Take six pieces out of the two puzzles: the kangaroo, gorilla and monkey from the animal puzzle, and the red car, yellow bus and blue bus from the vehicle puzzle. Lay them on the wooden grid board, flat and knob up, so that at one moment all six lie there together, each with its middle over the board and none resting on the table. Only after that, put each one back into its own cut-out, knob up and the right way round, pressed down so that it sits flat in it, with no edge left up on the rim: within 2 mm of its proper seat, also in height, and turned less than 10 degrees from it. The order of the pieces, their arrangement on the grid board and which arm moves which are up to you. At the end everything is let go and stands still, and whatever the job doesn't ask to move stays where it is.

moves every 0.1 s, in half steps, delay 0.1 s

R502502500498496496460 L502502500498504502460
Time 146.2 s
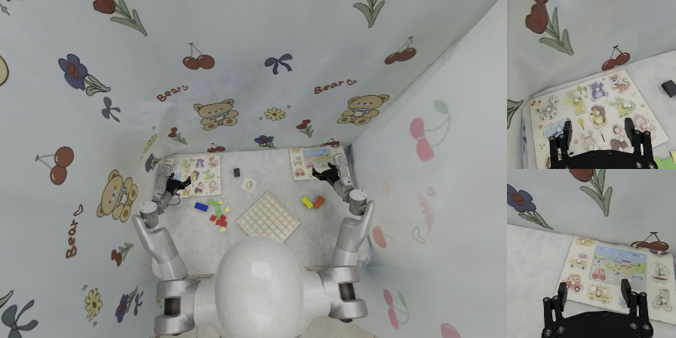C568 R577750353474557578594499533071e578746231 L417753346517559579597502477071e432747228

R504508502495492492460 L506506499495510507460
R511512505491484487466 L510510501491518511466
R513514507486478483484 L514512503489522515485
R523516510486474479494 L518516502488528519495
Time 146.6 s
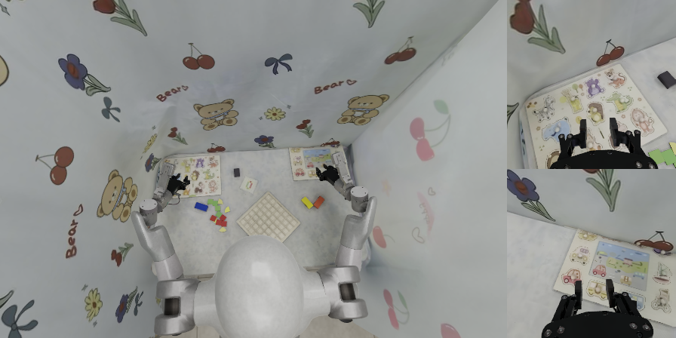C568 R577752353470562572591496541030e585743233 L419755345521564574595506468029e426745229

R527520511484470475500 L524520502484532520500
R531524513483470473500 L524522502484532522500e412456523
R534522515483470473500 L526522503484532522500e414450526
R534524515484470475500e581424546 L524528502482532524500
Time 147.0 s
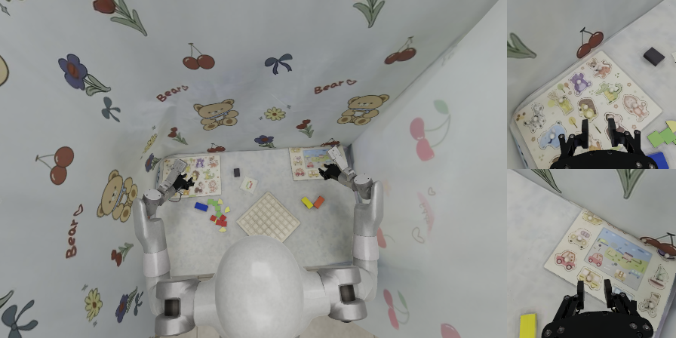C568 R581757354467575557579488560026e601734241 L425759346527574562584514447026e412739233

R538522516484470475500e575416549 L528524503484534522500
R546526516483472471500 L528524503486534521500
R540524516485472473500 L528526503484532522500e449442551
R534524519486470475500 L530528503484532522500e453438557
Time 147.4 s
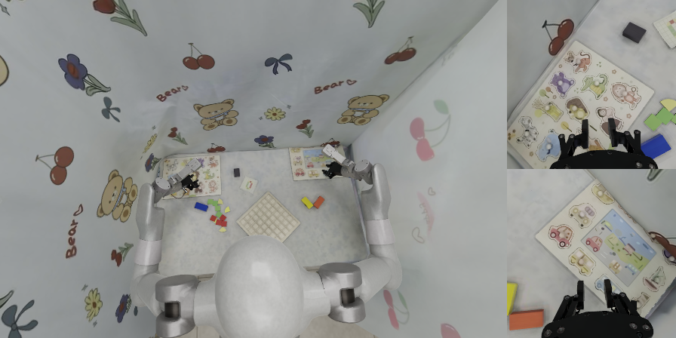C568 R587764356470587540561485578026e613720251 L431764346528585546566518427026e402730242

R534526519484470477500e516442565 L521528506484532524500
R532526521484472477500e508444565 L529528505484534522500
R540522522486472475500 L529528505486532521500
R530524521486470477500 L531530505486532519500e500458566
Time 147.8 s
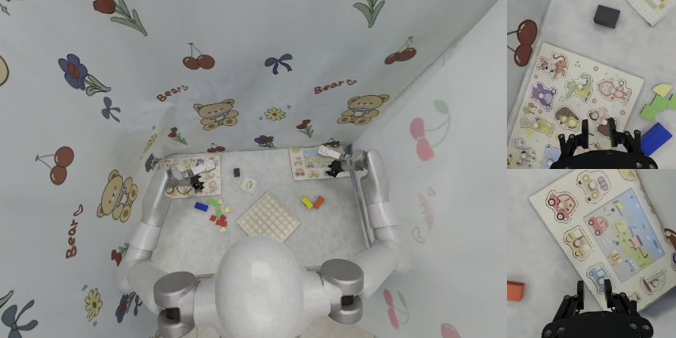C568 R593772358479595522540488591026e614711263 L436771346522593529544517412026e397721254

R520530518486470477500 L531532505484534520500e505456568
R522532518486470477500 L519530508486532523500
R522532516484470477500 L527532505486532521500
R513528513486476481500 L524534504484534522500e523452570
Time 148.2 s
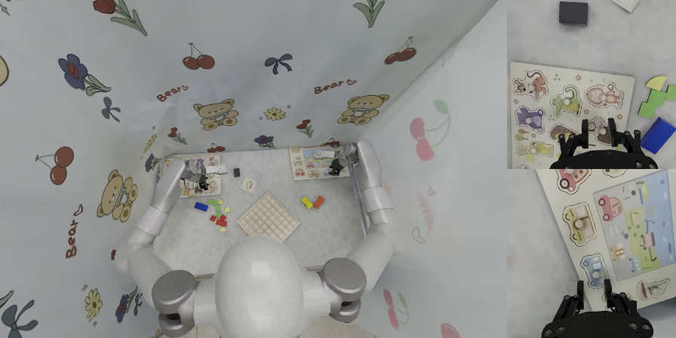C568 R598780360491599507517494598026e610705275 L442778346513598514520511403026e399714267

R503520512490480485500 L518534504484534522500e529448572
R501516506495488490500 L507528507488526519500
R498512504 L503524506491522515500
R500508502e499484508 L500518502495512509500
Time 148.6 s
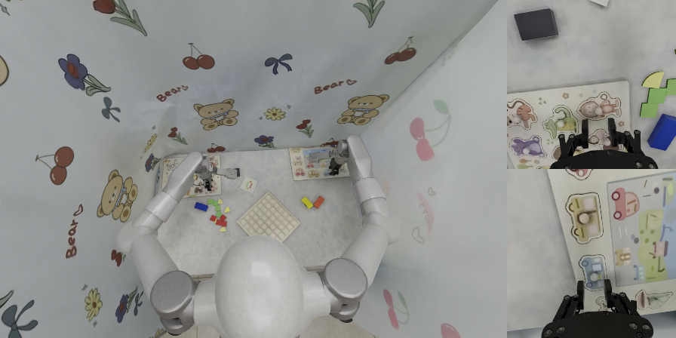C568 R599785361500600501505499600026e605702283 L446785347502600502498502400026e404706278

R500506500e503480508 L502512500
R510496503 L500508500e497476510
R506496503 L500506500e495470511
L488498505
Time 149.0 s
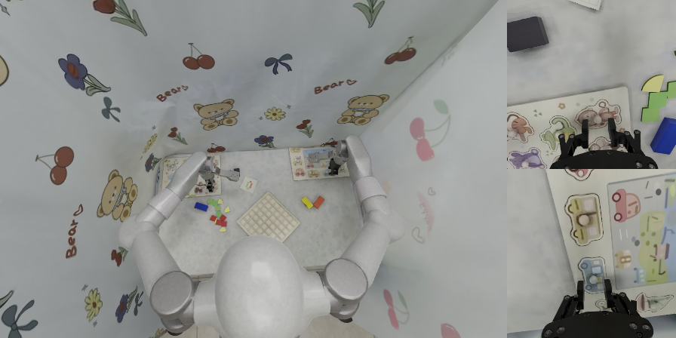C568 R599786361500600500504500600026e605700284 L447787346501600500494500400026e406704281

L494500503
hold
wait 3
L500510496
L499520494
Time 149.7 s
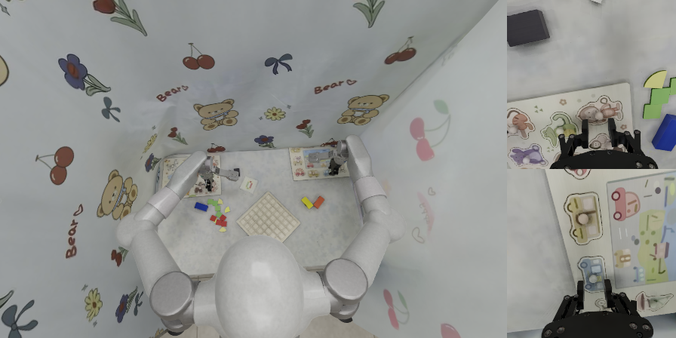C568 R599786361500600500505500600026e605700284 L446787347499600501495501400026e406702282

L499524494
L500524496e503488508
L504518498e501482510
L496510502
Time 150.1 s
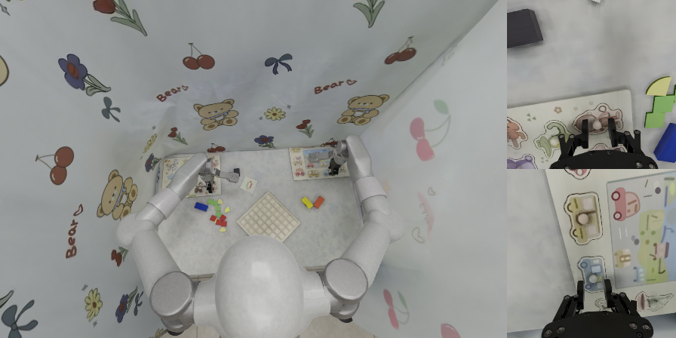C568 R599786361500600501505500600026e605700284 L446792346500600500495500400026e406702282

L500504502500500500475
L502502500500500498475
L502502498500502500485
L502502498500502500492
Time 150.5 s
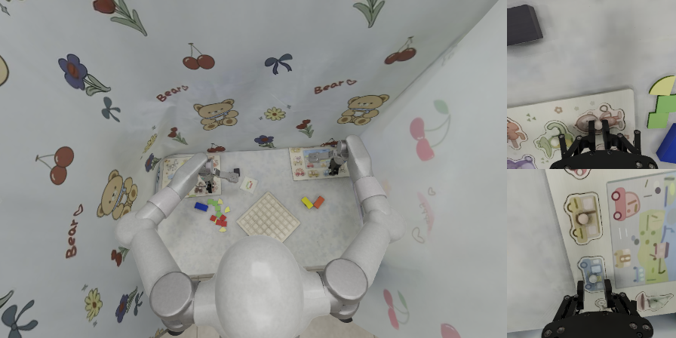C568 R599786361500600501505500600026e605700284 L446793346500600501495501400009e407701283

L502500498500500500492
L502500500500500500492
L502498500
L502496502
L500492502e499478508
L502490502e497474510
L496482504
L500478500
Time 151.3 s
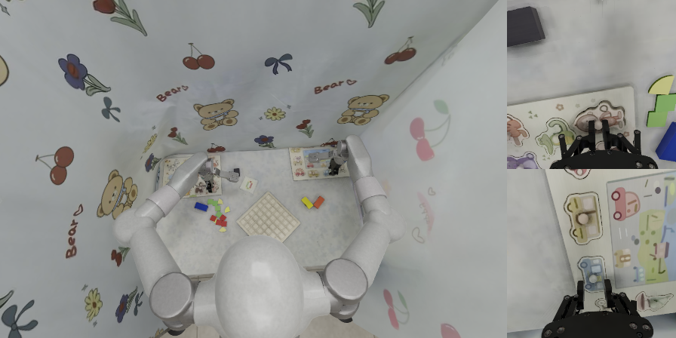C568 R599786361500600501505499600026e605700284 L446791347500600501495501400009e406698284

L505464493
L509454489500502500492
L531450471500506498492e484456502
L548452453500508498492e484454502
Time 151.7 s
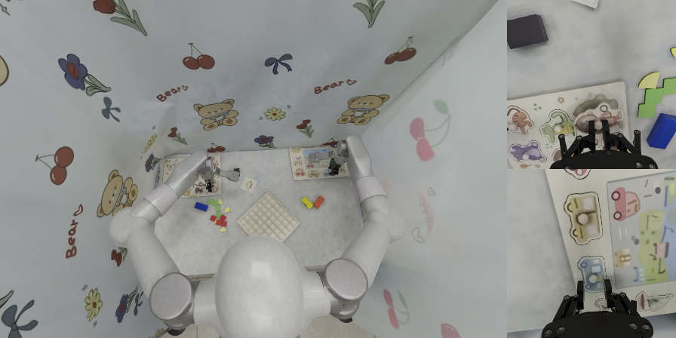C568 R599786361500600501505499600026e605700284 L448784344500600500495500400009e404695284

L564460436502512502492
L581470420500512502492
L590480411500514500492
L592486411500516498492
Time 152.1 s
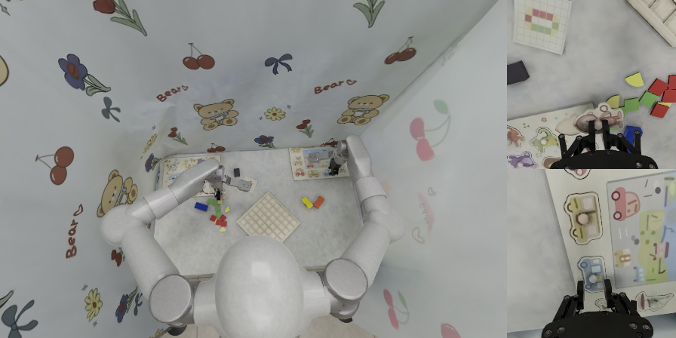C568 R599786361500600501505499600026e605700284 L461777331499600501489501401009e403689284

L594494409500516498492e526494522
L594500409500514500492e539498528
L590502411500514502492
L591506407500516500492
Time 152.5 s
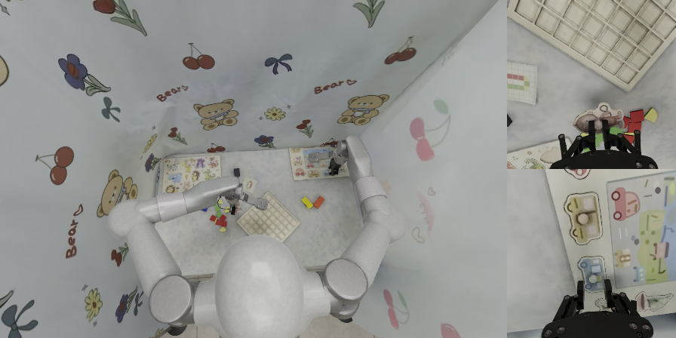C568 R599786361500600501505499600026e605700284 L479776313499600501480501402009e409689288

L591518405498516498492
L591526407498514498492
L567536429500510500492e587454546
L546544455504508504492e578474533
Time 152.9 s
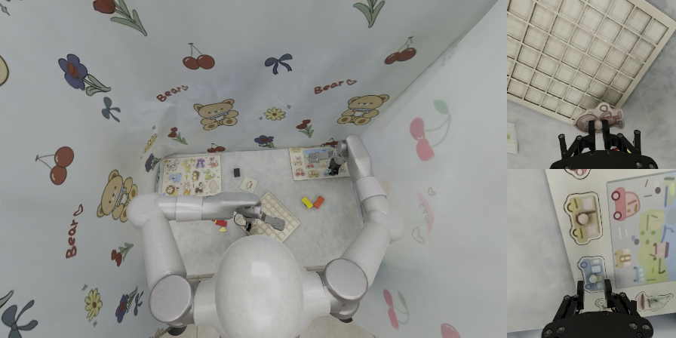C568 R599786361500600501505499600026e605700284 L497779296502600499472500404009e421692294

L524544474502506504492e552498517
L509536489
L502522498
L502514496
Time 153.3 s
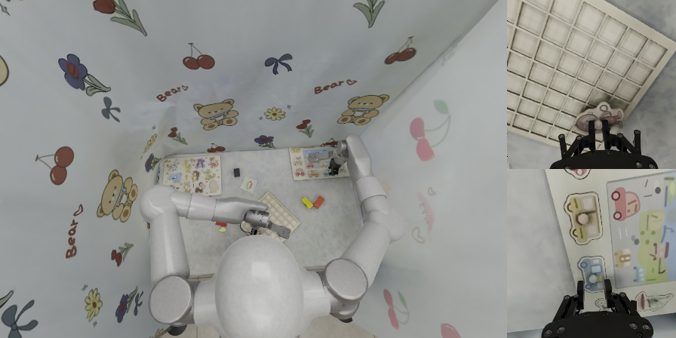C568 R599786361500600501505499600026e605700284 L501787292500600501470501405009e430689298

L502506498e509490505
L502502498e509488505
L502498504
hold
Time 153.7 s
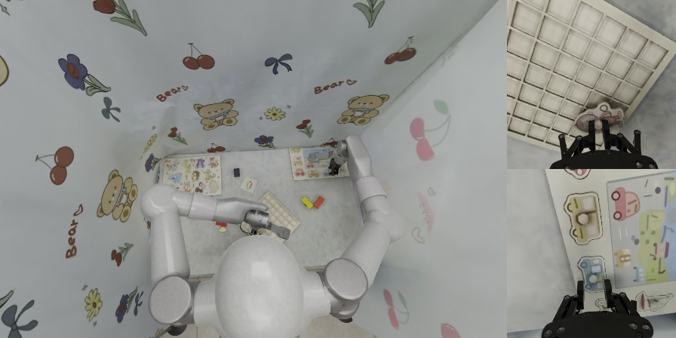C568 R599786361500600501505499600026e605700284 L501788291500600500470500405009e431689298

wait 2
R504510500 L500506500
R506520499 L498514500
R502526496 L498516498
R497528494 L500516498e515486507
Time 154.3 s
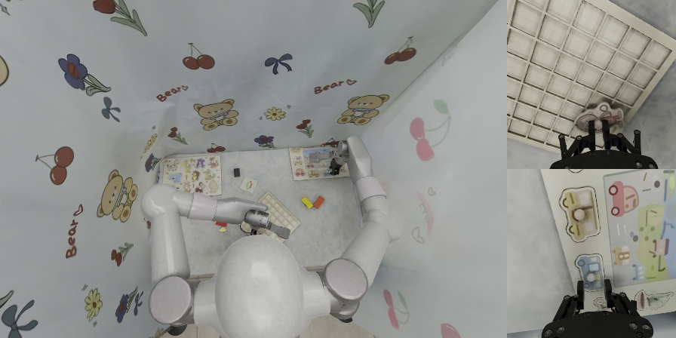C568 R601787362500600501505499600026e604700284 L501789292500600501470501405009e431689298

R496522496e493494509 L500512498e517478508
R494518497e495490509 L497506506
R500504502500498498475 L498504502502502500517
R498500502500500500475 L502502500500502500517
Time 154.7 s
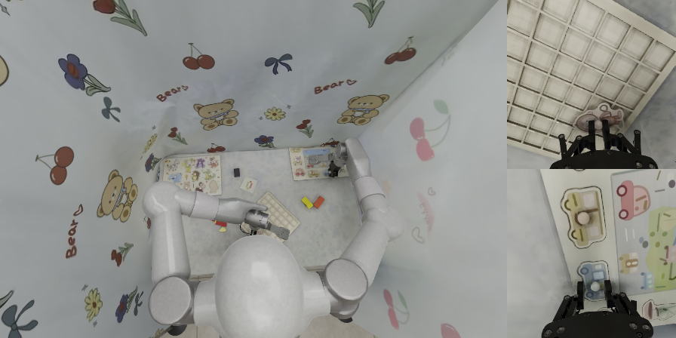C568 R601792361500600500505500600021e604700285 L501791291500600500469500405010e433687299

R496500500500500500486 L500500500500502500513
R496500500500498500492
R496500500500498500492
R498500500500498500492
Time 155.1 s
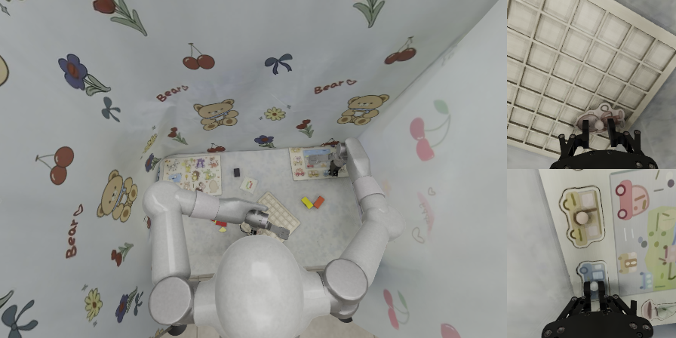C568 R601791361500600500505500600010e603700285 L501792292500600501469501405025e433686299

hold
R496498502 L500494498
R496496502 L500486498
R496492502 L496470502
R498490502 L493456507e498446504
R498484502 L470450525500496500500e482424500
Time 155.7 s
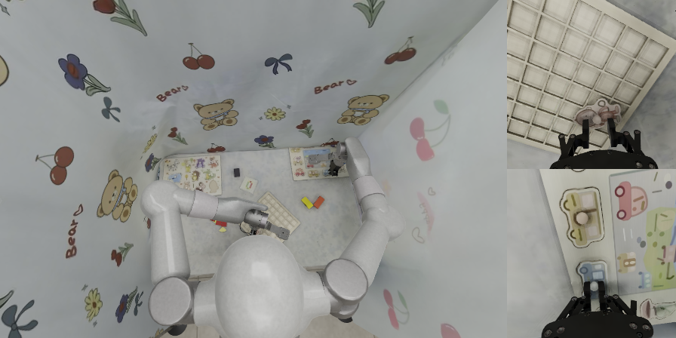C568 R600791361500600500505500600010e604699285 L500788291500600500469500405025e432683299

R500480502e508476503 L448448545504494502500
R493466495e520468496 L421458560502490502500
R493450491 L410466569502490500500
R473450466500496500492 L399476576502488502500
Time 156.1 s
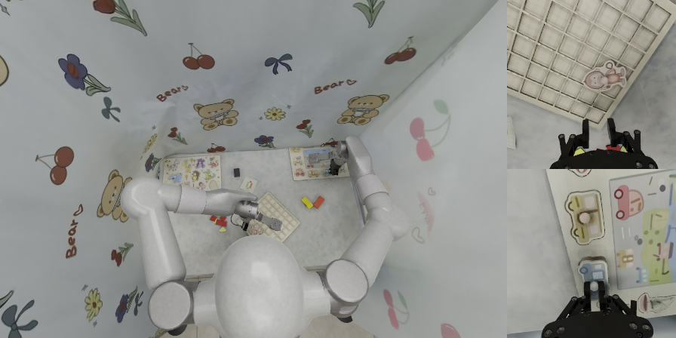C568 R599786361500600500505500600010e606695284 L489779300500600500473500404025e424669297

R455456446500492500492 L399484574502488500500
R441468427500490502492 L399490578502488500500
R434476418500490502492e544468454 L397494576500486502500
R429486408500488500492e536470458 L399498576500486502500e445510467
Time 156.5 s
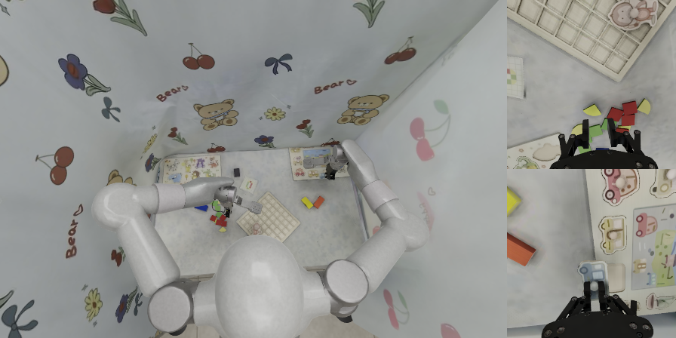C568 R589778349500600500500500600010e615691276 L469776314500600500479500402025e412661290

R431484412500488498492 L399500576502488502500e445526467
R427488413500488500492 L402508572500486498500
R427496413500488500492 L402510572500486498500
R427502409500488500492 L398520572500486500500
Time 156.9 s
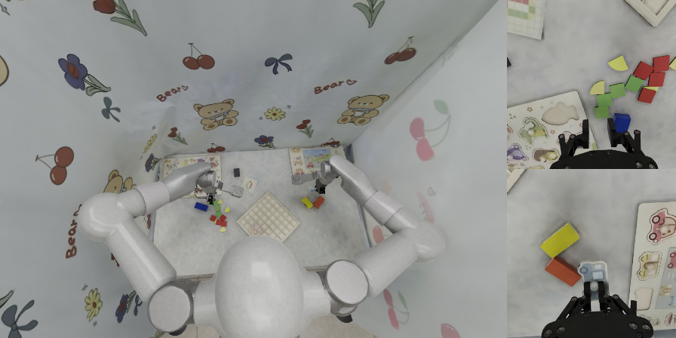C568 R574775332500600501493499600010e620687270 L449776329500600501487501401025e404664285

R425504407498488500492 L400528570500488502500e479550492
R425508407498488500492 L423538552500490502500e485558495
R425512407500488500492e497498508 L453548531500490498500
R425520407498488500492e490504517 L477542514
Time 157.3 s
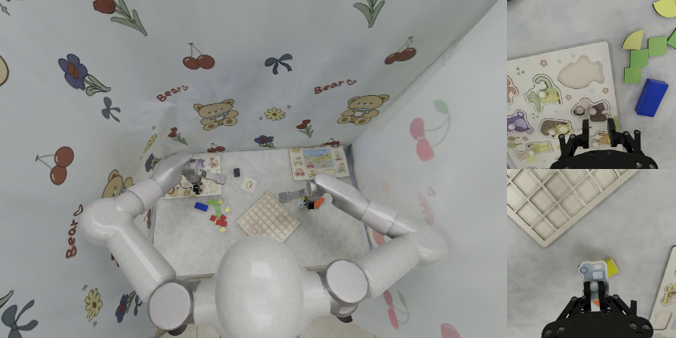C568 R560776314500600501487499599010e621688268 L432782342500600501494501400025e401671284

R423518413500486500492 L493534507
R437528432500490502492 L500522502
R452540440496492502492 L502514502
R474538464496494500492 L502506502e496516496
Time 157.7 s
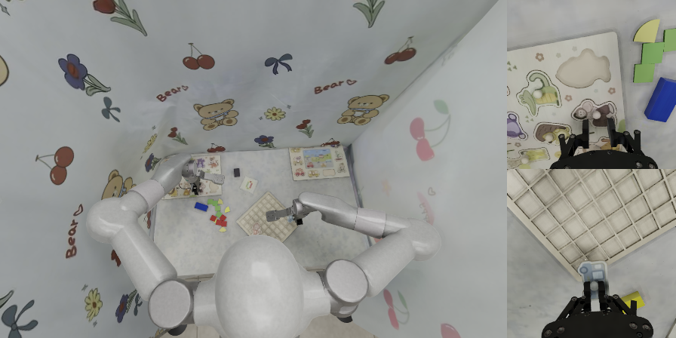C568 R547780299500600502481498598010e619690271 L430788343500600501495501400025e402675285

R486534479 Le496514496
R495524492
R497516492
R498508496
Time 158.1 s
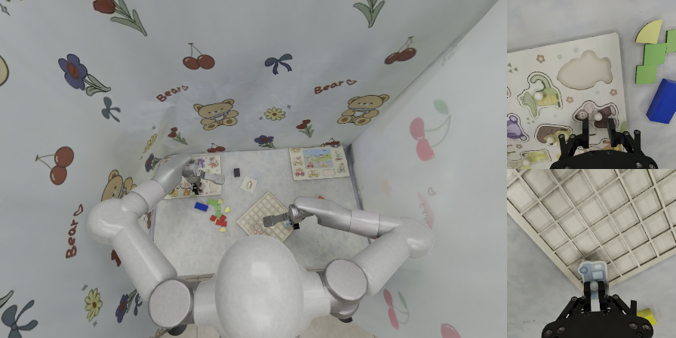C568 R545786296500600500479500598010e617694272 L430788343500600501495501400025e402677285

R498504496
R498502496
R496502496
R498502498
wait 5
R502508498 L500508500
R504516498500496500492 L502516498
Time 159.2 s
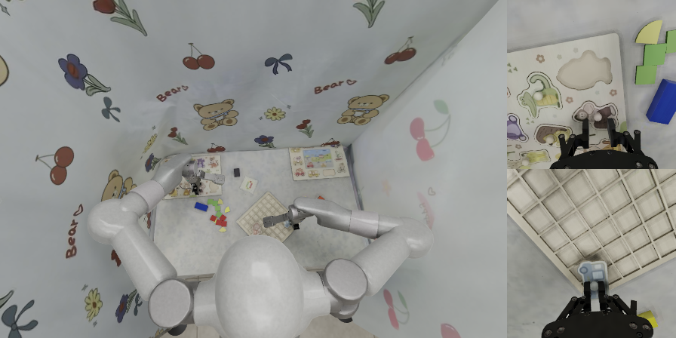C568 R545787296500600500478500598010e617694272 L430788343500600501495501400025e402677285

R504520496 L504520500
R502520498 L504518500
R500514498 L502514502
R500510498 L502510502
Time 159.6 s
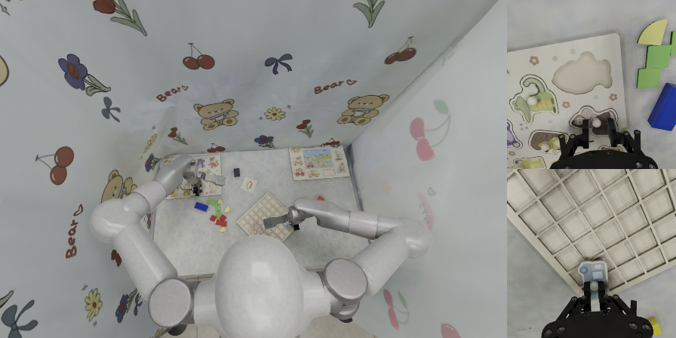C568 R545790296500600500477500597010e616695272 L430792342499600501496501400025e402679285

R500506498500500500517 L504504502500502500476
R500502500500500500517 L504502502500502500476
R500502500500500500514 L502500504500502500486
R498500500 L502500502500500500492
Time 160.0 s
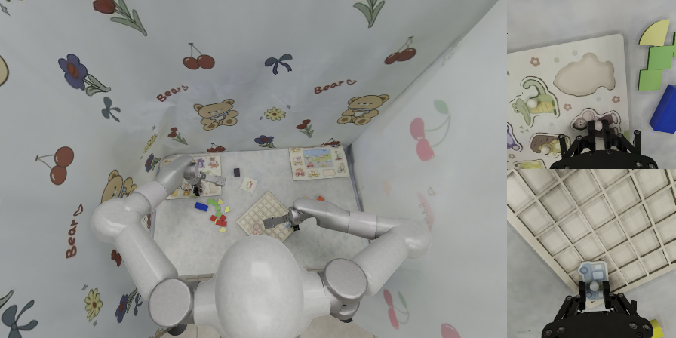C568 R545791296500600500477500597023e616696272 L430793342500600501495501400009e403680285

L502500502500500500492
L502500502500502500492
hold
R500492500 L502498502
R500486500 L502494504
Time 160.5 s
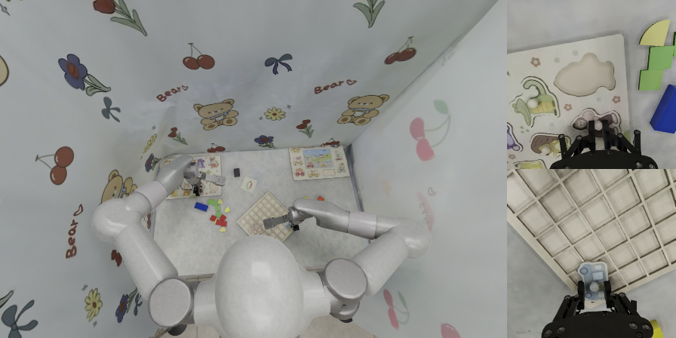C568 R545791295500600500477500597025e616696272 L430793342500600500495500400009e403680285

R503468506 L502492504
R505456512 L503490506
R518446540502504500500 L502484504
R530442561502508500500 L502478502
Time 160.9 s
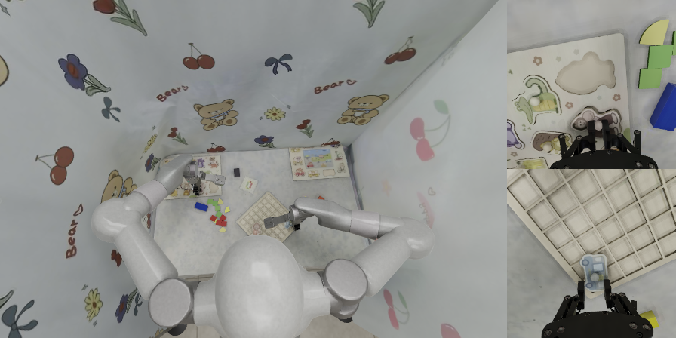C568 R546785296500600499477501597025e617693272 L430791343500600500495500400009e403679285

R543452592504512500500 L506464497
R550464606504514500500 L510452495
R557474611504514500500 L534448481502504500492
R557480611502514500500 L557448466502508500492e482480484
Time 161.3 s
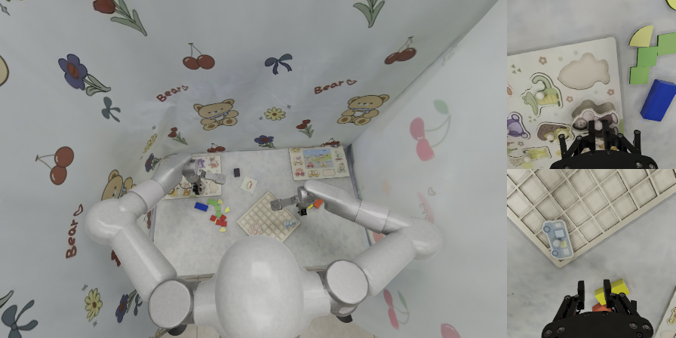C568 R554777313500600499484501599025e618688272 L432784341499600500495500400009e401675284

R555488609502516500500 L582458450502512498492e489488489
R553492609502514500500 L593470443500512498492
R553498607500514500500 L598480438500514500492
R551500610502514502500e468490543 L600486438502516500492
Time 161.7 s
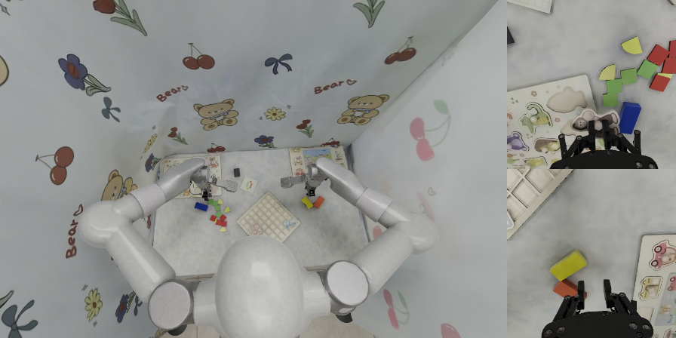C568 R566776334500600500493500600025e616687276 L448777331499600500489500401009e400672283

R549510608502514502500e460492548 L600492436500516498492e520518518
R553514609502512498500 L600498434500516498492e526526522
R538526583502510500500 L602506432500514498492
R524538556500508500500 L602508432500516500492
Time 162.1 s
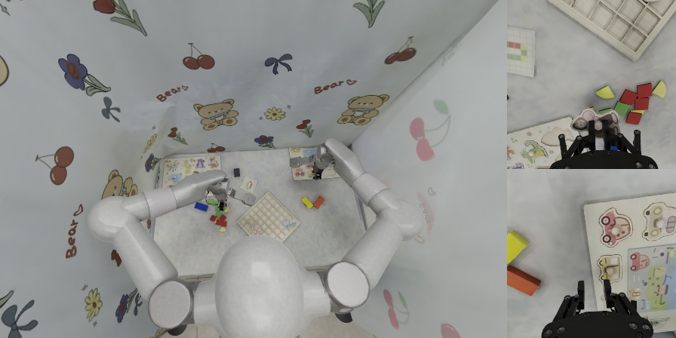C568 R577779355500600501502499600025e608687285 L467776319500600501480501402009e405675287

R510540525 L600518432500516500492
R499534508 L600526434500514498492
R496524500 L575538446498512498492
R498516498e495492507 L553544463498510498492
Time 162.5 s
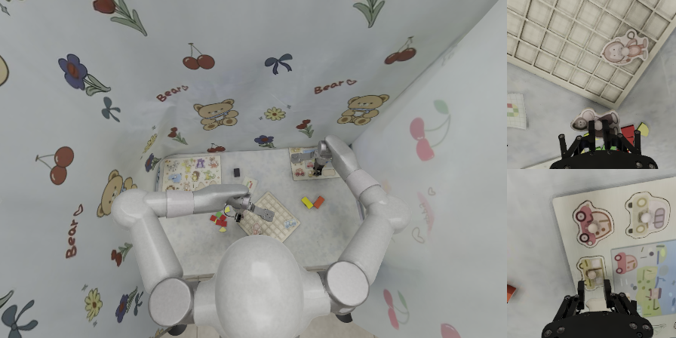C568 R579786360500600500505500600025e602690289 L486780306500600501471501404009e415682293

R498506498e497486506 L525542484
R503494506 L511534491
R499492506 L504522498
R498496502 L502514500
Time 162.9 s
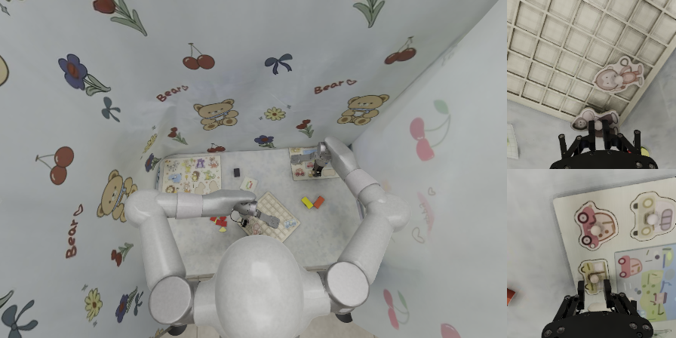C568 R579787360500600500505500600025e602689290 L491787302500600500468500405009e420688295

L502508502
hold
hold
hold
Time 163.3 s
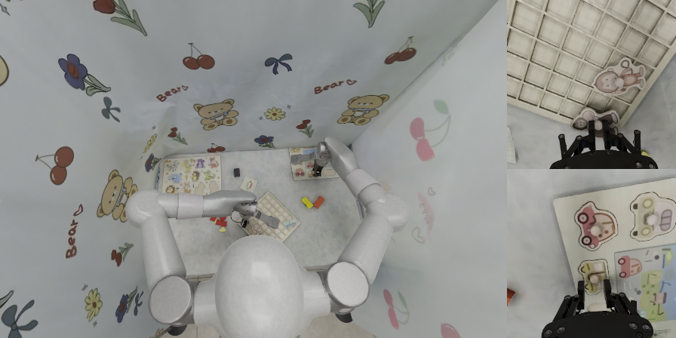C568 R579787360500600500505500600025e602689290 L491788302500600500468500405009e420689294

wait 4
R500508500 L498506500
R500516500 L496512498500498500492
R498522498 L496516498
R497522494 L496516498
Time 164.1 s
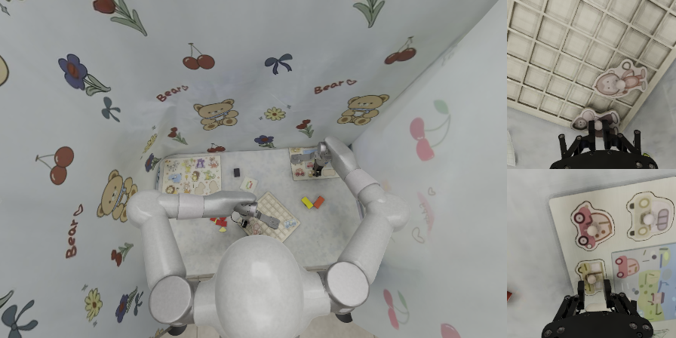C568 R579788361500600501505499600025e601690290 L491790302501600501468501405009e420690294

R498518496 L498512500
R498514496 L498508500
R498510496500500500476 L500504500500500500517e507492505
R498506496500500500476 L500502500500500500517e507490505
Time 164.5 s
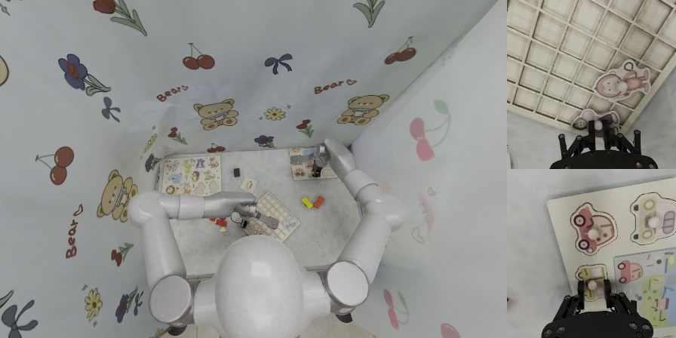C568 R579791361500600501505499600020e600691291 L490792302500600501469501405010e420691294

R498504496498500500486e498494504 L498500500500500502513
R500504498498500500492
R502502498500498500492
R500504498500500500492
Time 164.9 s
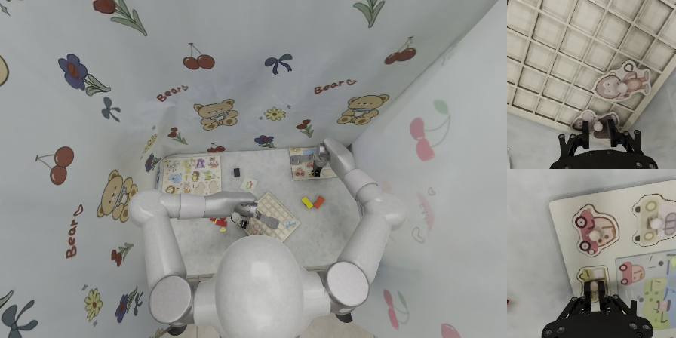C568 R578791361500600501505499600009e600690291 L491792302500600501469501405024e421690295

R500504498
R500500498 L500492500
R500498498 L500486500
R500494500 L498470502
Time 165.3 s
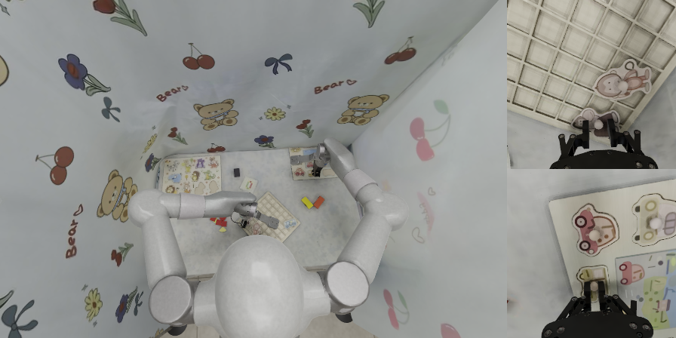C568 R579791361500600501505499600009e600690291 L490791303500600501469501405024e421689295

R500492502 L492456505
R500486502 L468448519502496498500
R500480500 L445446529502494498500
R497464494 L416454546500492500500e439436472
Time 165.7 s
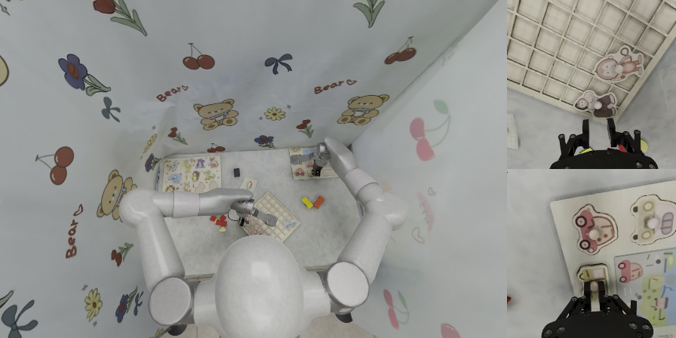C568 R578789361499600500505500600009e601689291 L486783305500600501470501404024e416683293

R493454489500498500492e518462494 L401464554500490500500e436440464
R475450468500494500492e527456485 L389476561502488502500
R459450454502492498492 L389482561502488502500
R437460426502488500492 L389488559500488500500
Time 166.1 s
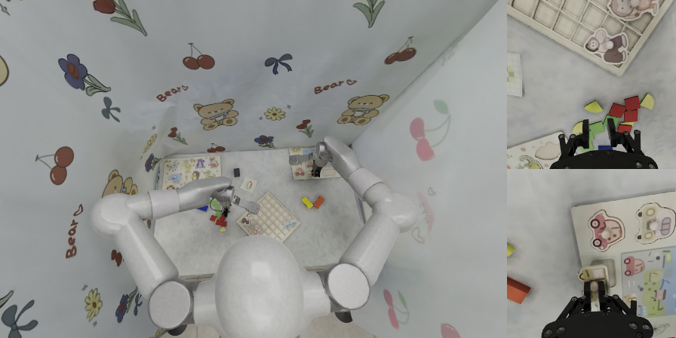C568 R574781355500600500503500600009e605683288 L467777315500600500476500403024e404673286

R423470407502486500492 L387492561500488500500
R416482398500484500492 L387498559500488500500e458506460
R416490398500484500492 L389500559502488500500e464514465
R416500396500484500492 L391508555500486500500
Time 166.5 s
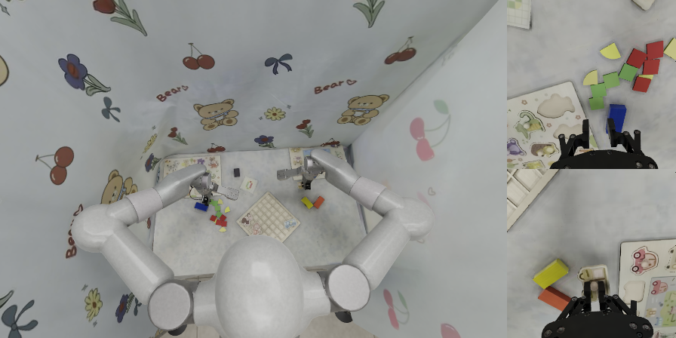C568 R559776337500600500494500600009e610679284 L444775327500600501483501401024e396670279

R414506396500484500492 L389510555500488500500
R413518394498484500492 L389520555500488500500
R411528392498484502492 L391526553500488500500
R434540418496488500492 L417538538498490502500
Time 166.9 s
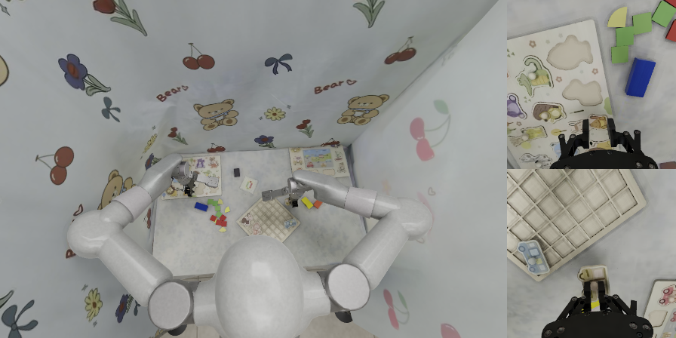C568 R542777317500600502484498599009e609682284 L423778339501600501491501400024e393673276

R456548440496490500492 L444546524498494502500
R477544470 L477544508e507534507
R490538483 L490536501e504530504
R497526494 L502524498
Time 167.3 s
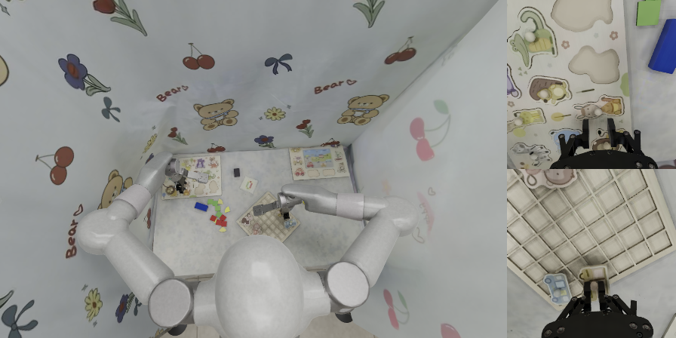C568 R534785308500600501479499598009e606688287 L412786344499600501495501400024e395678278

R497516494 L502514500
R498508498 L502506502
R500504498
hold
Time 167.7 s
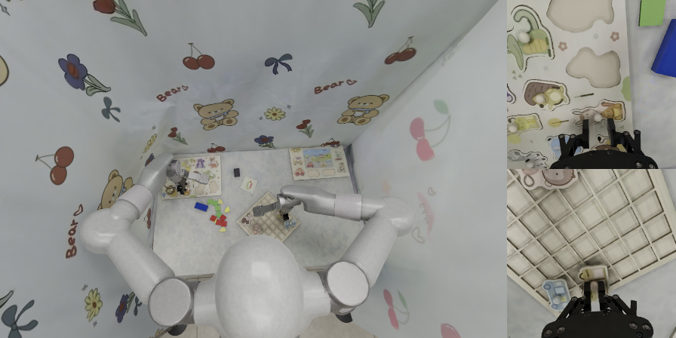C568 R534787307500600500479499598009e605690287 L412788344499600500495500400024e396680279

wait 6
R500506500 L500508498
R502512500 L500516498
R502514500 L500518496
R502512500 L500518498
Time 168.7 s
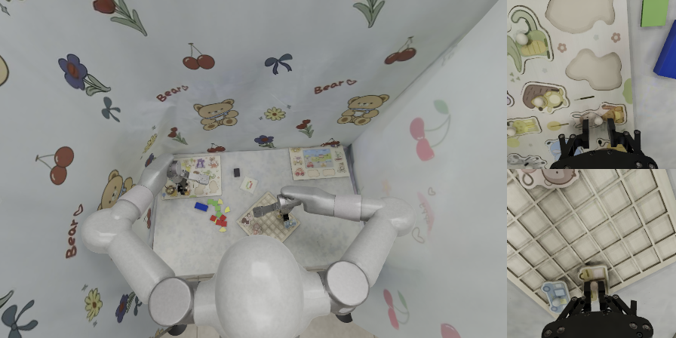C568 R534789307500600500479500598009e605691287 L412790343500600501494501400024e396681279

R500508500 L500514498
R500506500 L500510498
R498504500500500500517 L500504500500498500476
R498502500500500500517 L500502500500498500476
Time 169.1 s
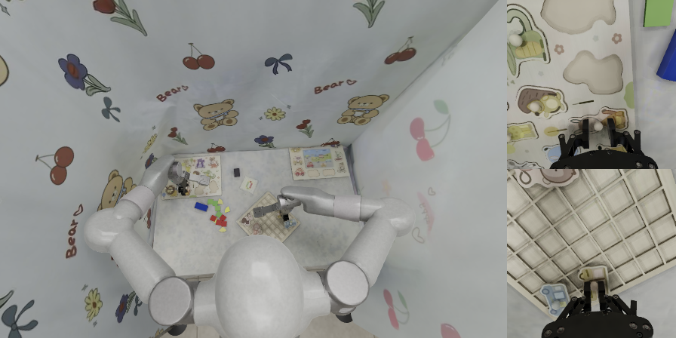C568 R534790307500600500479500598010e605691287 L413793343500600501495501400019e397683280

R500502500500500500514 L498500500500500500486
L498500500500500500492
L500500500500500500492
L500500498500500500492
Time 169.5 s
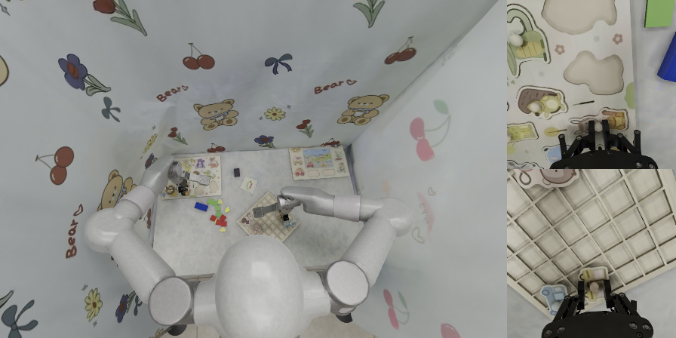C568 R534791307500600500479500598025e605691287 L413793343500600501495501400010e397683280

hold
R500494500 L500498500
R500486500 L498494502
R503468506 L498492502
R503454512 L498488502
R516444539502506500500 L500482502
R528440562502510500500 L500478500
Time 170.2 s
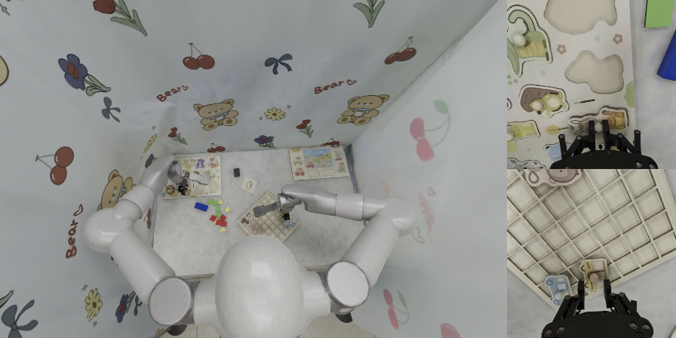C568 R535785307500600499479501598025e606688287 L413791344500600501495501400010e396682279

R541450592504514500500 L506466497
R549464608502514500500 L512454495
R553476613502516500500 L541450488500504500492
R553482613502516500500 L566452479500506500492
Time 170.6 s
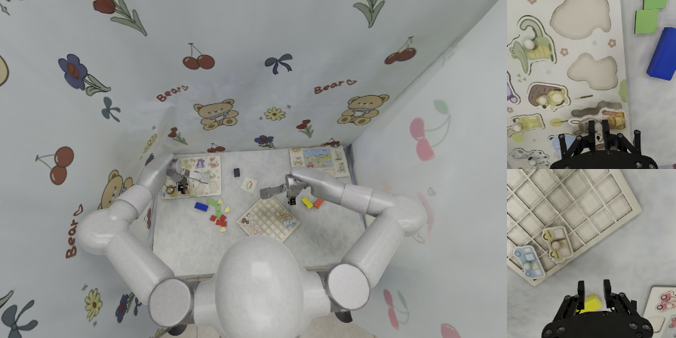C568 R544777325500600499487501599025e607682287 L415784343500600500494500400010e395678278

R551492610502516500500 L599462468500508500492
R551498610502516500500 L617468463500510500492
R548508606502514500500 L633478459500514498492e516504517
R546518606500514500500 L633484461502512500492e524512524
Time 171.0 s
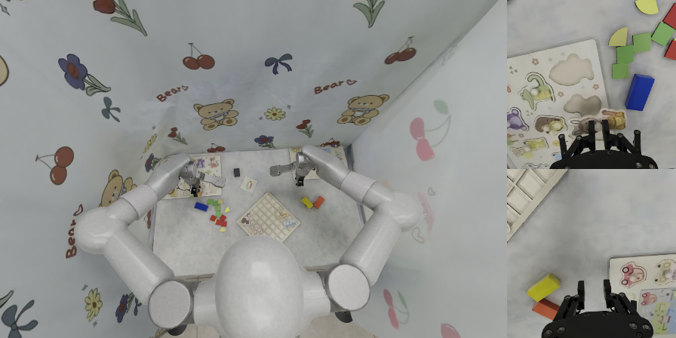C568 R555776347500600500497500600025e603681290 L435777337499600501489501401010e396675280

R534534577500512500500 L634494455500512498492
R521542552500508500500 L634494455500512498492
R506542522 L632498455498512500492
R501534508 L634502455498514500492
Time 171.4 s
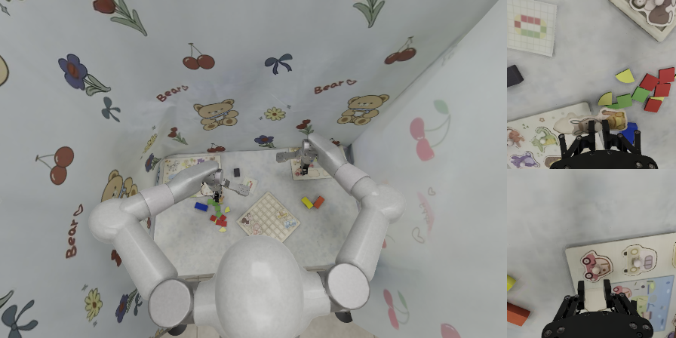C568 R562783361501600501504499600025e596685295 L462775329500600501482501402010e404677286

R496522500 L634508457500512500492
R496512498 L632510455500512500492e580542538
R494504499 L630520455498512500492e588548534
R496502500 L630528455498510498492
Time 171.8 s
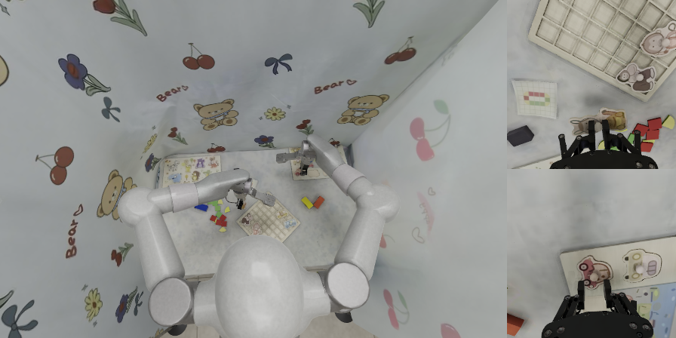C568 R562787362501600500504500600025e594687296 L489777321499600501474501403010e420683295

Re496488504 L595536467500508498492
R496500500e496486504 L562542476
R498494504 L527540489500502502492
R496492504 L511534493
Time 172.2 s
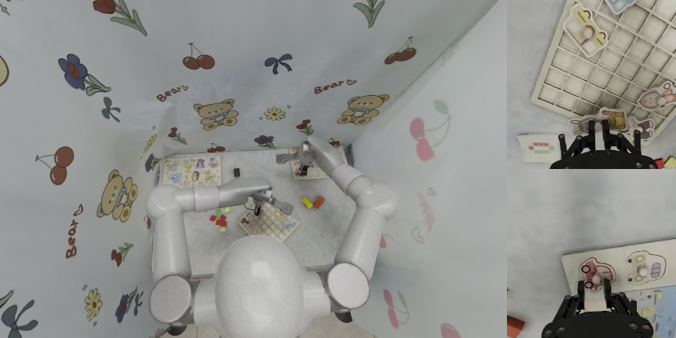C568 R562788361501600500505500600025e593686296 L506784315501600501469501405010e433691298

R496494502 L500522498
R496496502 L498514498
R498496502 L498506500
R498496502
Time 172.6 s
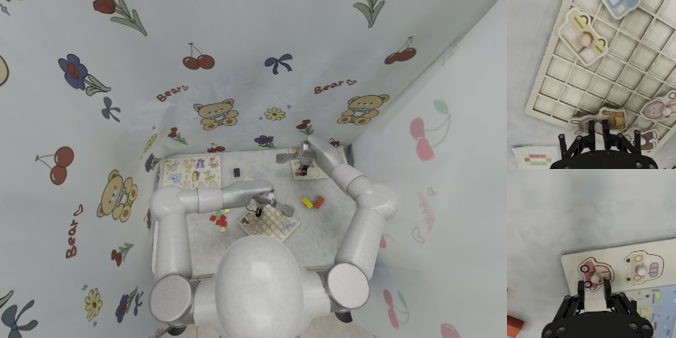C568 R562787361501600500504500600025e593686296 L507788314500600501469501405010e436694298

R498496502
R498496502
R498496502
hold
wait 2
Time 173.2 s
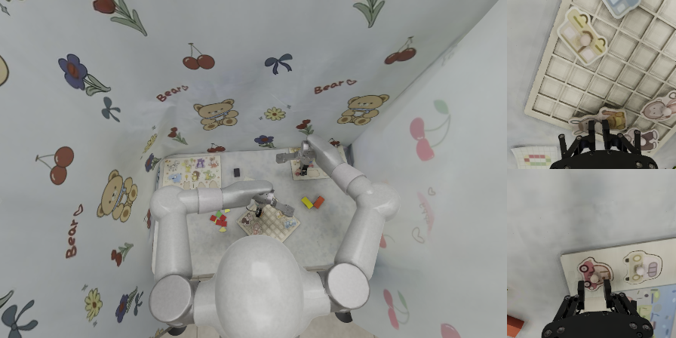C568 R562787362500600500504500600025e593686296 L507788314500600501469501405010e436694298

hold
R498508500 L500506500
R498516502 L500514498
R498522500 L500516498
R500522496 L500516498
R500518496 L500512500
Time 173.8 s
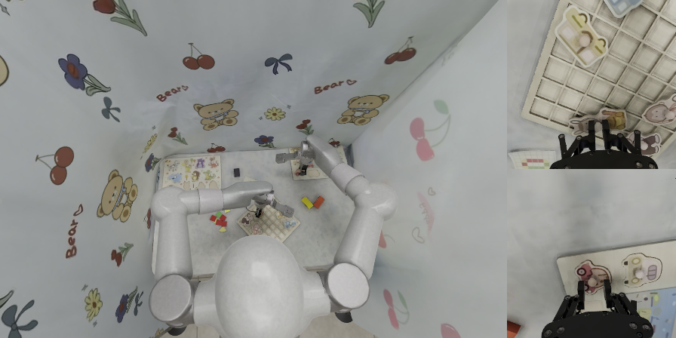C568 R561789362500600501504499600025e592687297 L507790314500600501469501405010e436695298

R500514496 L500508498
R498510498500500500476 L500504500498500500516
R500506498500500500476 L500502500500500500516
R500504498500500500486 L500502498500500500513
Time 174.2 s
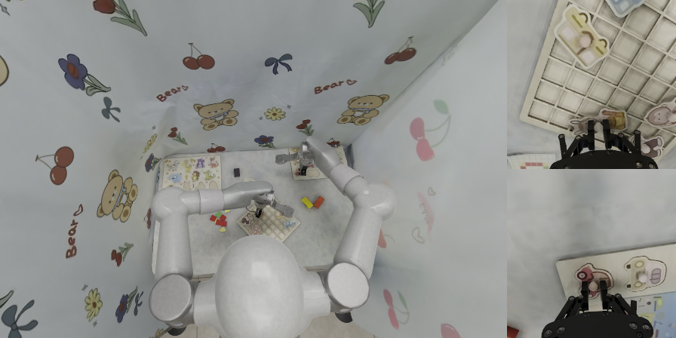C568 R562791362500600501504499600012e591688297 L507792315500600501469501405016e436696298

R500504496500500500492
R500504496498500500492
R500504498498502500492
hold
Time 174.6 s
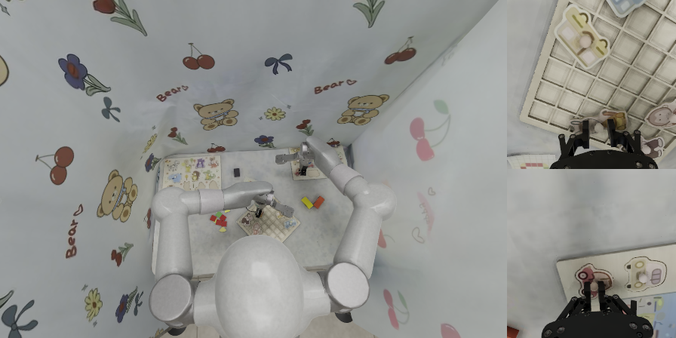C568 R561791362500600500505500600009e591688297 L507792315500600501469501405024e436696298

R500502498 L498492498
R500498498 L498486500
R500494500 L494468503
R500492502 L490456505
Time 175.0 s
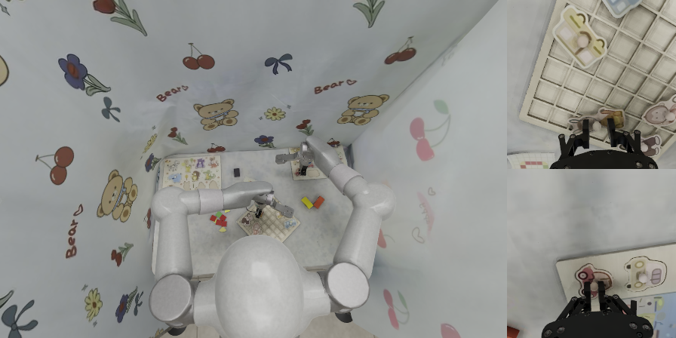C568 R561791362500600500505500600009e591688297 L507790314500600501469500405024e435695298

R500484502 L463448512
R500480500 L437446516
R498464496502498500492 L402454524
R495452492 L380462526
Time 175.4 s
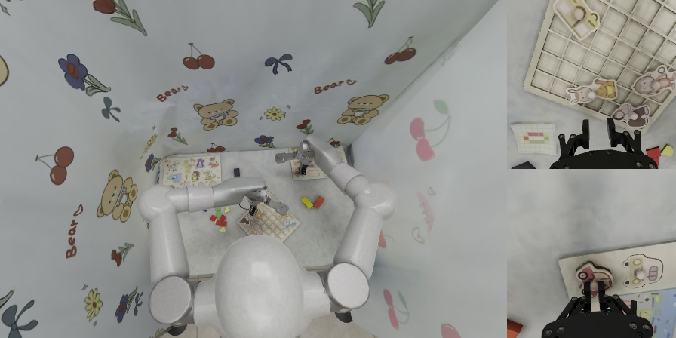C568 R561787362500600500505500600009e592686297 L497781316500600500468500405024e426687297

R477448472502496500492 L364474529
R461450454500492500492 L366480529
R445462435500488500492e525464488 L364488527
R441472429502486500492e519472490 L364490525
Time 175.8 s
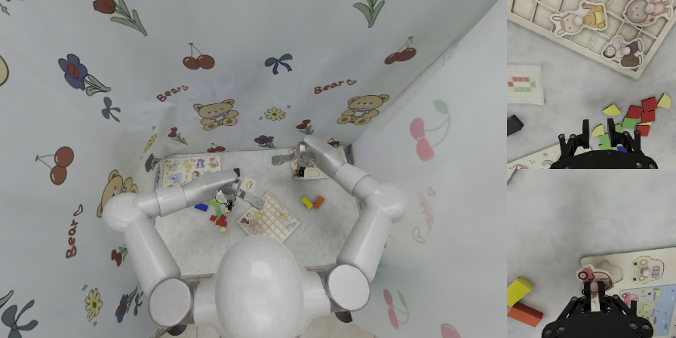C568 R554778354500600500500500600009e597681295 L471776321500600501468501405024e407679288

R436484424500484500492 L364496525
R434492424500486500492 L364500527
R432500422500486500492 L388508523
R432504420500486502492 L413514516
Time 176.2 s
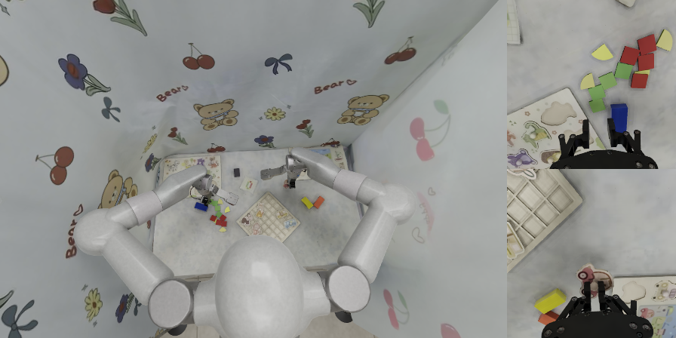C568 R542776339500600500491500600009e599678294 L445776326500600501468501405024e394676277

R432516420500486502492 L453518509
R432526418498486500492 L476520506
R447540433498488500492 L492514503
R461550452498490500492 L496506500
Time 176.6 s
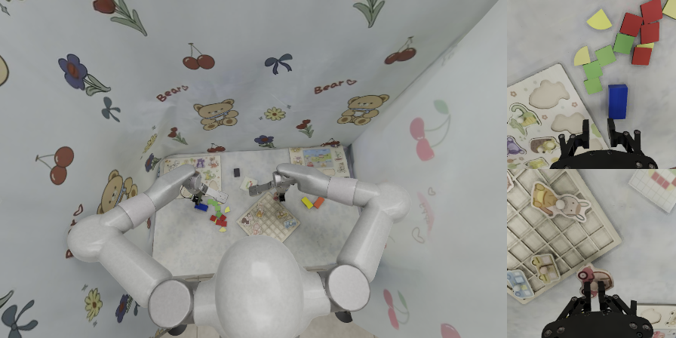C568 R529779325500600501482499598009e597681295 L436779327500600501469501405024e391676274

R481546472
R492538485
R500524496
R500516496
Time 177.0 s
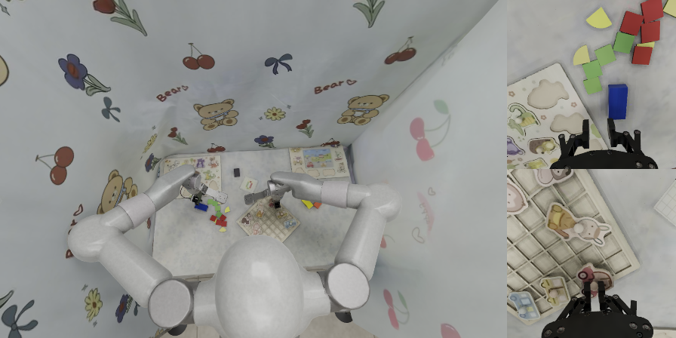C568 R525786320500600500479500598009e594686296 L436779327500600501469501405024e391676274

R500508498
R500506498
hold
hold
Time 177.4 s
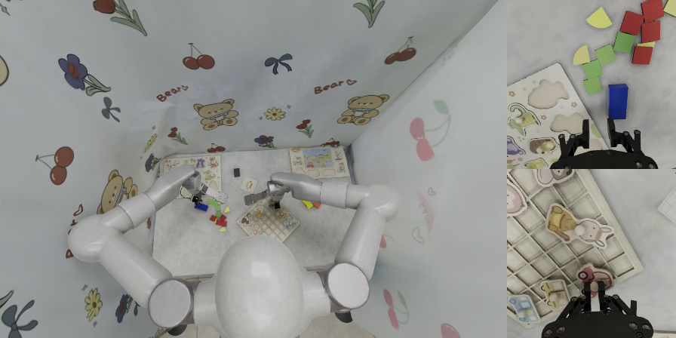C568 R525787320500600500479500598009e593687296 L436779327500600501469501405024e391676274

R502508500
R504514500
R504516498
R502514498
R500510498
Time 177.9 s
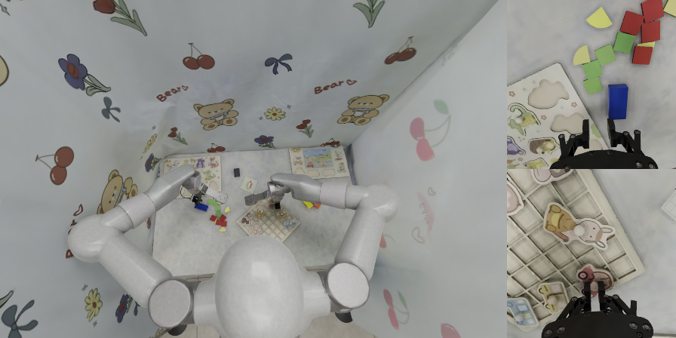C568 R525789320500600500479500598009e593688296 L436779327500600501469501405024e391676274

R500508498
R500506500500498500517
R500504500500498500517
R502502498500500500514
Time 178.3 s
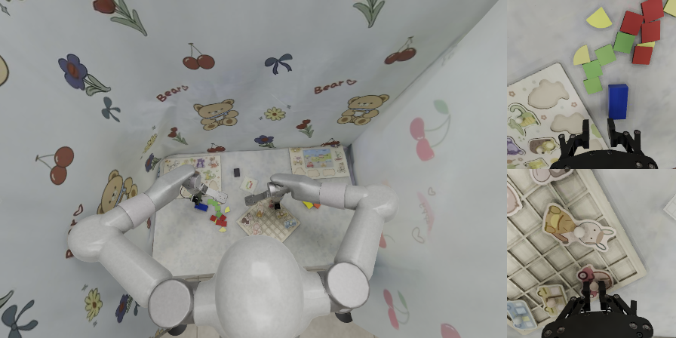C568 R525790320500600500478500598017e593688296 L436779327500600501469501405024e391676274

R500502498
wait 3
R502494500
R502486500
R511476489
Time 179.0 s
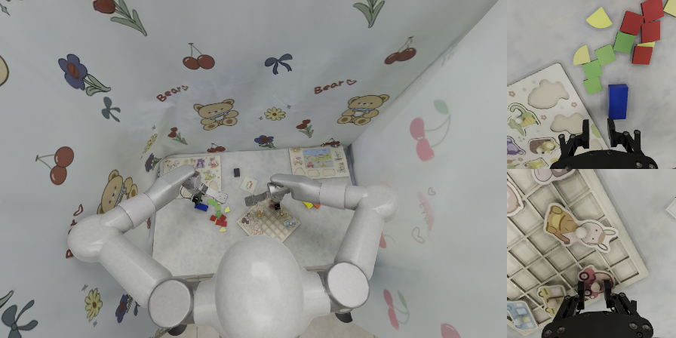C568 R525790319500600500478500598025e594688296 L436779327500600501469501405024e391676274

R518468480
R538472456
R552478439
R560488432
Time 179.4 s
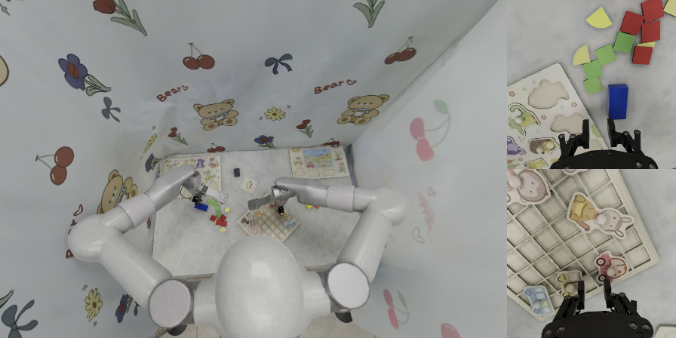C568 R530785312499600500478500597025e600685292 L436779327500600501469501405024e391676274

R556494436
R551498443
R547502445
R536506458
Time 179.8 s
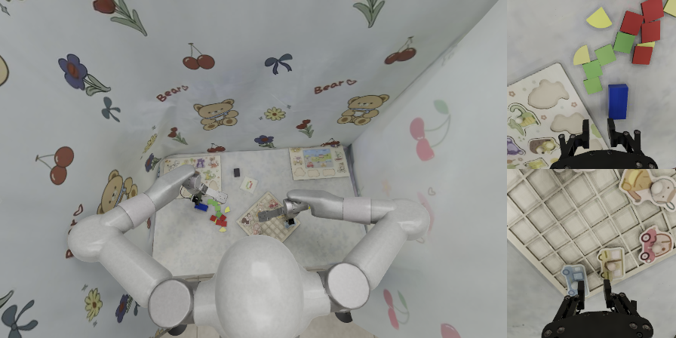C568 R540784300499600500478500597025e610684283 L436779327500600501469501405024e391676274

R525510471
R513510485e504494496
R505510491e498494504
hold
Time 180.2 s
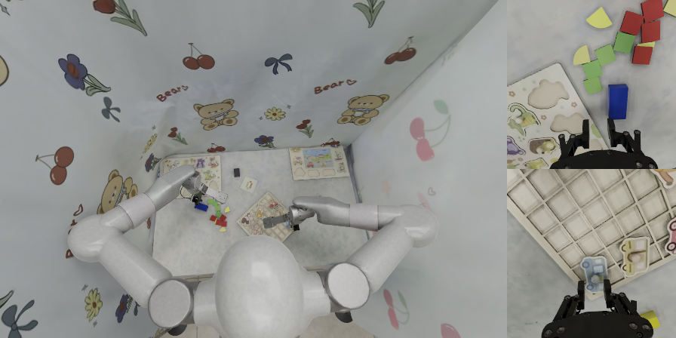C568 R545786295500600500478500598025e614683279 L436779327500600501469501405024e391676274

hold
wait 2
R498506504
R498514504
R498518500
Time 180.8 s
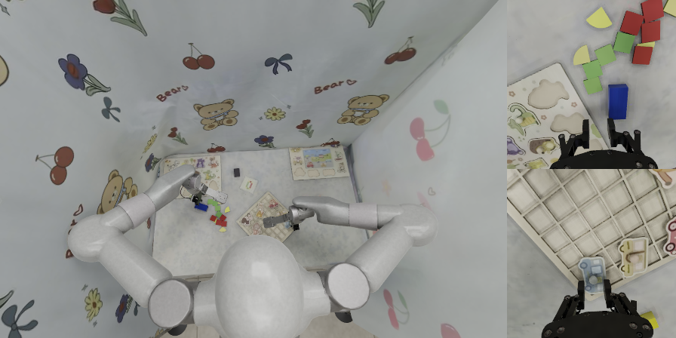C568 R545787296500600501478499598025e614683280 L436779327500600501469501405024e391676274

R500518496
R500514496
R500510496
R500506496500500500476
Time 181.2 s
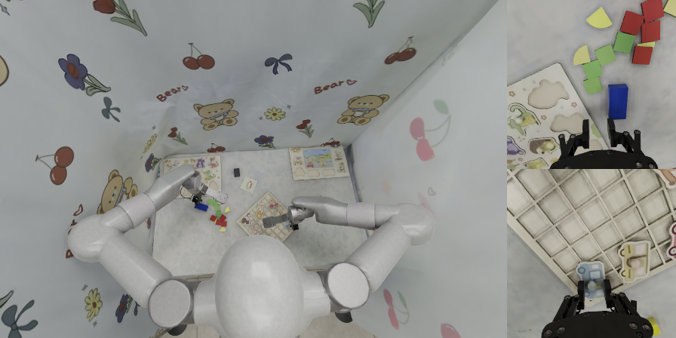C568 R544790296500600501478499598025e613684280 L436779327500600501469501405024e391676274

R500504496500500500476
R500502496500500500486
R502502496498500500492
R502502496498500498492
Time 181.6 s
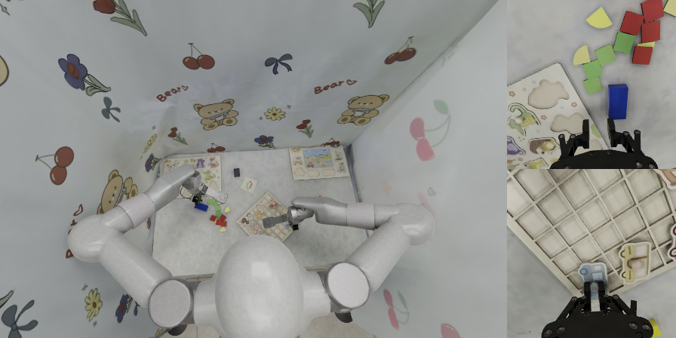C568 R544790296499600501478499598010e613685281 L436779327500600501469501405024e391676274

R500502496500500498492
R500498498
R502496498
R502486498 L502492500e502486504
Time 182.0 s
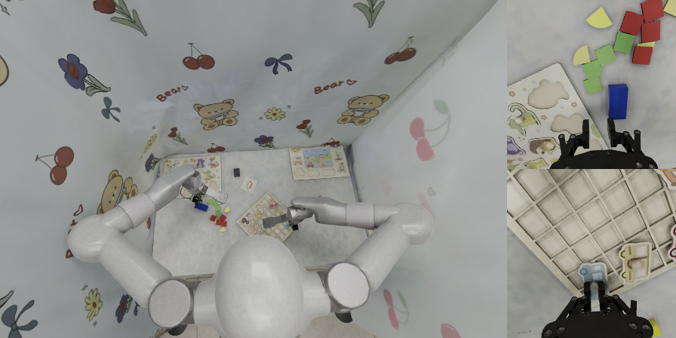C568 R544790296500600501478499598010e613684281 L436779327500600501469501405024e391676274

R502480500 L504486500e502482502
R507466509 L521480492
R511454515500502500492e511460491 L536482480
R530452539502506502492 L561486466
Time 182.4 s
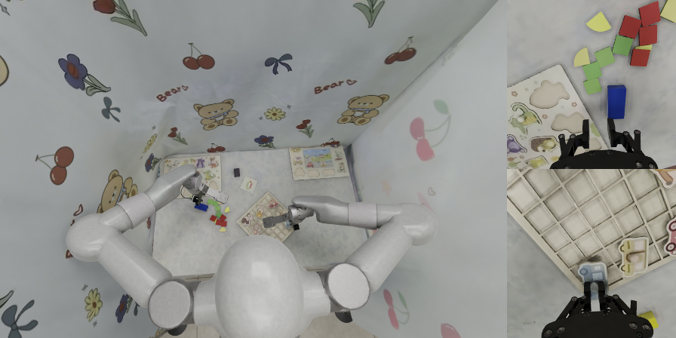C568 R545785296500600500478500598010e614681280 L438777326500600501469501405024e392674275

R548454562502508500492 L577488460
R566462584502510500492 L601492446
R574470595504510500492 L614496437
R582480599504514500492 L622500430
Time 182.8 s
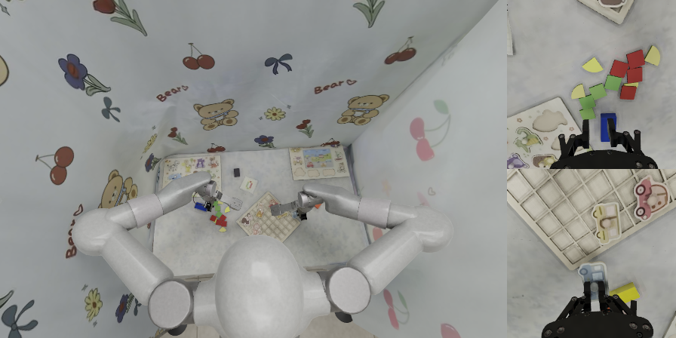C568 R554778307499600499482501598010e617674276 L454775317499600501470501405024e396675279

R580486597502514500492 L620502432
R582492595502512498492 L620508430e563554546
R581496593502510498492 L622510430e573564545
R579500593502510498492e491514513 L624518428
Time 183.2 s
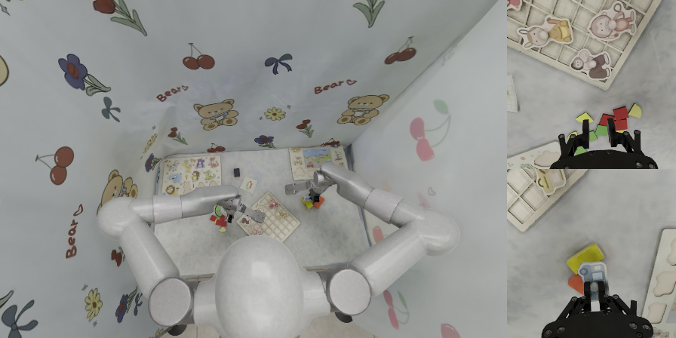C568 R570775326499600500490500600010e618672274 L478776305499600502470501405024e408682288

R577504593502512498492e486518521 L622522430
R575514585498512500492 L591530445
R576518583498512500492 L555534471
R575526585500512500492 L527534485
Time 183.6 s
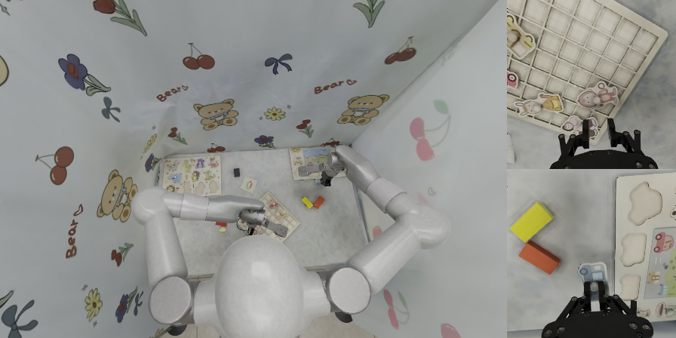C568 R586776345500600501498499600010e614674279 L499781292501600500469501405024e425688296

R572536581500510498492 L511530493
R552548557498506498492 L502522498e515494505
R532556535498504498492 L502512498e515482507
R513552513 L499502506
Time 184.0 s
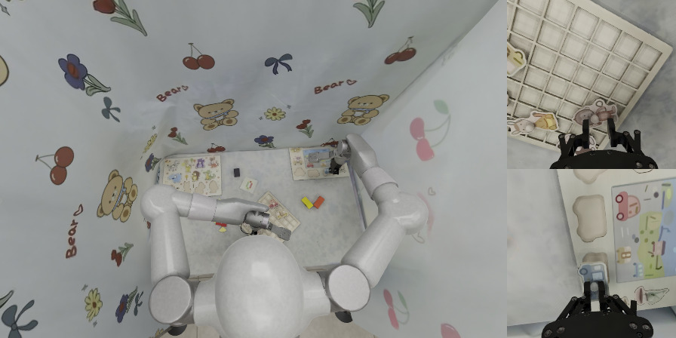C568 R599782361500600501503499600010e606680288 L502787290500600500469500405024e430689298

R504542502
R498528496
R500518496 Le513472507
R498508498 Le513472507
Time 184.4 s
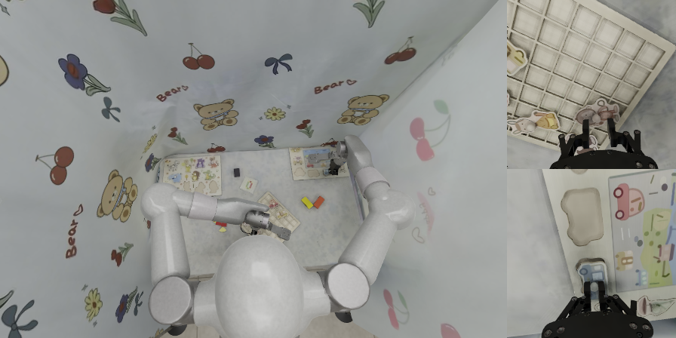C568 R600789362500600501504499600010e602685291 L502787290500600500469500405024e431687298

R498504498 L499498508
R498504498
R500504498
R500504496
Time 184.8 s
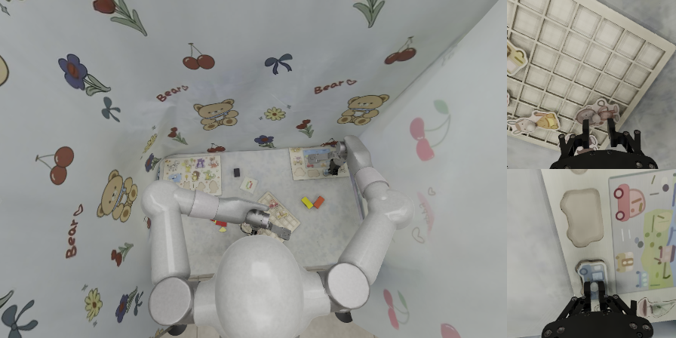C568 R600790362501600501504499600010e602685291 L501787291500600501469501405024e433685299

R500502496
hold
hold
hold
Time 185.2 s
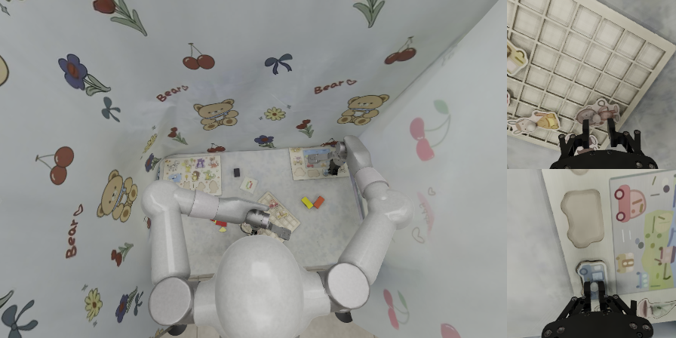C568 R600790362500600501504499600010e602686291 L501787291500600501469501405024e433685299

R500502496500504500492
R500502496
R500502496 L498508500
R502504498 L498516502e515484505
R502504500 L498520500e519482506
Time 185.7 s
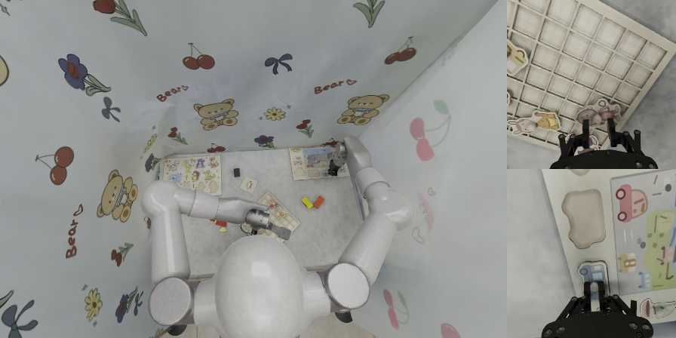C568 R600790361500600501505499600010e602685290 L502788291500600500469500405024e433684299

R500506500 L496516504
R498506498 L498514500
R498508498 L500510498
R498506498 L500506498e510488503
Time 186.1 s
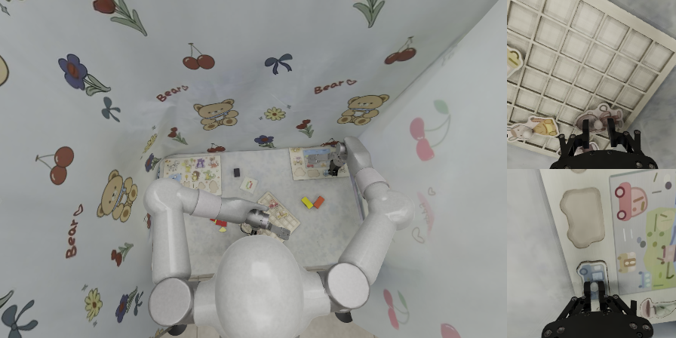C568 R600791361500600501506499600010e602686290 L501791291500600501469501405024e436683300

R498504498 Le510486503
L498500504
hold
hold
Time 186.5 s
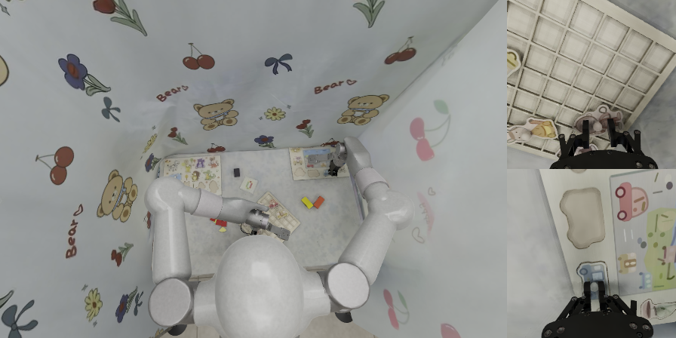C568 R600791361500600501506499600010e602686291 L501792291500600501469501405024e437681300

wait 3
R500502498498500500517 L500500500500500500476
R500502498498500500517 L500500500500500500476
R500502500500500500514 L500500500500500500487
L500500500500500500492
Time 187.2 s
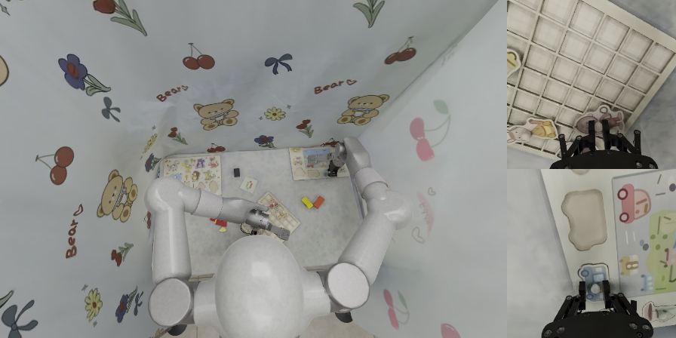C568 R600792361500600500506500600023e601686291 L501792291500600501469501405009e437681300

L500500500500500500492
L500500500500500500492
hold
R502490500 L500496502
R502484500 L500494502
R500466500 L500486500
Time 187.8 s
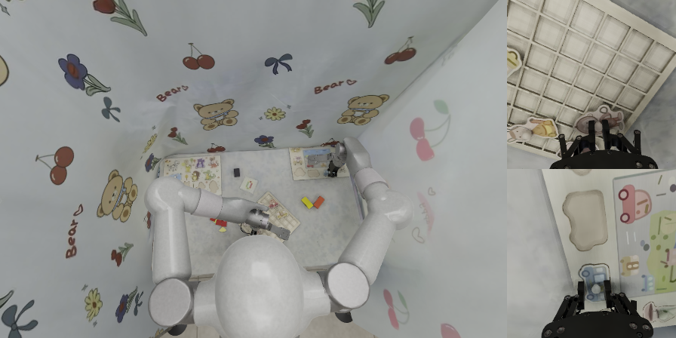C568 R599791361500600500506500600025e602686290 L501791292500600501469501405009e437681300

R498454496 L500480498
R480444478502496500500 L494464505e500456500
R466440457502492500500 L491452509500498500492e496440498
R446448437500490502500 L469448535502496500492
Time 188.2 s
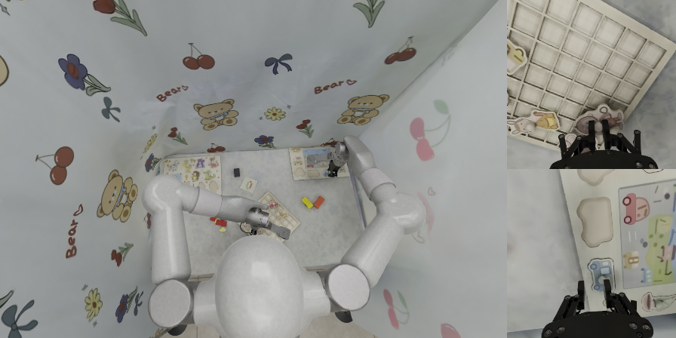C568 R596783357500600500504500600025e607680287 L501786292500600500469500405009e436676300

R433460426500490502500 L451452549500494500492
R422474421502488500500 L427462573502490500492
R418480424502488500500 L416470585502488500492
R412488424500488500500 L404480592502486502492
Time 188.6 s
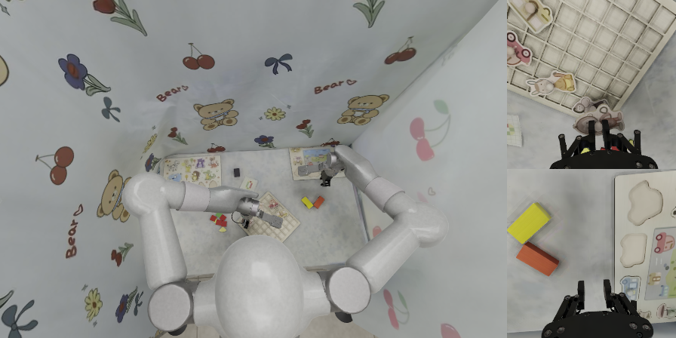C568 R582777341500600500497500600025e615674279 L490778302501600500473500404009e428664297

R411492428500488500500 L407488595502486502492
R409496428500488500500 L406496591500486500492e444504477
R407498431500488502500 L404500592500486500492e442520480
R403504431500488502500 L408510587500484500492
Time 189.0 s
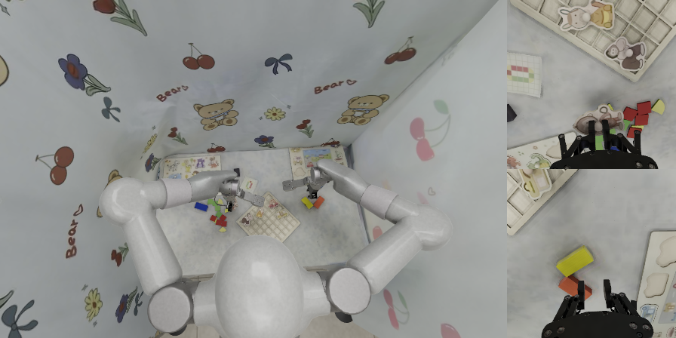C568 R564775327500600500489500599025e616674278 L472775321500600501481501402009e418660293

R401508431500488500500 L410514587500486500492
R399516431498488500500e469536535 L410528583500486500492e473546495
R399522433498488500500e460548540 L410540583500486500492e476564498
R418534444498492500500 L441554552498488498492
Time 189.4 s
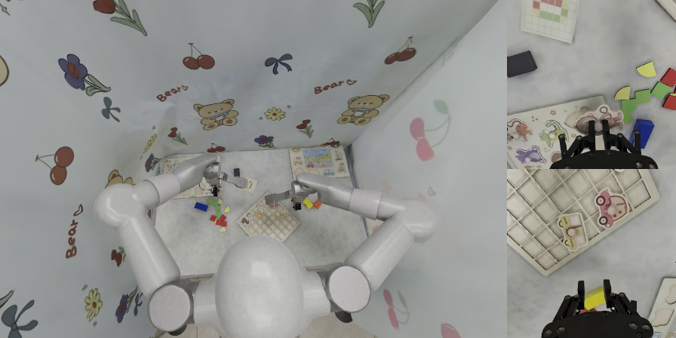C568 R545777315500600501483499598025e611678283 L453779339500600501490501401009e413665291

R437538456498492500500 L463558532500492500492
R465536473 L487548511
R485534485 L494538503e498542500
R498524496 L500524498e494534497
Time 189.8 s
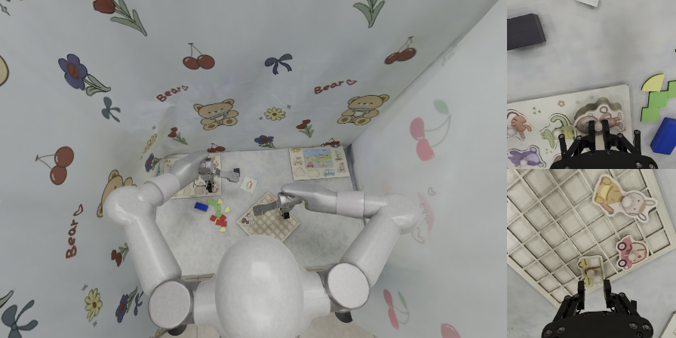C568 R534784308500600501478499598025e605685288 L447789346500600502494502400009e413674292

R500514498 L501516494
R500506498 L498506498
hold
hold
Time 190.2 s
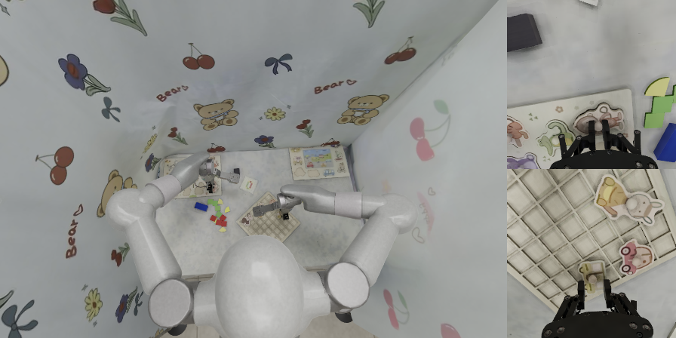C568 R534786307500600500479500598025e604687288 L447791346500600501494501400009e412678292

hold
L498504498498502500492
L496504498
R500508498 L498504498
R502516498 L500506498
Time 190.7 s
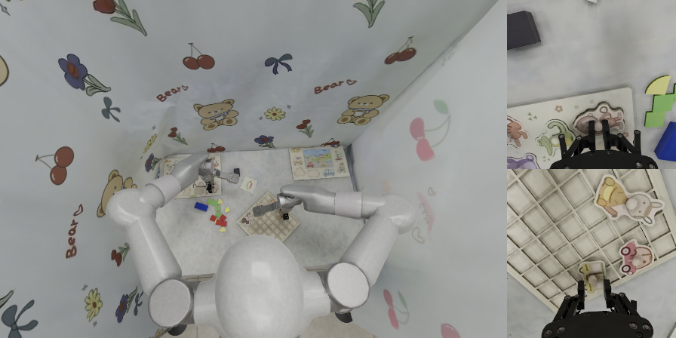C568 R534786307500600501479499598025e604687288 L446792346500600501493501400009e412678292

R502520496 L500506498
R500518498 L502506498
R500514498 L502506500
R500510500 L502506500
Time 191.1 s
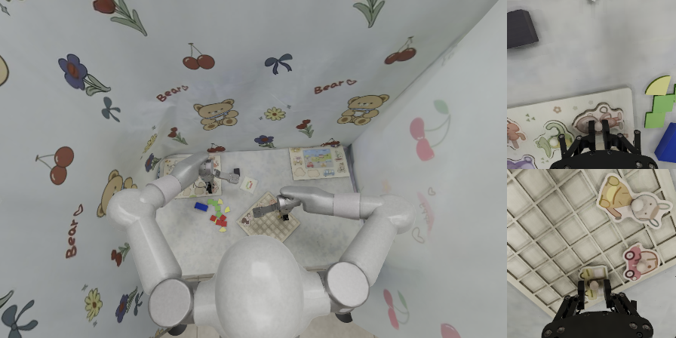C568 R534790307500600501479499598025e604689288 L446792345500600500493500400009e412679292

R500504500 L502506498e496510496
Le494508497
hold
hold
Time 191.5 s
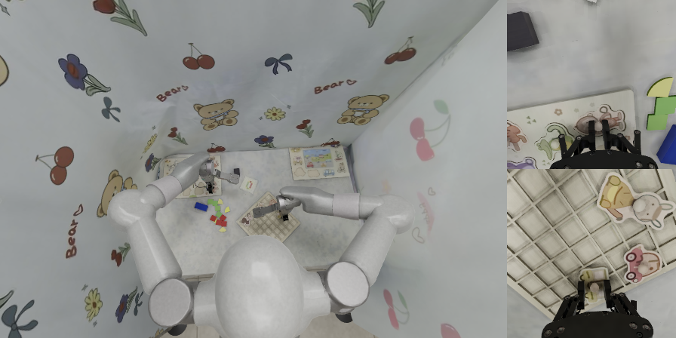C568 R534791307500600500479500598025e604689288 L446793346500600501493501400009e412680292

hold
R500500500500500500476 L500502498500500500517
R500500500500500500476 L500502498500500500517
R500500500500500500486 L498500498500500500513
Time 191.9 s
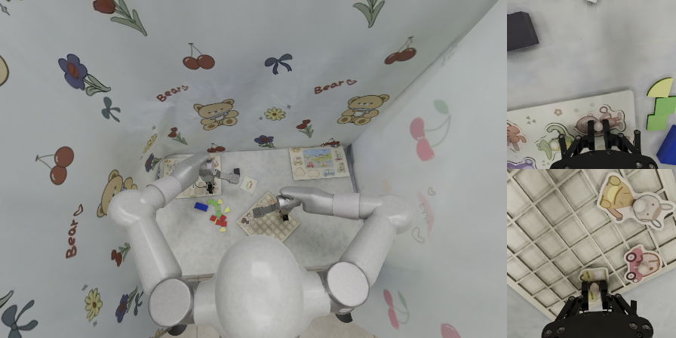C568 R534791307500600500479500598013e604689288 L446793346500600501493501400017e412680292

R500500500500500500492
R500500500500500500492
R500500500500500500492
hold
R500498502
R500494502
R500486502
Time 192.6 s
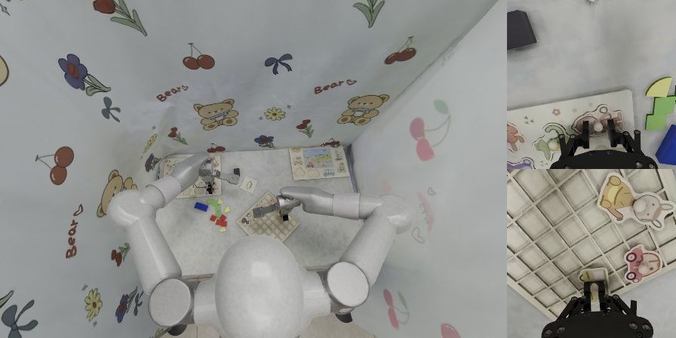C568 R534791307500600500479500598010e604689288 L446793345500600500493500400024e412680291

R500478504
R505464510 L500494502
R510452515 L500486502
R528446539502506500492 L502470498
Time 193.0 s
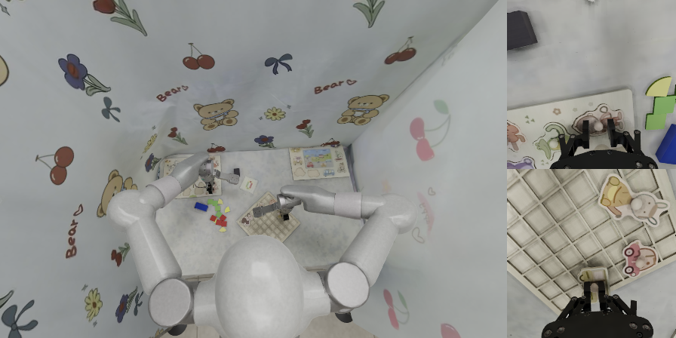C568 R535786307500600500478500598010e605686288 L446792345500600501493501400024e411680291

R546448560502510500492 L506456495
R562460580502514500492 L524442482500504500500
R571470590502514500492 L541436466500506500500
R575480593504514500492 L567446441500510498500
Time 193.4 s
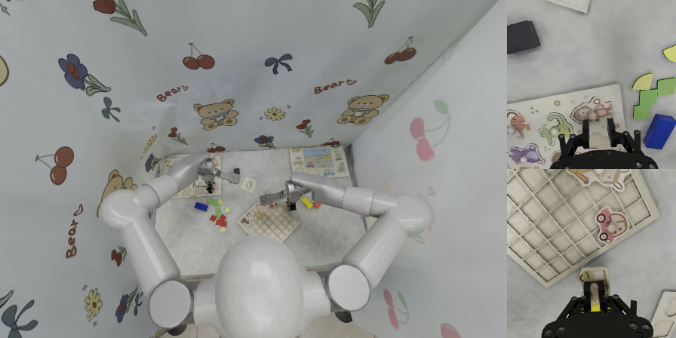C568 R543778318500600499484501599010e609679286 L449784342499600501492500400024e409675290

R575486593504514500492 L581458426500512498500e487488491
R575494589502514500492 L590472417500514498500e496504496
R575498589502514500492 L594484413500514498500
R573504589500514500492 L594496411500516498500
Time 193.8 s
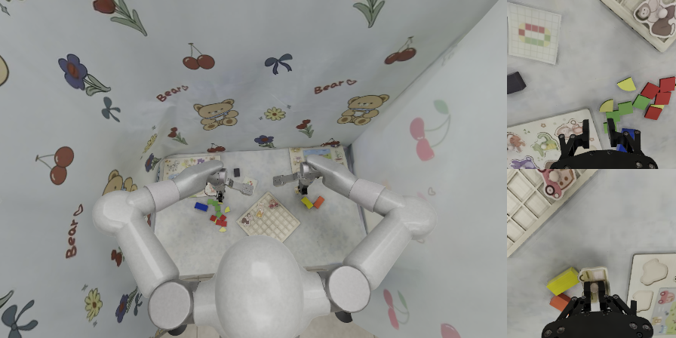C568 R558776336499600500492500600010e610677284 L464776328499600501484501401024e408672289

R571508590500514500492 L596502410498516498500
R568520584500514500492 L594512411498516500500
R566532578500512498492 L594522411500516500500
R548546556500508498492 L572536431498512498500
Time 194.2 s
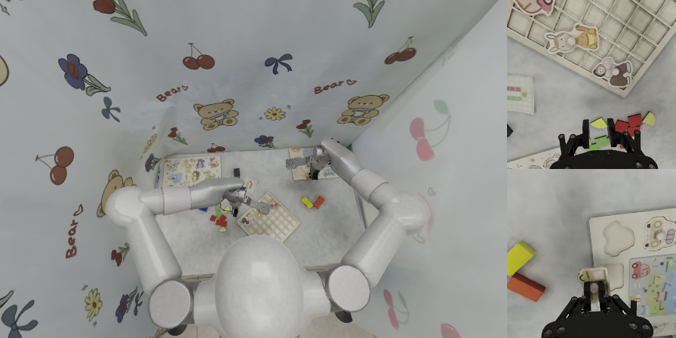C568 R573778354500600501501499600010e606679288 L482777311499600502475501403024e414676293

R528554536500506500492 L549544451498508498500
R511548515 L522540478
R502538504 L511534489
R496524498 L504522498
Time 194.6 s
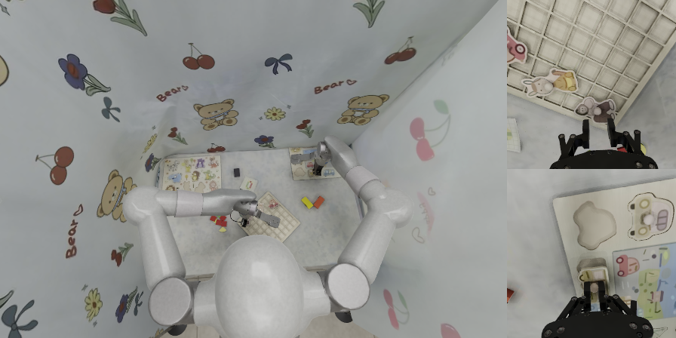C568 R579787361500600501505499600010e601684292 L490784303500600501470501405024e421684295

R498514498 L504514496
R498504500 L502506500
L502504500e506492503
Le506492503
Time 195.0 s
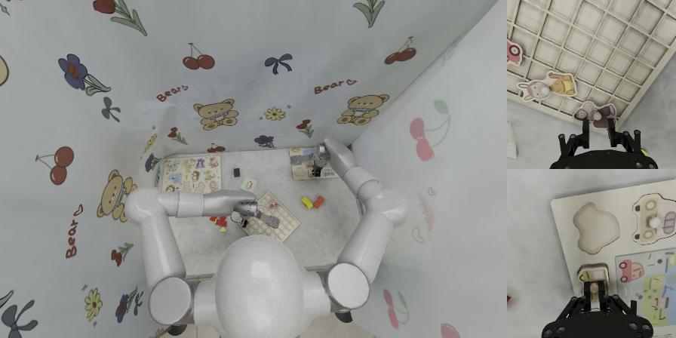C568 R579790360500600501504499600010e600686292 L491787302500600501470501405024e421685295

L502500504
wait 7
R500502500
R500504498500502500492
R500504498 L500508498
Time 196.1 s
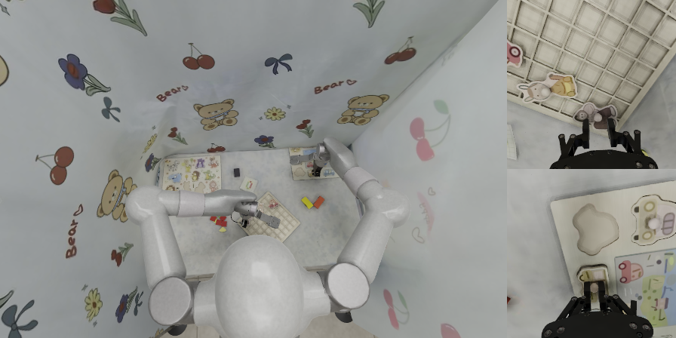C568 R578790360500600501505499600010e599686292 L491787302500600501470501405024e422685296

R500504500 L500516498
R500504500 L500520496e511498505
R500504500 L500518496e513496505
R500506500 L498512502
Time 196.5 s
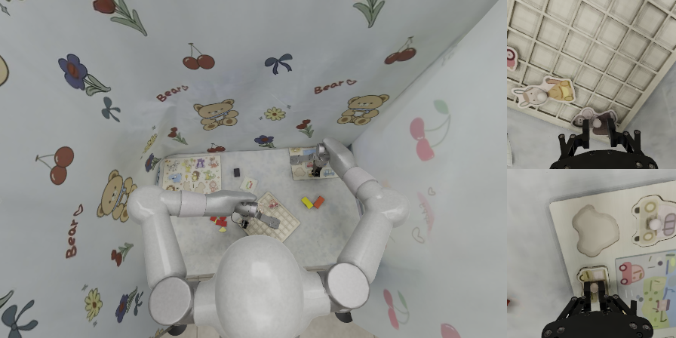C568 R578791360500600501506499600010e599686292 L491790302500600501470501405024e423685296

R500506500 L500510500
R500504498 L500506498
L500504498
hold
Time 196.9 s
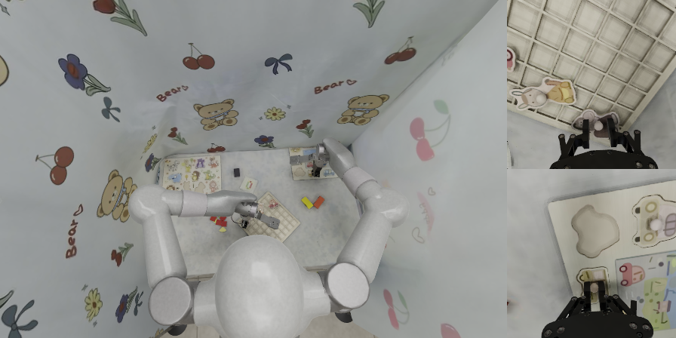C568 R578791360500600501506499600010e599687293 L491791302500600501470501405024e424685297

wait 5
R500500498498500500517 L500500500500500500476
R500500500498500500517 L500500500500500500476
R500500500500500500514 L500500500500500500487
L500500500500500500492
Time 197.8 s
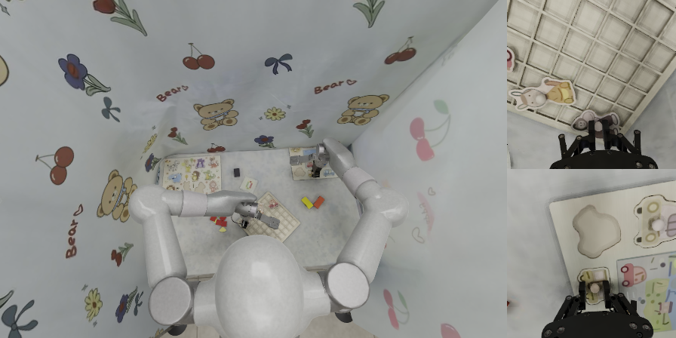C568 R578792360500600500505500600023e599687293 L491792302500600501470501405010e424685297

L500500500500500500492
R502498504 L500500500500500500492
R502498504
L500496500
L500494502
L500486502
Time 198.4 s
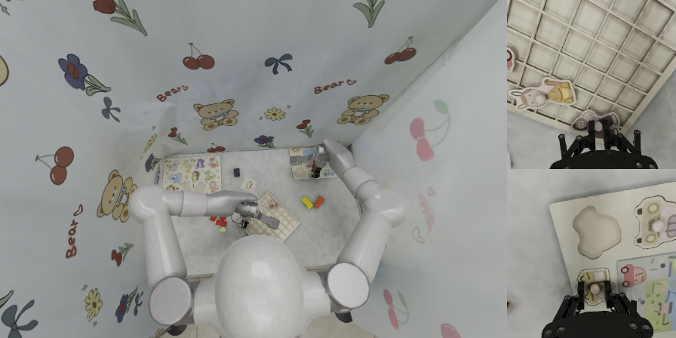C568 R578792360500600500505500600025e599687293 L491791302500600501470501405010e424685297

L500478500
R500492500 L494462503e494460503
R500484500 L487452507e490450499
R498468498 L463448530502496500492
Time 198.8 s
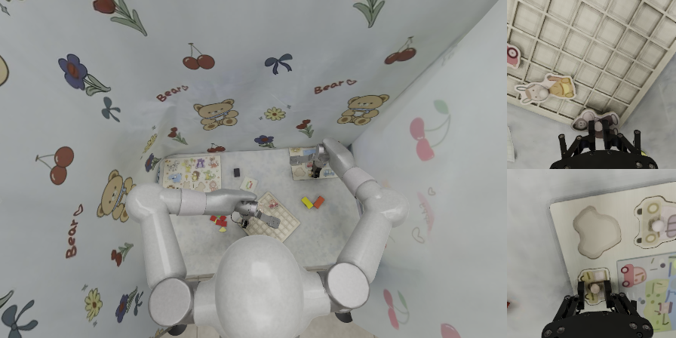C568 R578791360500600500505500600025e599686292 L491786302500600501470501405010e422680296

R496454498 L441450538500492500492
R474444484502496500500 L419460554500490500492
R455440468502492500500 L408470563500488500492
R427448447500488500500 L396480570502486502492
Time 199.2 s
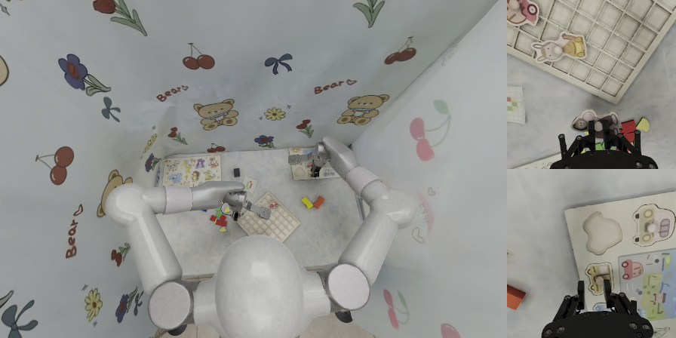C568 R574783357500600500504500600025e602682291 L479778310501600500474500403010e414670293

R409458434500486500500 L396486570502486502492
R398474423500484500500 L396494568500486502492
R398482423502484502500 L396498568500486500492e457506470
R394492422502482502500 L396506566500486500492e461520472
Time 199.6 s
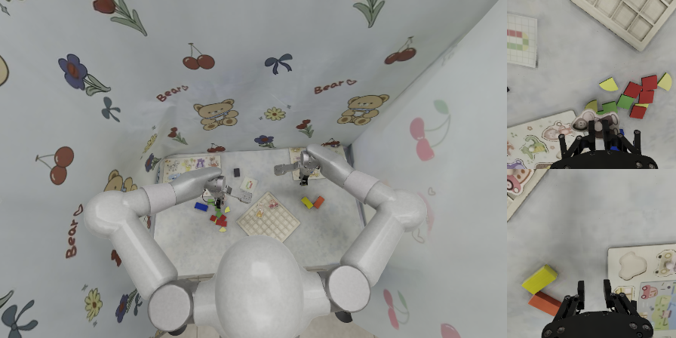C568 R556776343500600500495500600025e604678289 L458776324500600501482501402010e406666287

R392498422500482500500 L400514564500484500492
R392510418498482500500 L404526562500486500492
R392522418498482502500 L403536560500486500492
R419534435498486502500 L427550539498490500492
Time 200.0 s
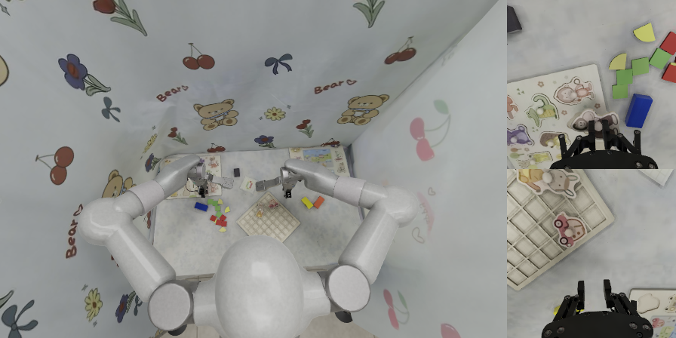C568 R535777328500600501484499599025e600679293 L439779338500600501491501400010e401670284

R443542453498490500500 L454556523498494502492e503550506
R473540474 L483548508e502544504
R487534485 L498538500
R498524496 L502522500
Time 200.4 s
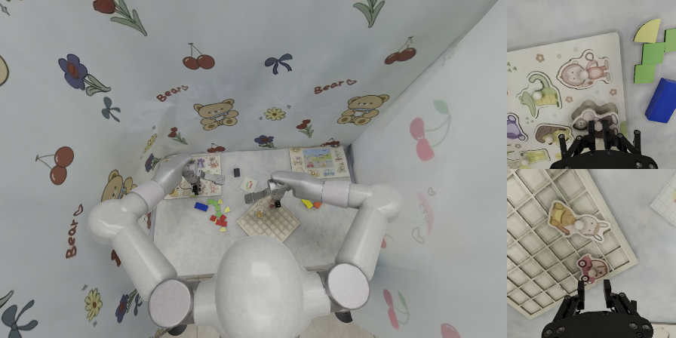C568 R525784320500600500479500598025e594685296 L430789343499600501494500400010e401677284

R498516496 L502512500
R500506498 L502504500
R500502500
hold
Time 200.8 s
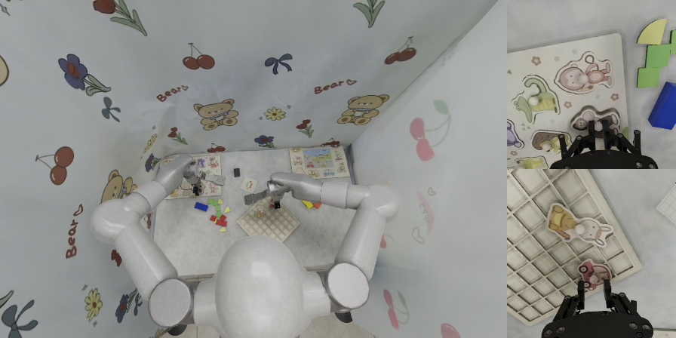C568 R525786320500600500479500598025e594687296 L430791343499600500495500400010e402679285

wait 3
L502502498500498498492
L502504498
R500508498 L500504496
R500516498 L500504498
R502520498 L500504500
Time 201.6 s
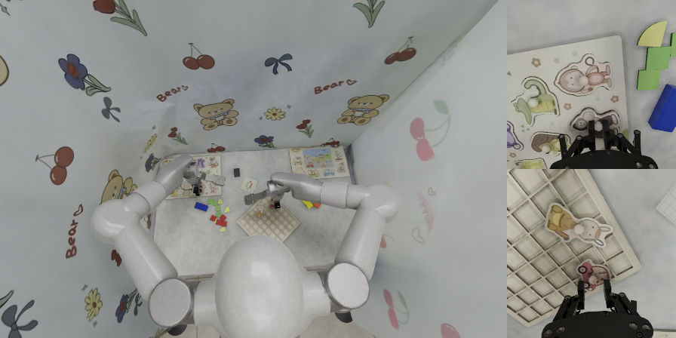C568 R525787320500600500479500598025e594687296 L431792342500600500495500400010e402680285

R500520498 L500504500
R500514498 L500506500
R500510498 L500506500
R500506500
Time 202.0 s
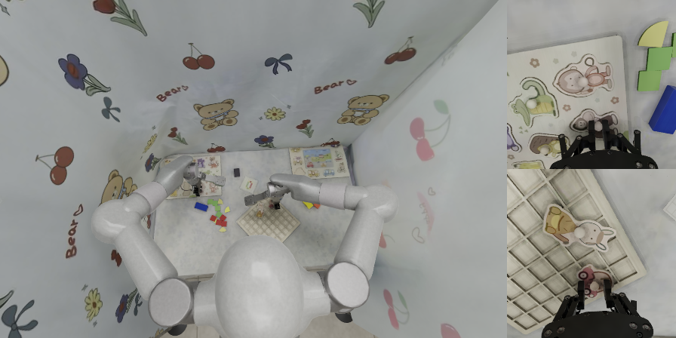C568 R525790320500600500479500598025e593689296 L430793342500600500495500400010e402680285

hold
hold
hold
R500500498500500500476 L500502500500498500517
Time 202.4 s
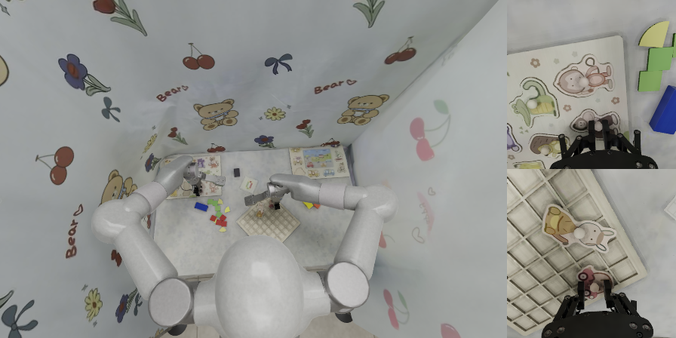C568 R525791320500600500479500598025e593689296 L430793342500600500495500400010e402680285

R500500500500500500476 L500502500500498500517
R500500500500500500486 L500502498500500502513
R500500500500500500492
R500500500500500500492
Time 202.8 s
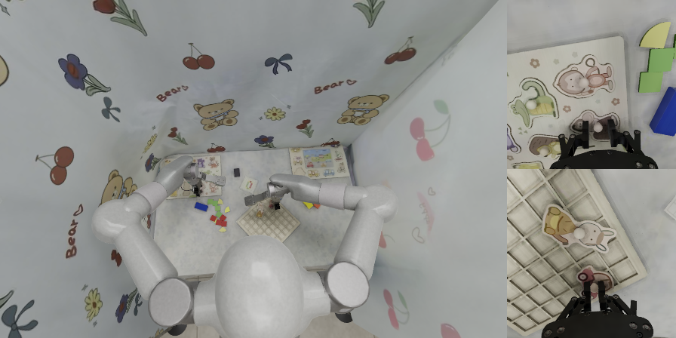C568 R525791320500600500479500598010e593689296 L431793342500600501496501400025e402680285

R500500498500500500492
hold
R500498500
R500494502
R500486502
R500478502
R505462508 L500492500
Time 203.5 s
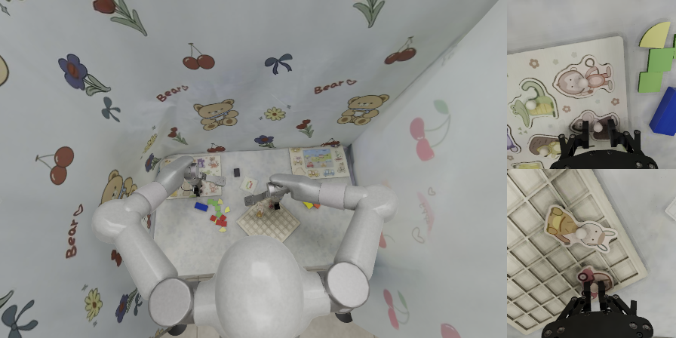C568 R525790319500600500478500598010e593688296 L431793342500600501496501400025e402680285

R509448513 L500486500
R528442537502508500492 L502470500
R544444558502512500492 L504456498
R560456577502514502492 L529446491500502498500
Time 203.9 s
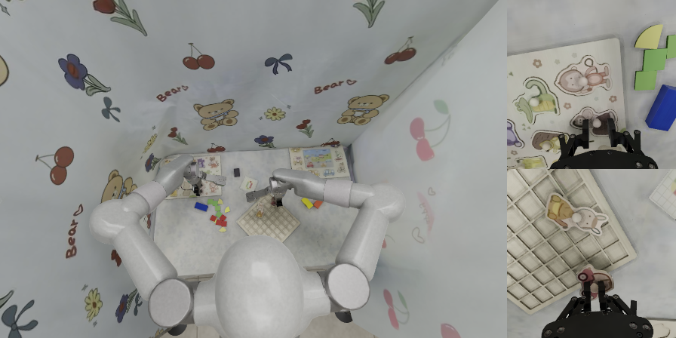C568 R528781323500600499480501598010e596683295 L431789342499600500495500400025e402678285

R568468584502514502492 L553440483500506498500
R575482585502516500492 L589448469502510498500
R575488587502518498492 L613458461502510500500
R575498585502518498492 L628474455500514500500e526510522
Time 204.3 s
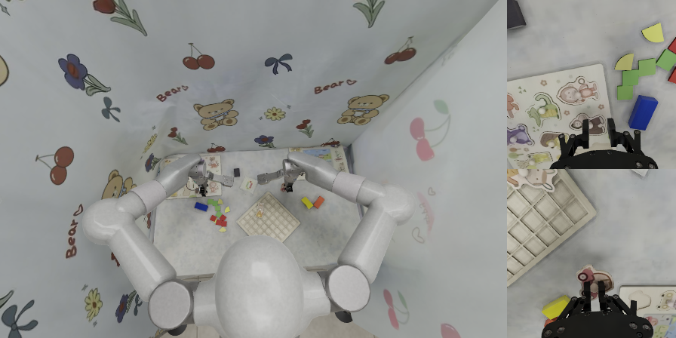C568 R541776339499600499490501599010e599679293 L444779337499600501492501400025e402673285

R573504585502516500492 L628480457500516498500e535520527
R568520580500514500492 L632492449498514496500
R568532576500514500492 L632496451500514498500
R547548552500510500492 L632502451500514498500
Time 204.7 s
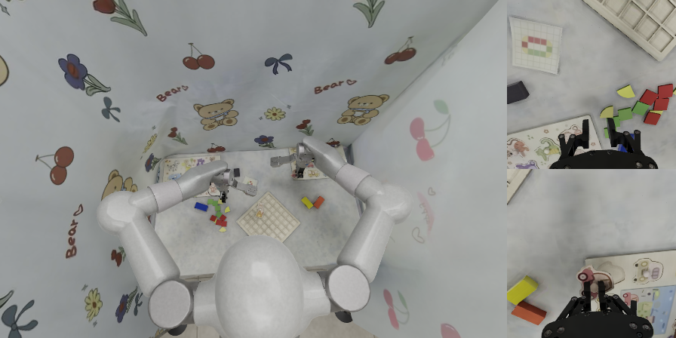C568 R556778356499600501500499600010e597680294 L469775328499600501483501402025e410675290

R529556531500508500492 L630506449498514498500
R509550509 L628516451498514500500
R502538502 L626524454500514500500e593550527
R498522498 L595534465500510498500e572552515
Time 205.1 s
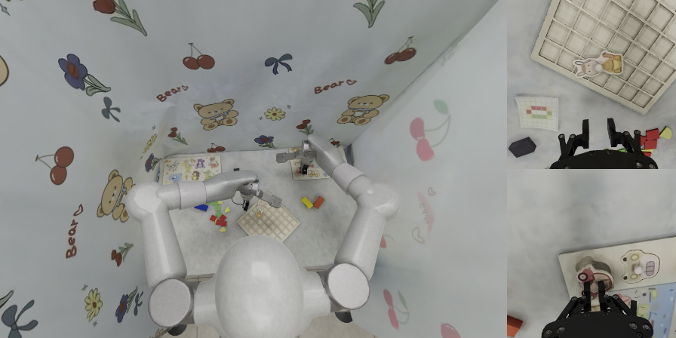C568 R562787362500600501504499600010e593686296 L495777319499600502473501404025e426680298

R498514498 L566542472498506498500
R498504500 L529540489
R496502500 L513534493
R496500500 L502524500
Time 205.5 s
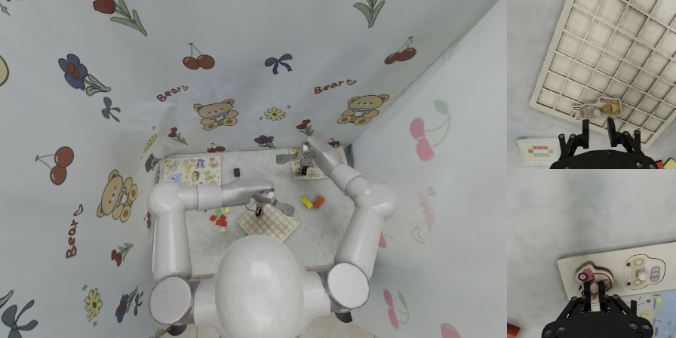C568 R562790362500600501504499600010e592687297 L507784314500600501469501405025e436688299

L502514500
L500506502
hold
hold
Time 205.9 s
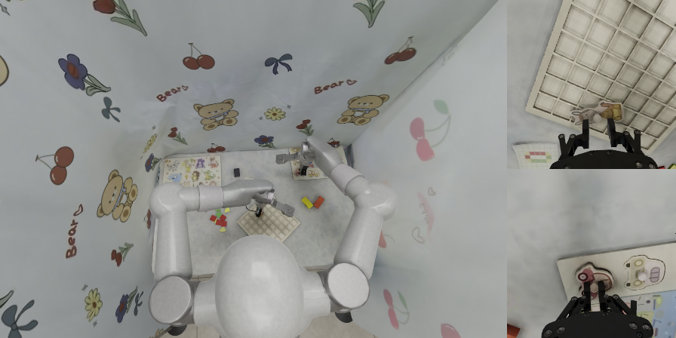C568 R561790362500600501504499600010e592687297 L507787314500600501469501405025e437690299

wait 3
R500502500
R500504498
R500504498 L500508500
R502504500 L498516500
L498520498
R500504500 L500518498
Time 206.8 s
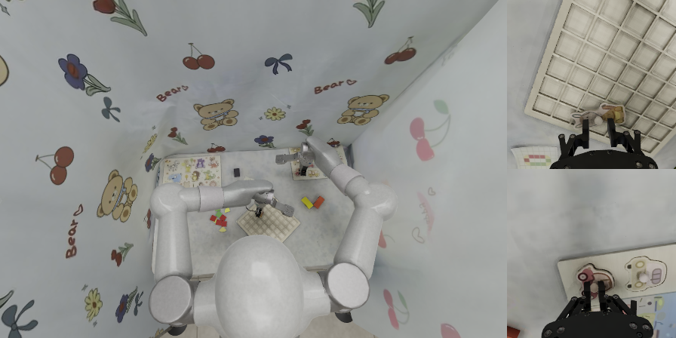C568 R561791362500600501505499600010e592688297 L507789315500600501469501405025e437691299

R500504500 L500514498
R500506500 L500510498
L500506500
hold
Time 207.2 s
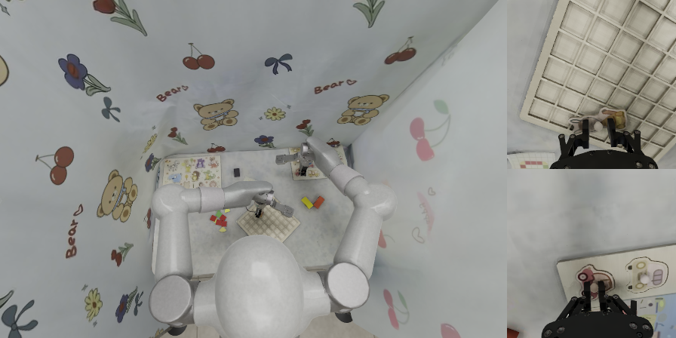C568 R561791362500600501505499600010e592688297 L507791314500600501469501405025e437692299

hold
hold
hold
R500502500500500500517 L500500500500500500476
R500502500500500500517 L500500500500500500476
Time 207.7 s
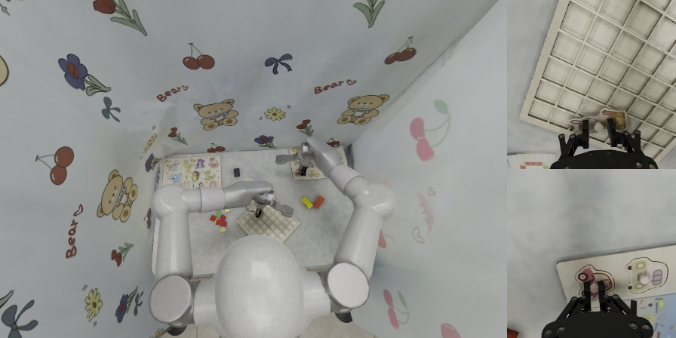C568 R561791362500600501505499600011e591688297 L507792315500600501469501405020e437693299

R500500498498500498514 L500500500500500500486
L500500500500500500492
L500500500500500500492
L500500500500500500492
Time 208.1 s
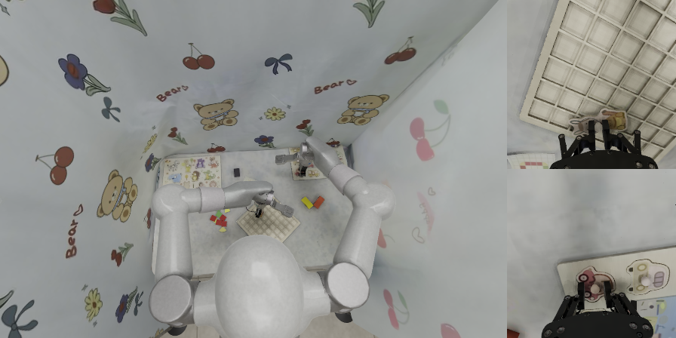C568 R561792362500600500505500600025e591688297 L507792315500600501469501405010e437693299

hold
R502492502 L500496500
R500484502 L500494502
R504466504 L498486502
R508454503 L498478500
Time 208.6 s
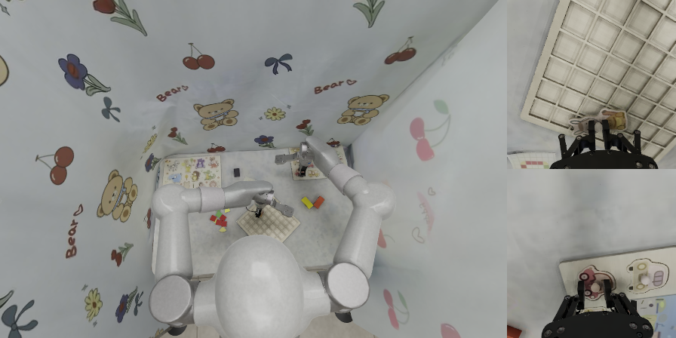C568 R561790361500600499504501600025e591687297 L507791315500600501469501405010e437692299

R537440504 L492464503
R559434504 L484452506
R595444505 L455450514500496500492
R613456503 L432452523500494500492
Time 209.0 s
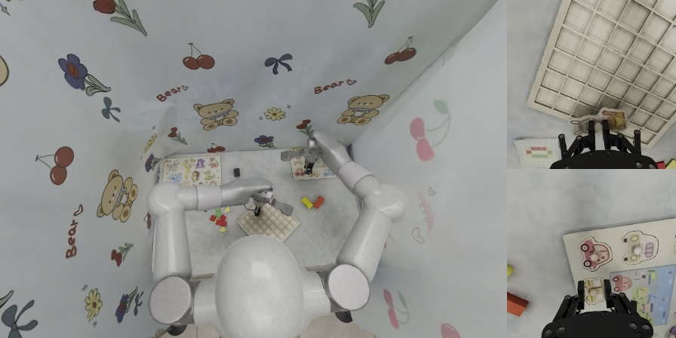C568 R569780361500600499504501600025e597681294 L504784315500600501469501405010e434687299

R629472502 L407462531500490500492
R631482501 L393470533500490500492
R610494499 L383480535500490500492
R590502499 L383484535500490500492
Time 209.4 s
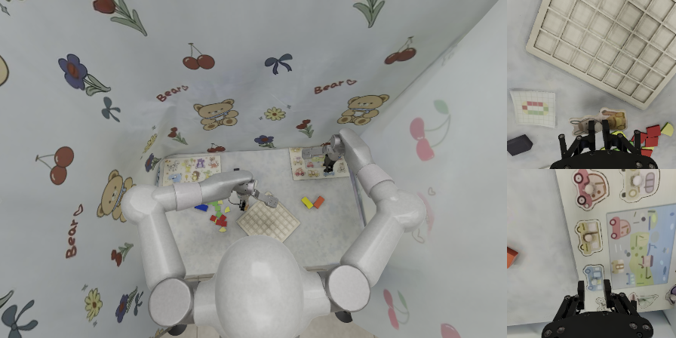C568 R592775361500600500504500600025e605679289 L486777321500600501475501403010e419680295

R552512499 L383490533500490500492
R530520497 L383492533500490500492
R510514497 L383496535500490502492
R504506498 L381498538500488502492e445502455
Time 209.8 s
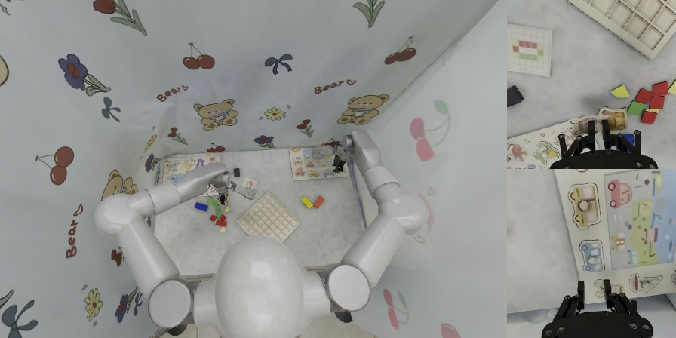C568 R602777361500600500505500600025e607680287 L463776328500600501480501402010e405676287

L383502535500488500492e450508457
Re498488502 L385506533500488498492
Re496486504 L383510533500488500492
R501494506 L383514533500488502492
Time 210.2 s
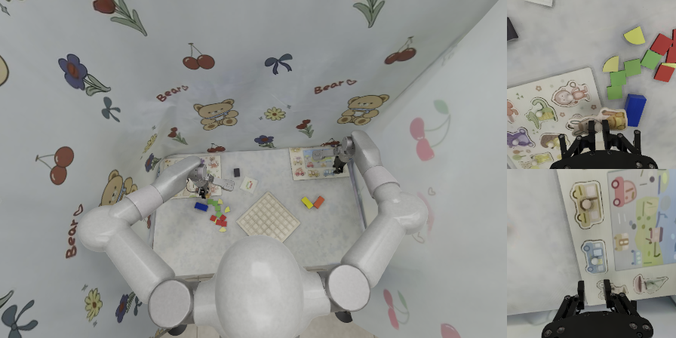C568 R602778360500600499505501600025e606679288 L439777336500600501486501401010e396676280

R497494506 L384526531500490502492
R498496504 L388536529498490500492
R498496504 L416546520498490500492
R498496502 L445552513500494500492
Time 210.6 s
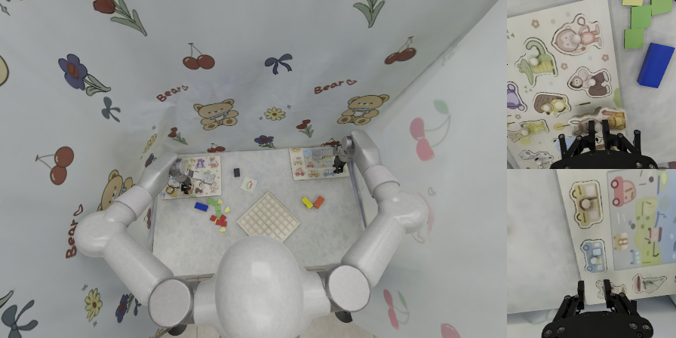C568 R602778361500600499505501600025e606679288 L417782342500600501493501400010e394678277

R498498502 L478546504
L492534499
Re496486504 L500520498
Re496484504 L500512498
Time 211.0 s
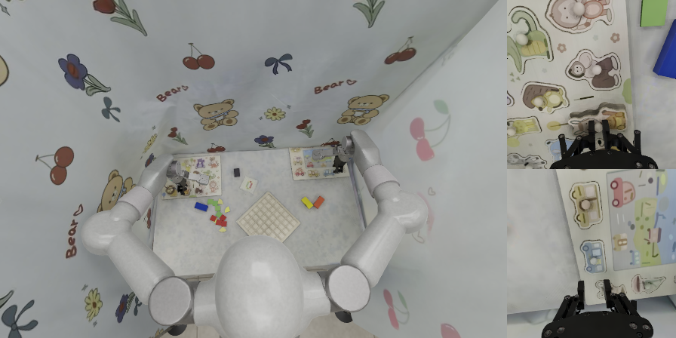C568 R602778360500600499505501600025e606678288 L412790343500600501494501400010e395683278

R503492506 L500506500
R499494506
R498496504
R498496502
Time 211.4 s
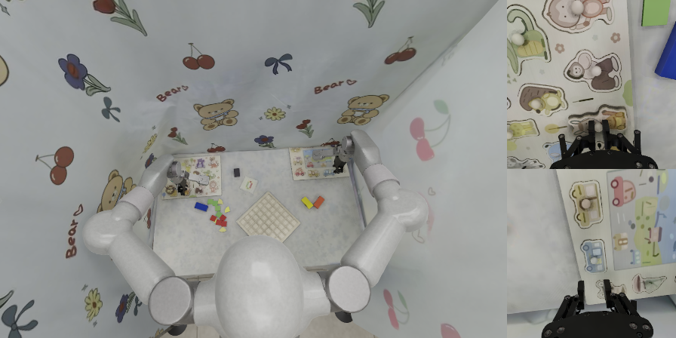C568 R602778361500600500505500600025e605677289 L412791343500600501494501400010e396683278

R498496502
R500498502
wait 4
L500502500
L500504498
L500506498
L500504498
L500504498
L500504500
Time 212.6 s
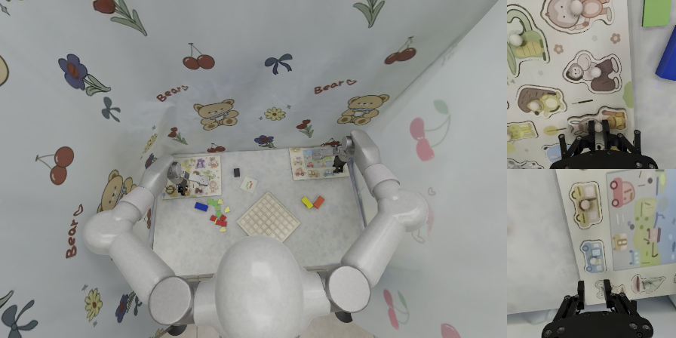C568 R602777361500600500504500600025e605677289 L412792343500600501494501400010e396684278

L500506500
L500506500
hold
hold
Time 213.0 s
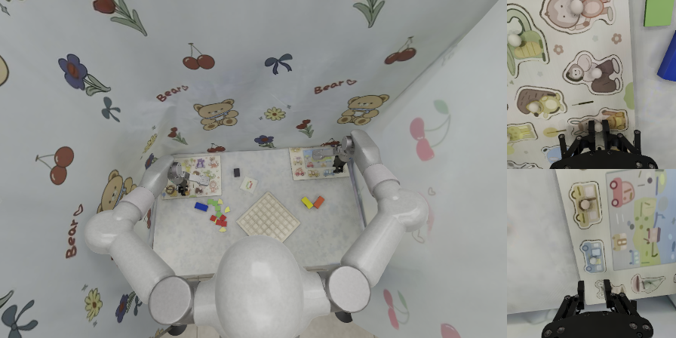C568 R602777361500600500505500600025e605677289 L412793343500600501494501400010e396684279

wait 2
L500502498500502500516
L500502498500502500516
L500502498500500500513
hold
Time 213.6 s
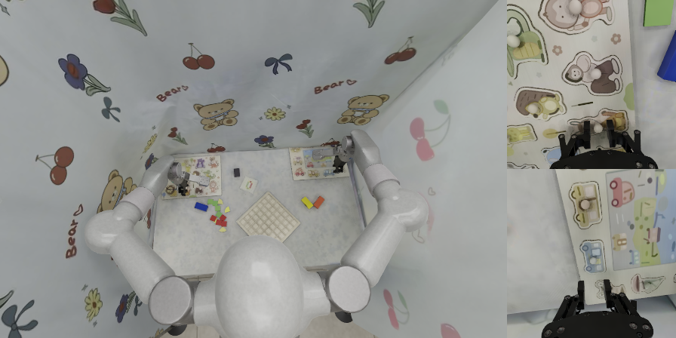C568 R602777361500600500505500600025e605677289 L412793343500600501494501400022e396684279

hold
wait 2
L500494498
L500488498
L500474500
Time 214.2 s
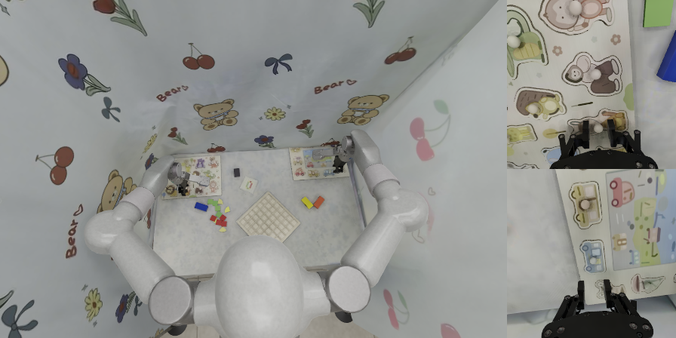C568 R602777361500600500505500600025e605677289 L413793343500600501494501400024e396684278

L498464502
L498456504
L500452504
L502454504
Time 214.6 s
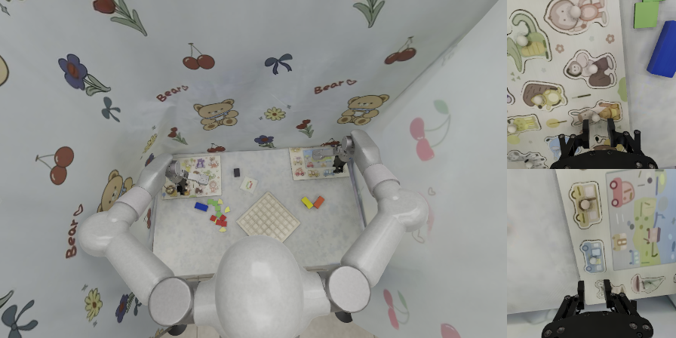C568 R602777361500600500505500600025e605677289 L413786343500600500494500400024e394681277

L503458506
L500470504
L500480504
L500490502
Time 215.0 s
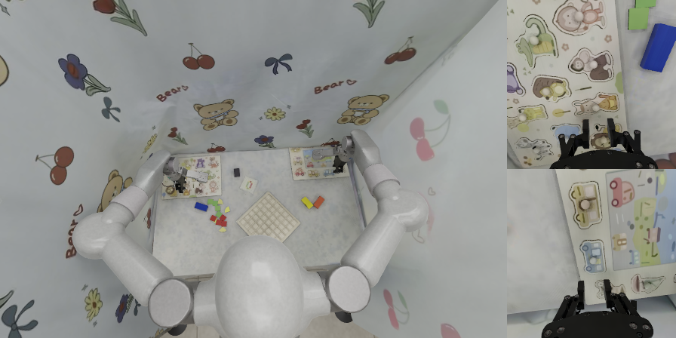C568 R602777361500600500505500600025e605677289 L413780343500600501494501400024e393678276

L500494502
L498496502
L498496502
L498496502
L498496502
L498496502
L498496502
hold
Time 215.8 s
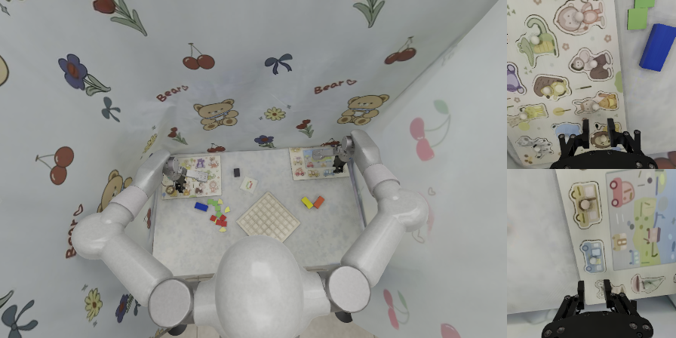C568 R602777361500600500505500600025e605677289 L413779343500600501494501400024e393677276

hold
hold
hold
hold
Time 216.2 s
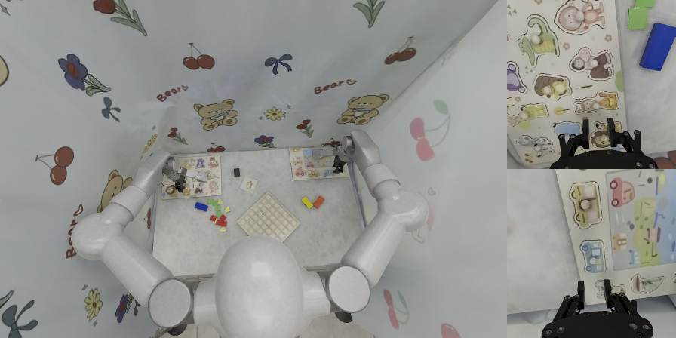C568 R602777361500600500505500600025e605677289 L413779343500600501494501400024e393677276

hold
hold
hold
hold
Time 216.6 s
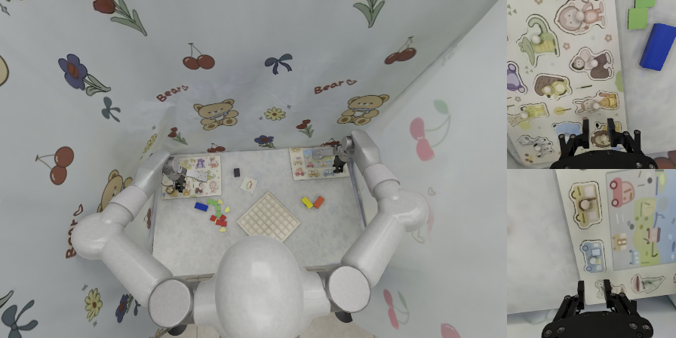C568 R602777361500600500505500600025e605677289 L413779343500600501494501400024e393677275

hold
hold
hold
hold
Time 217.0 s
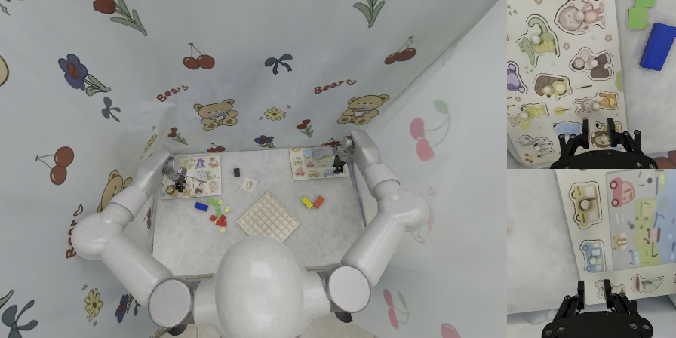C568 R602777361500600500505500600025e605677289 L413779343500600501494501400024e393677275

done
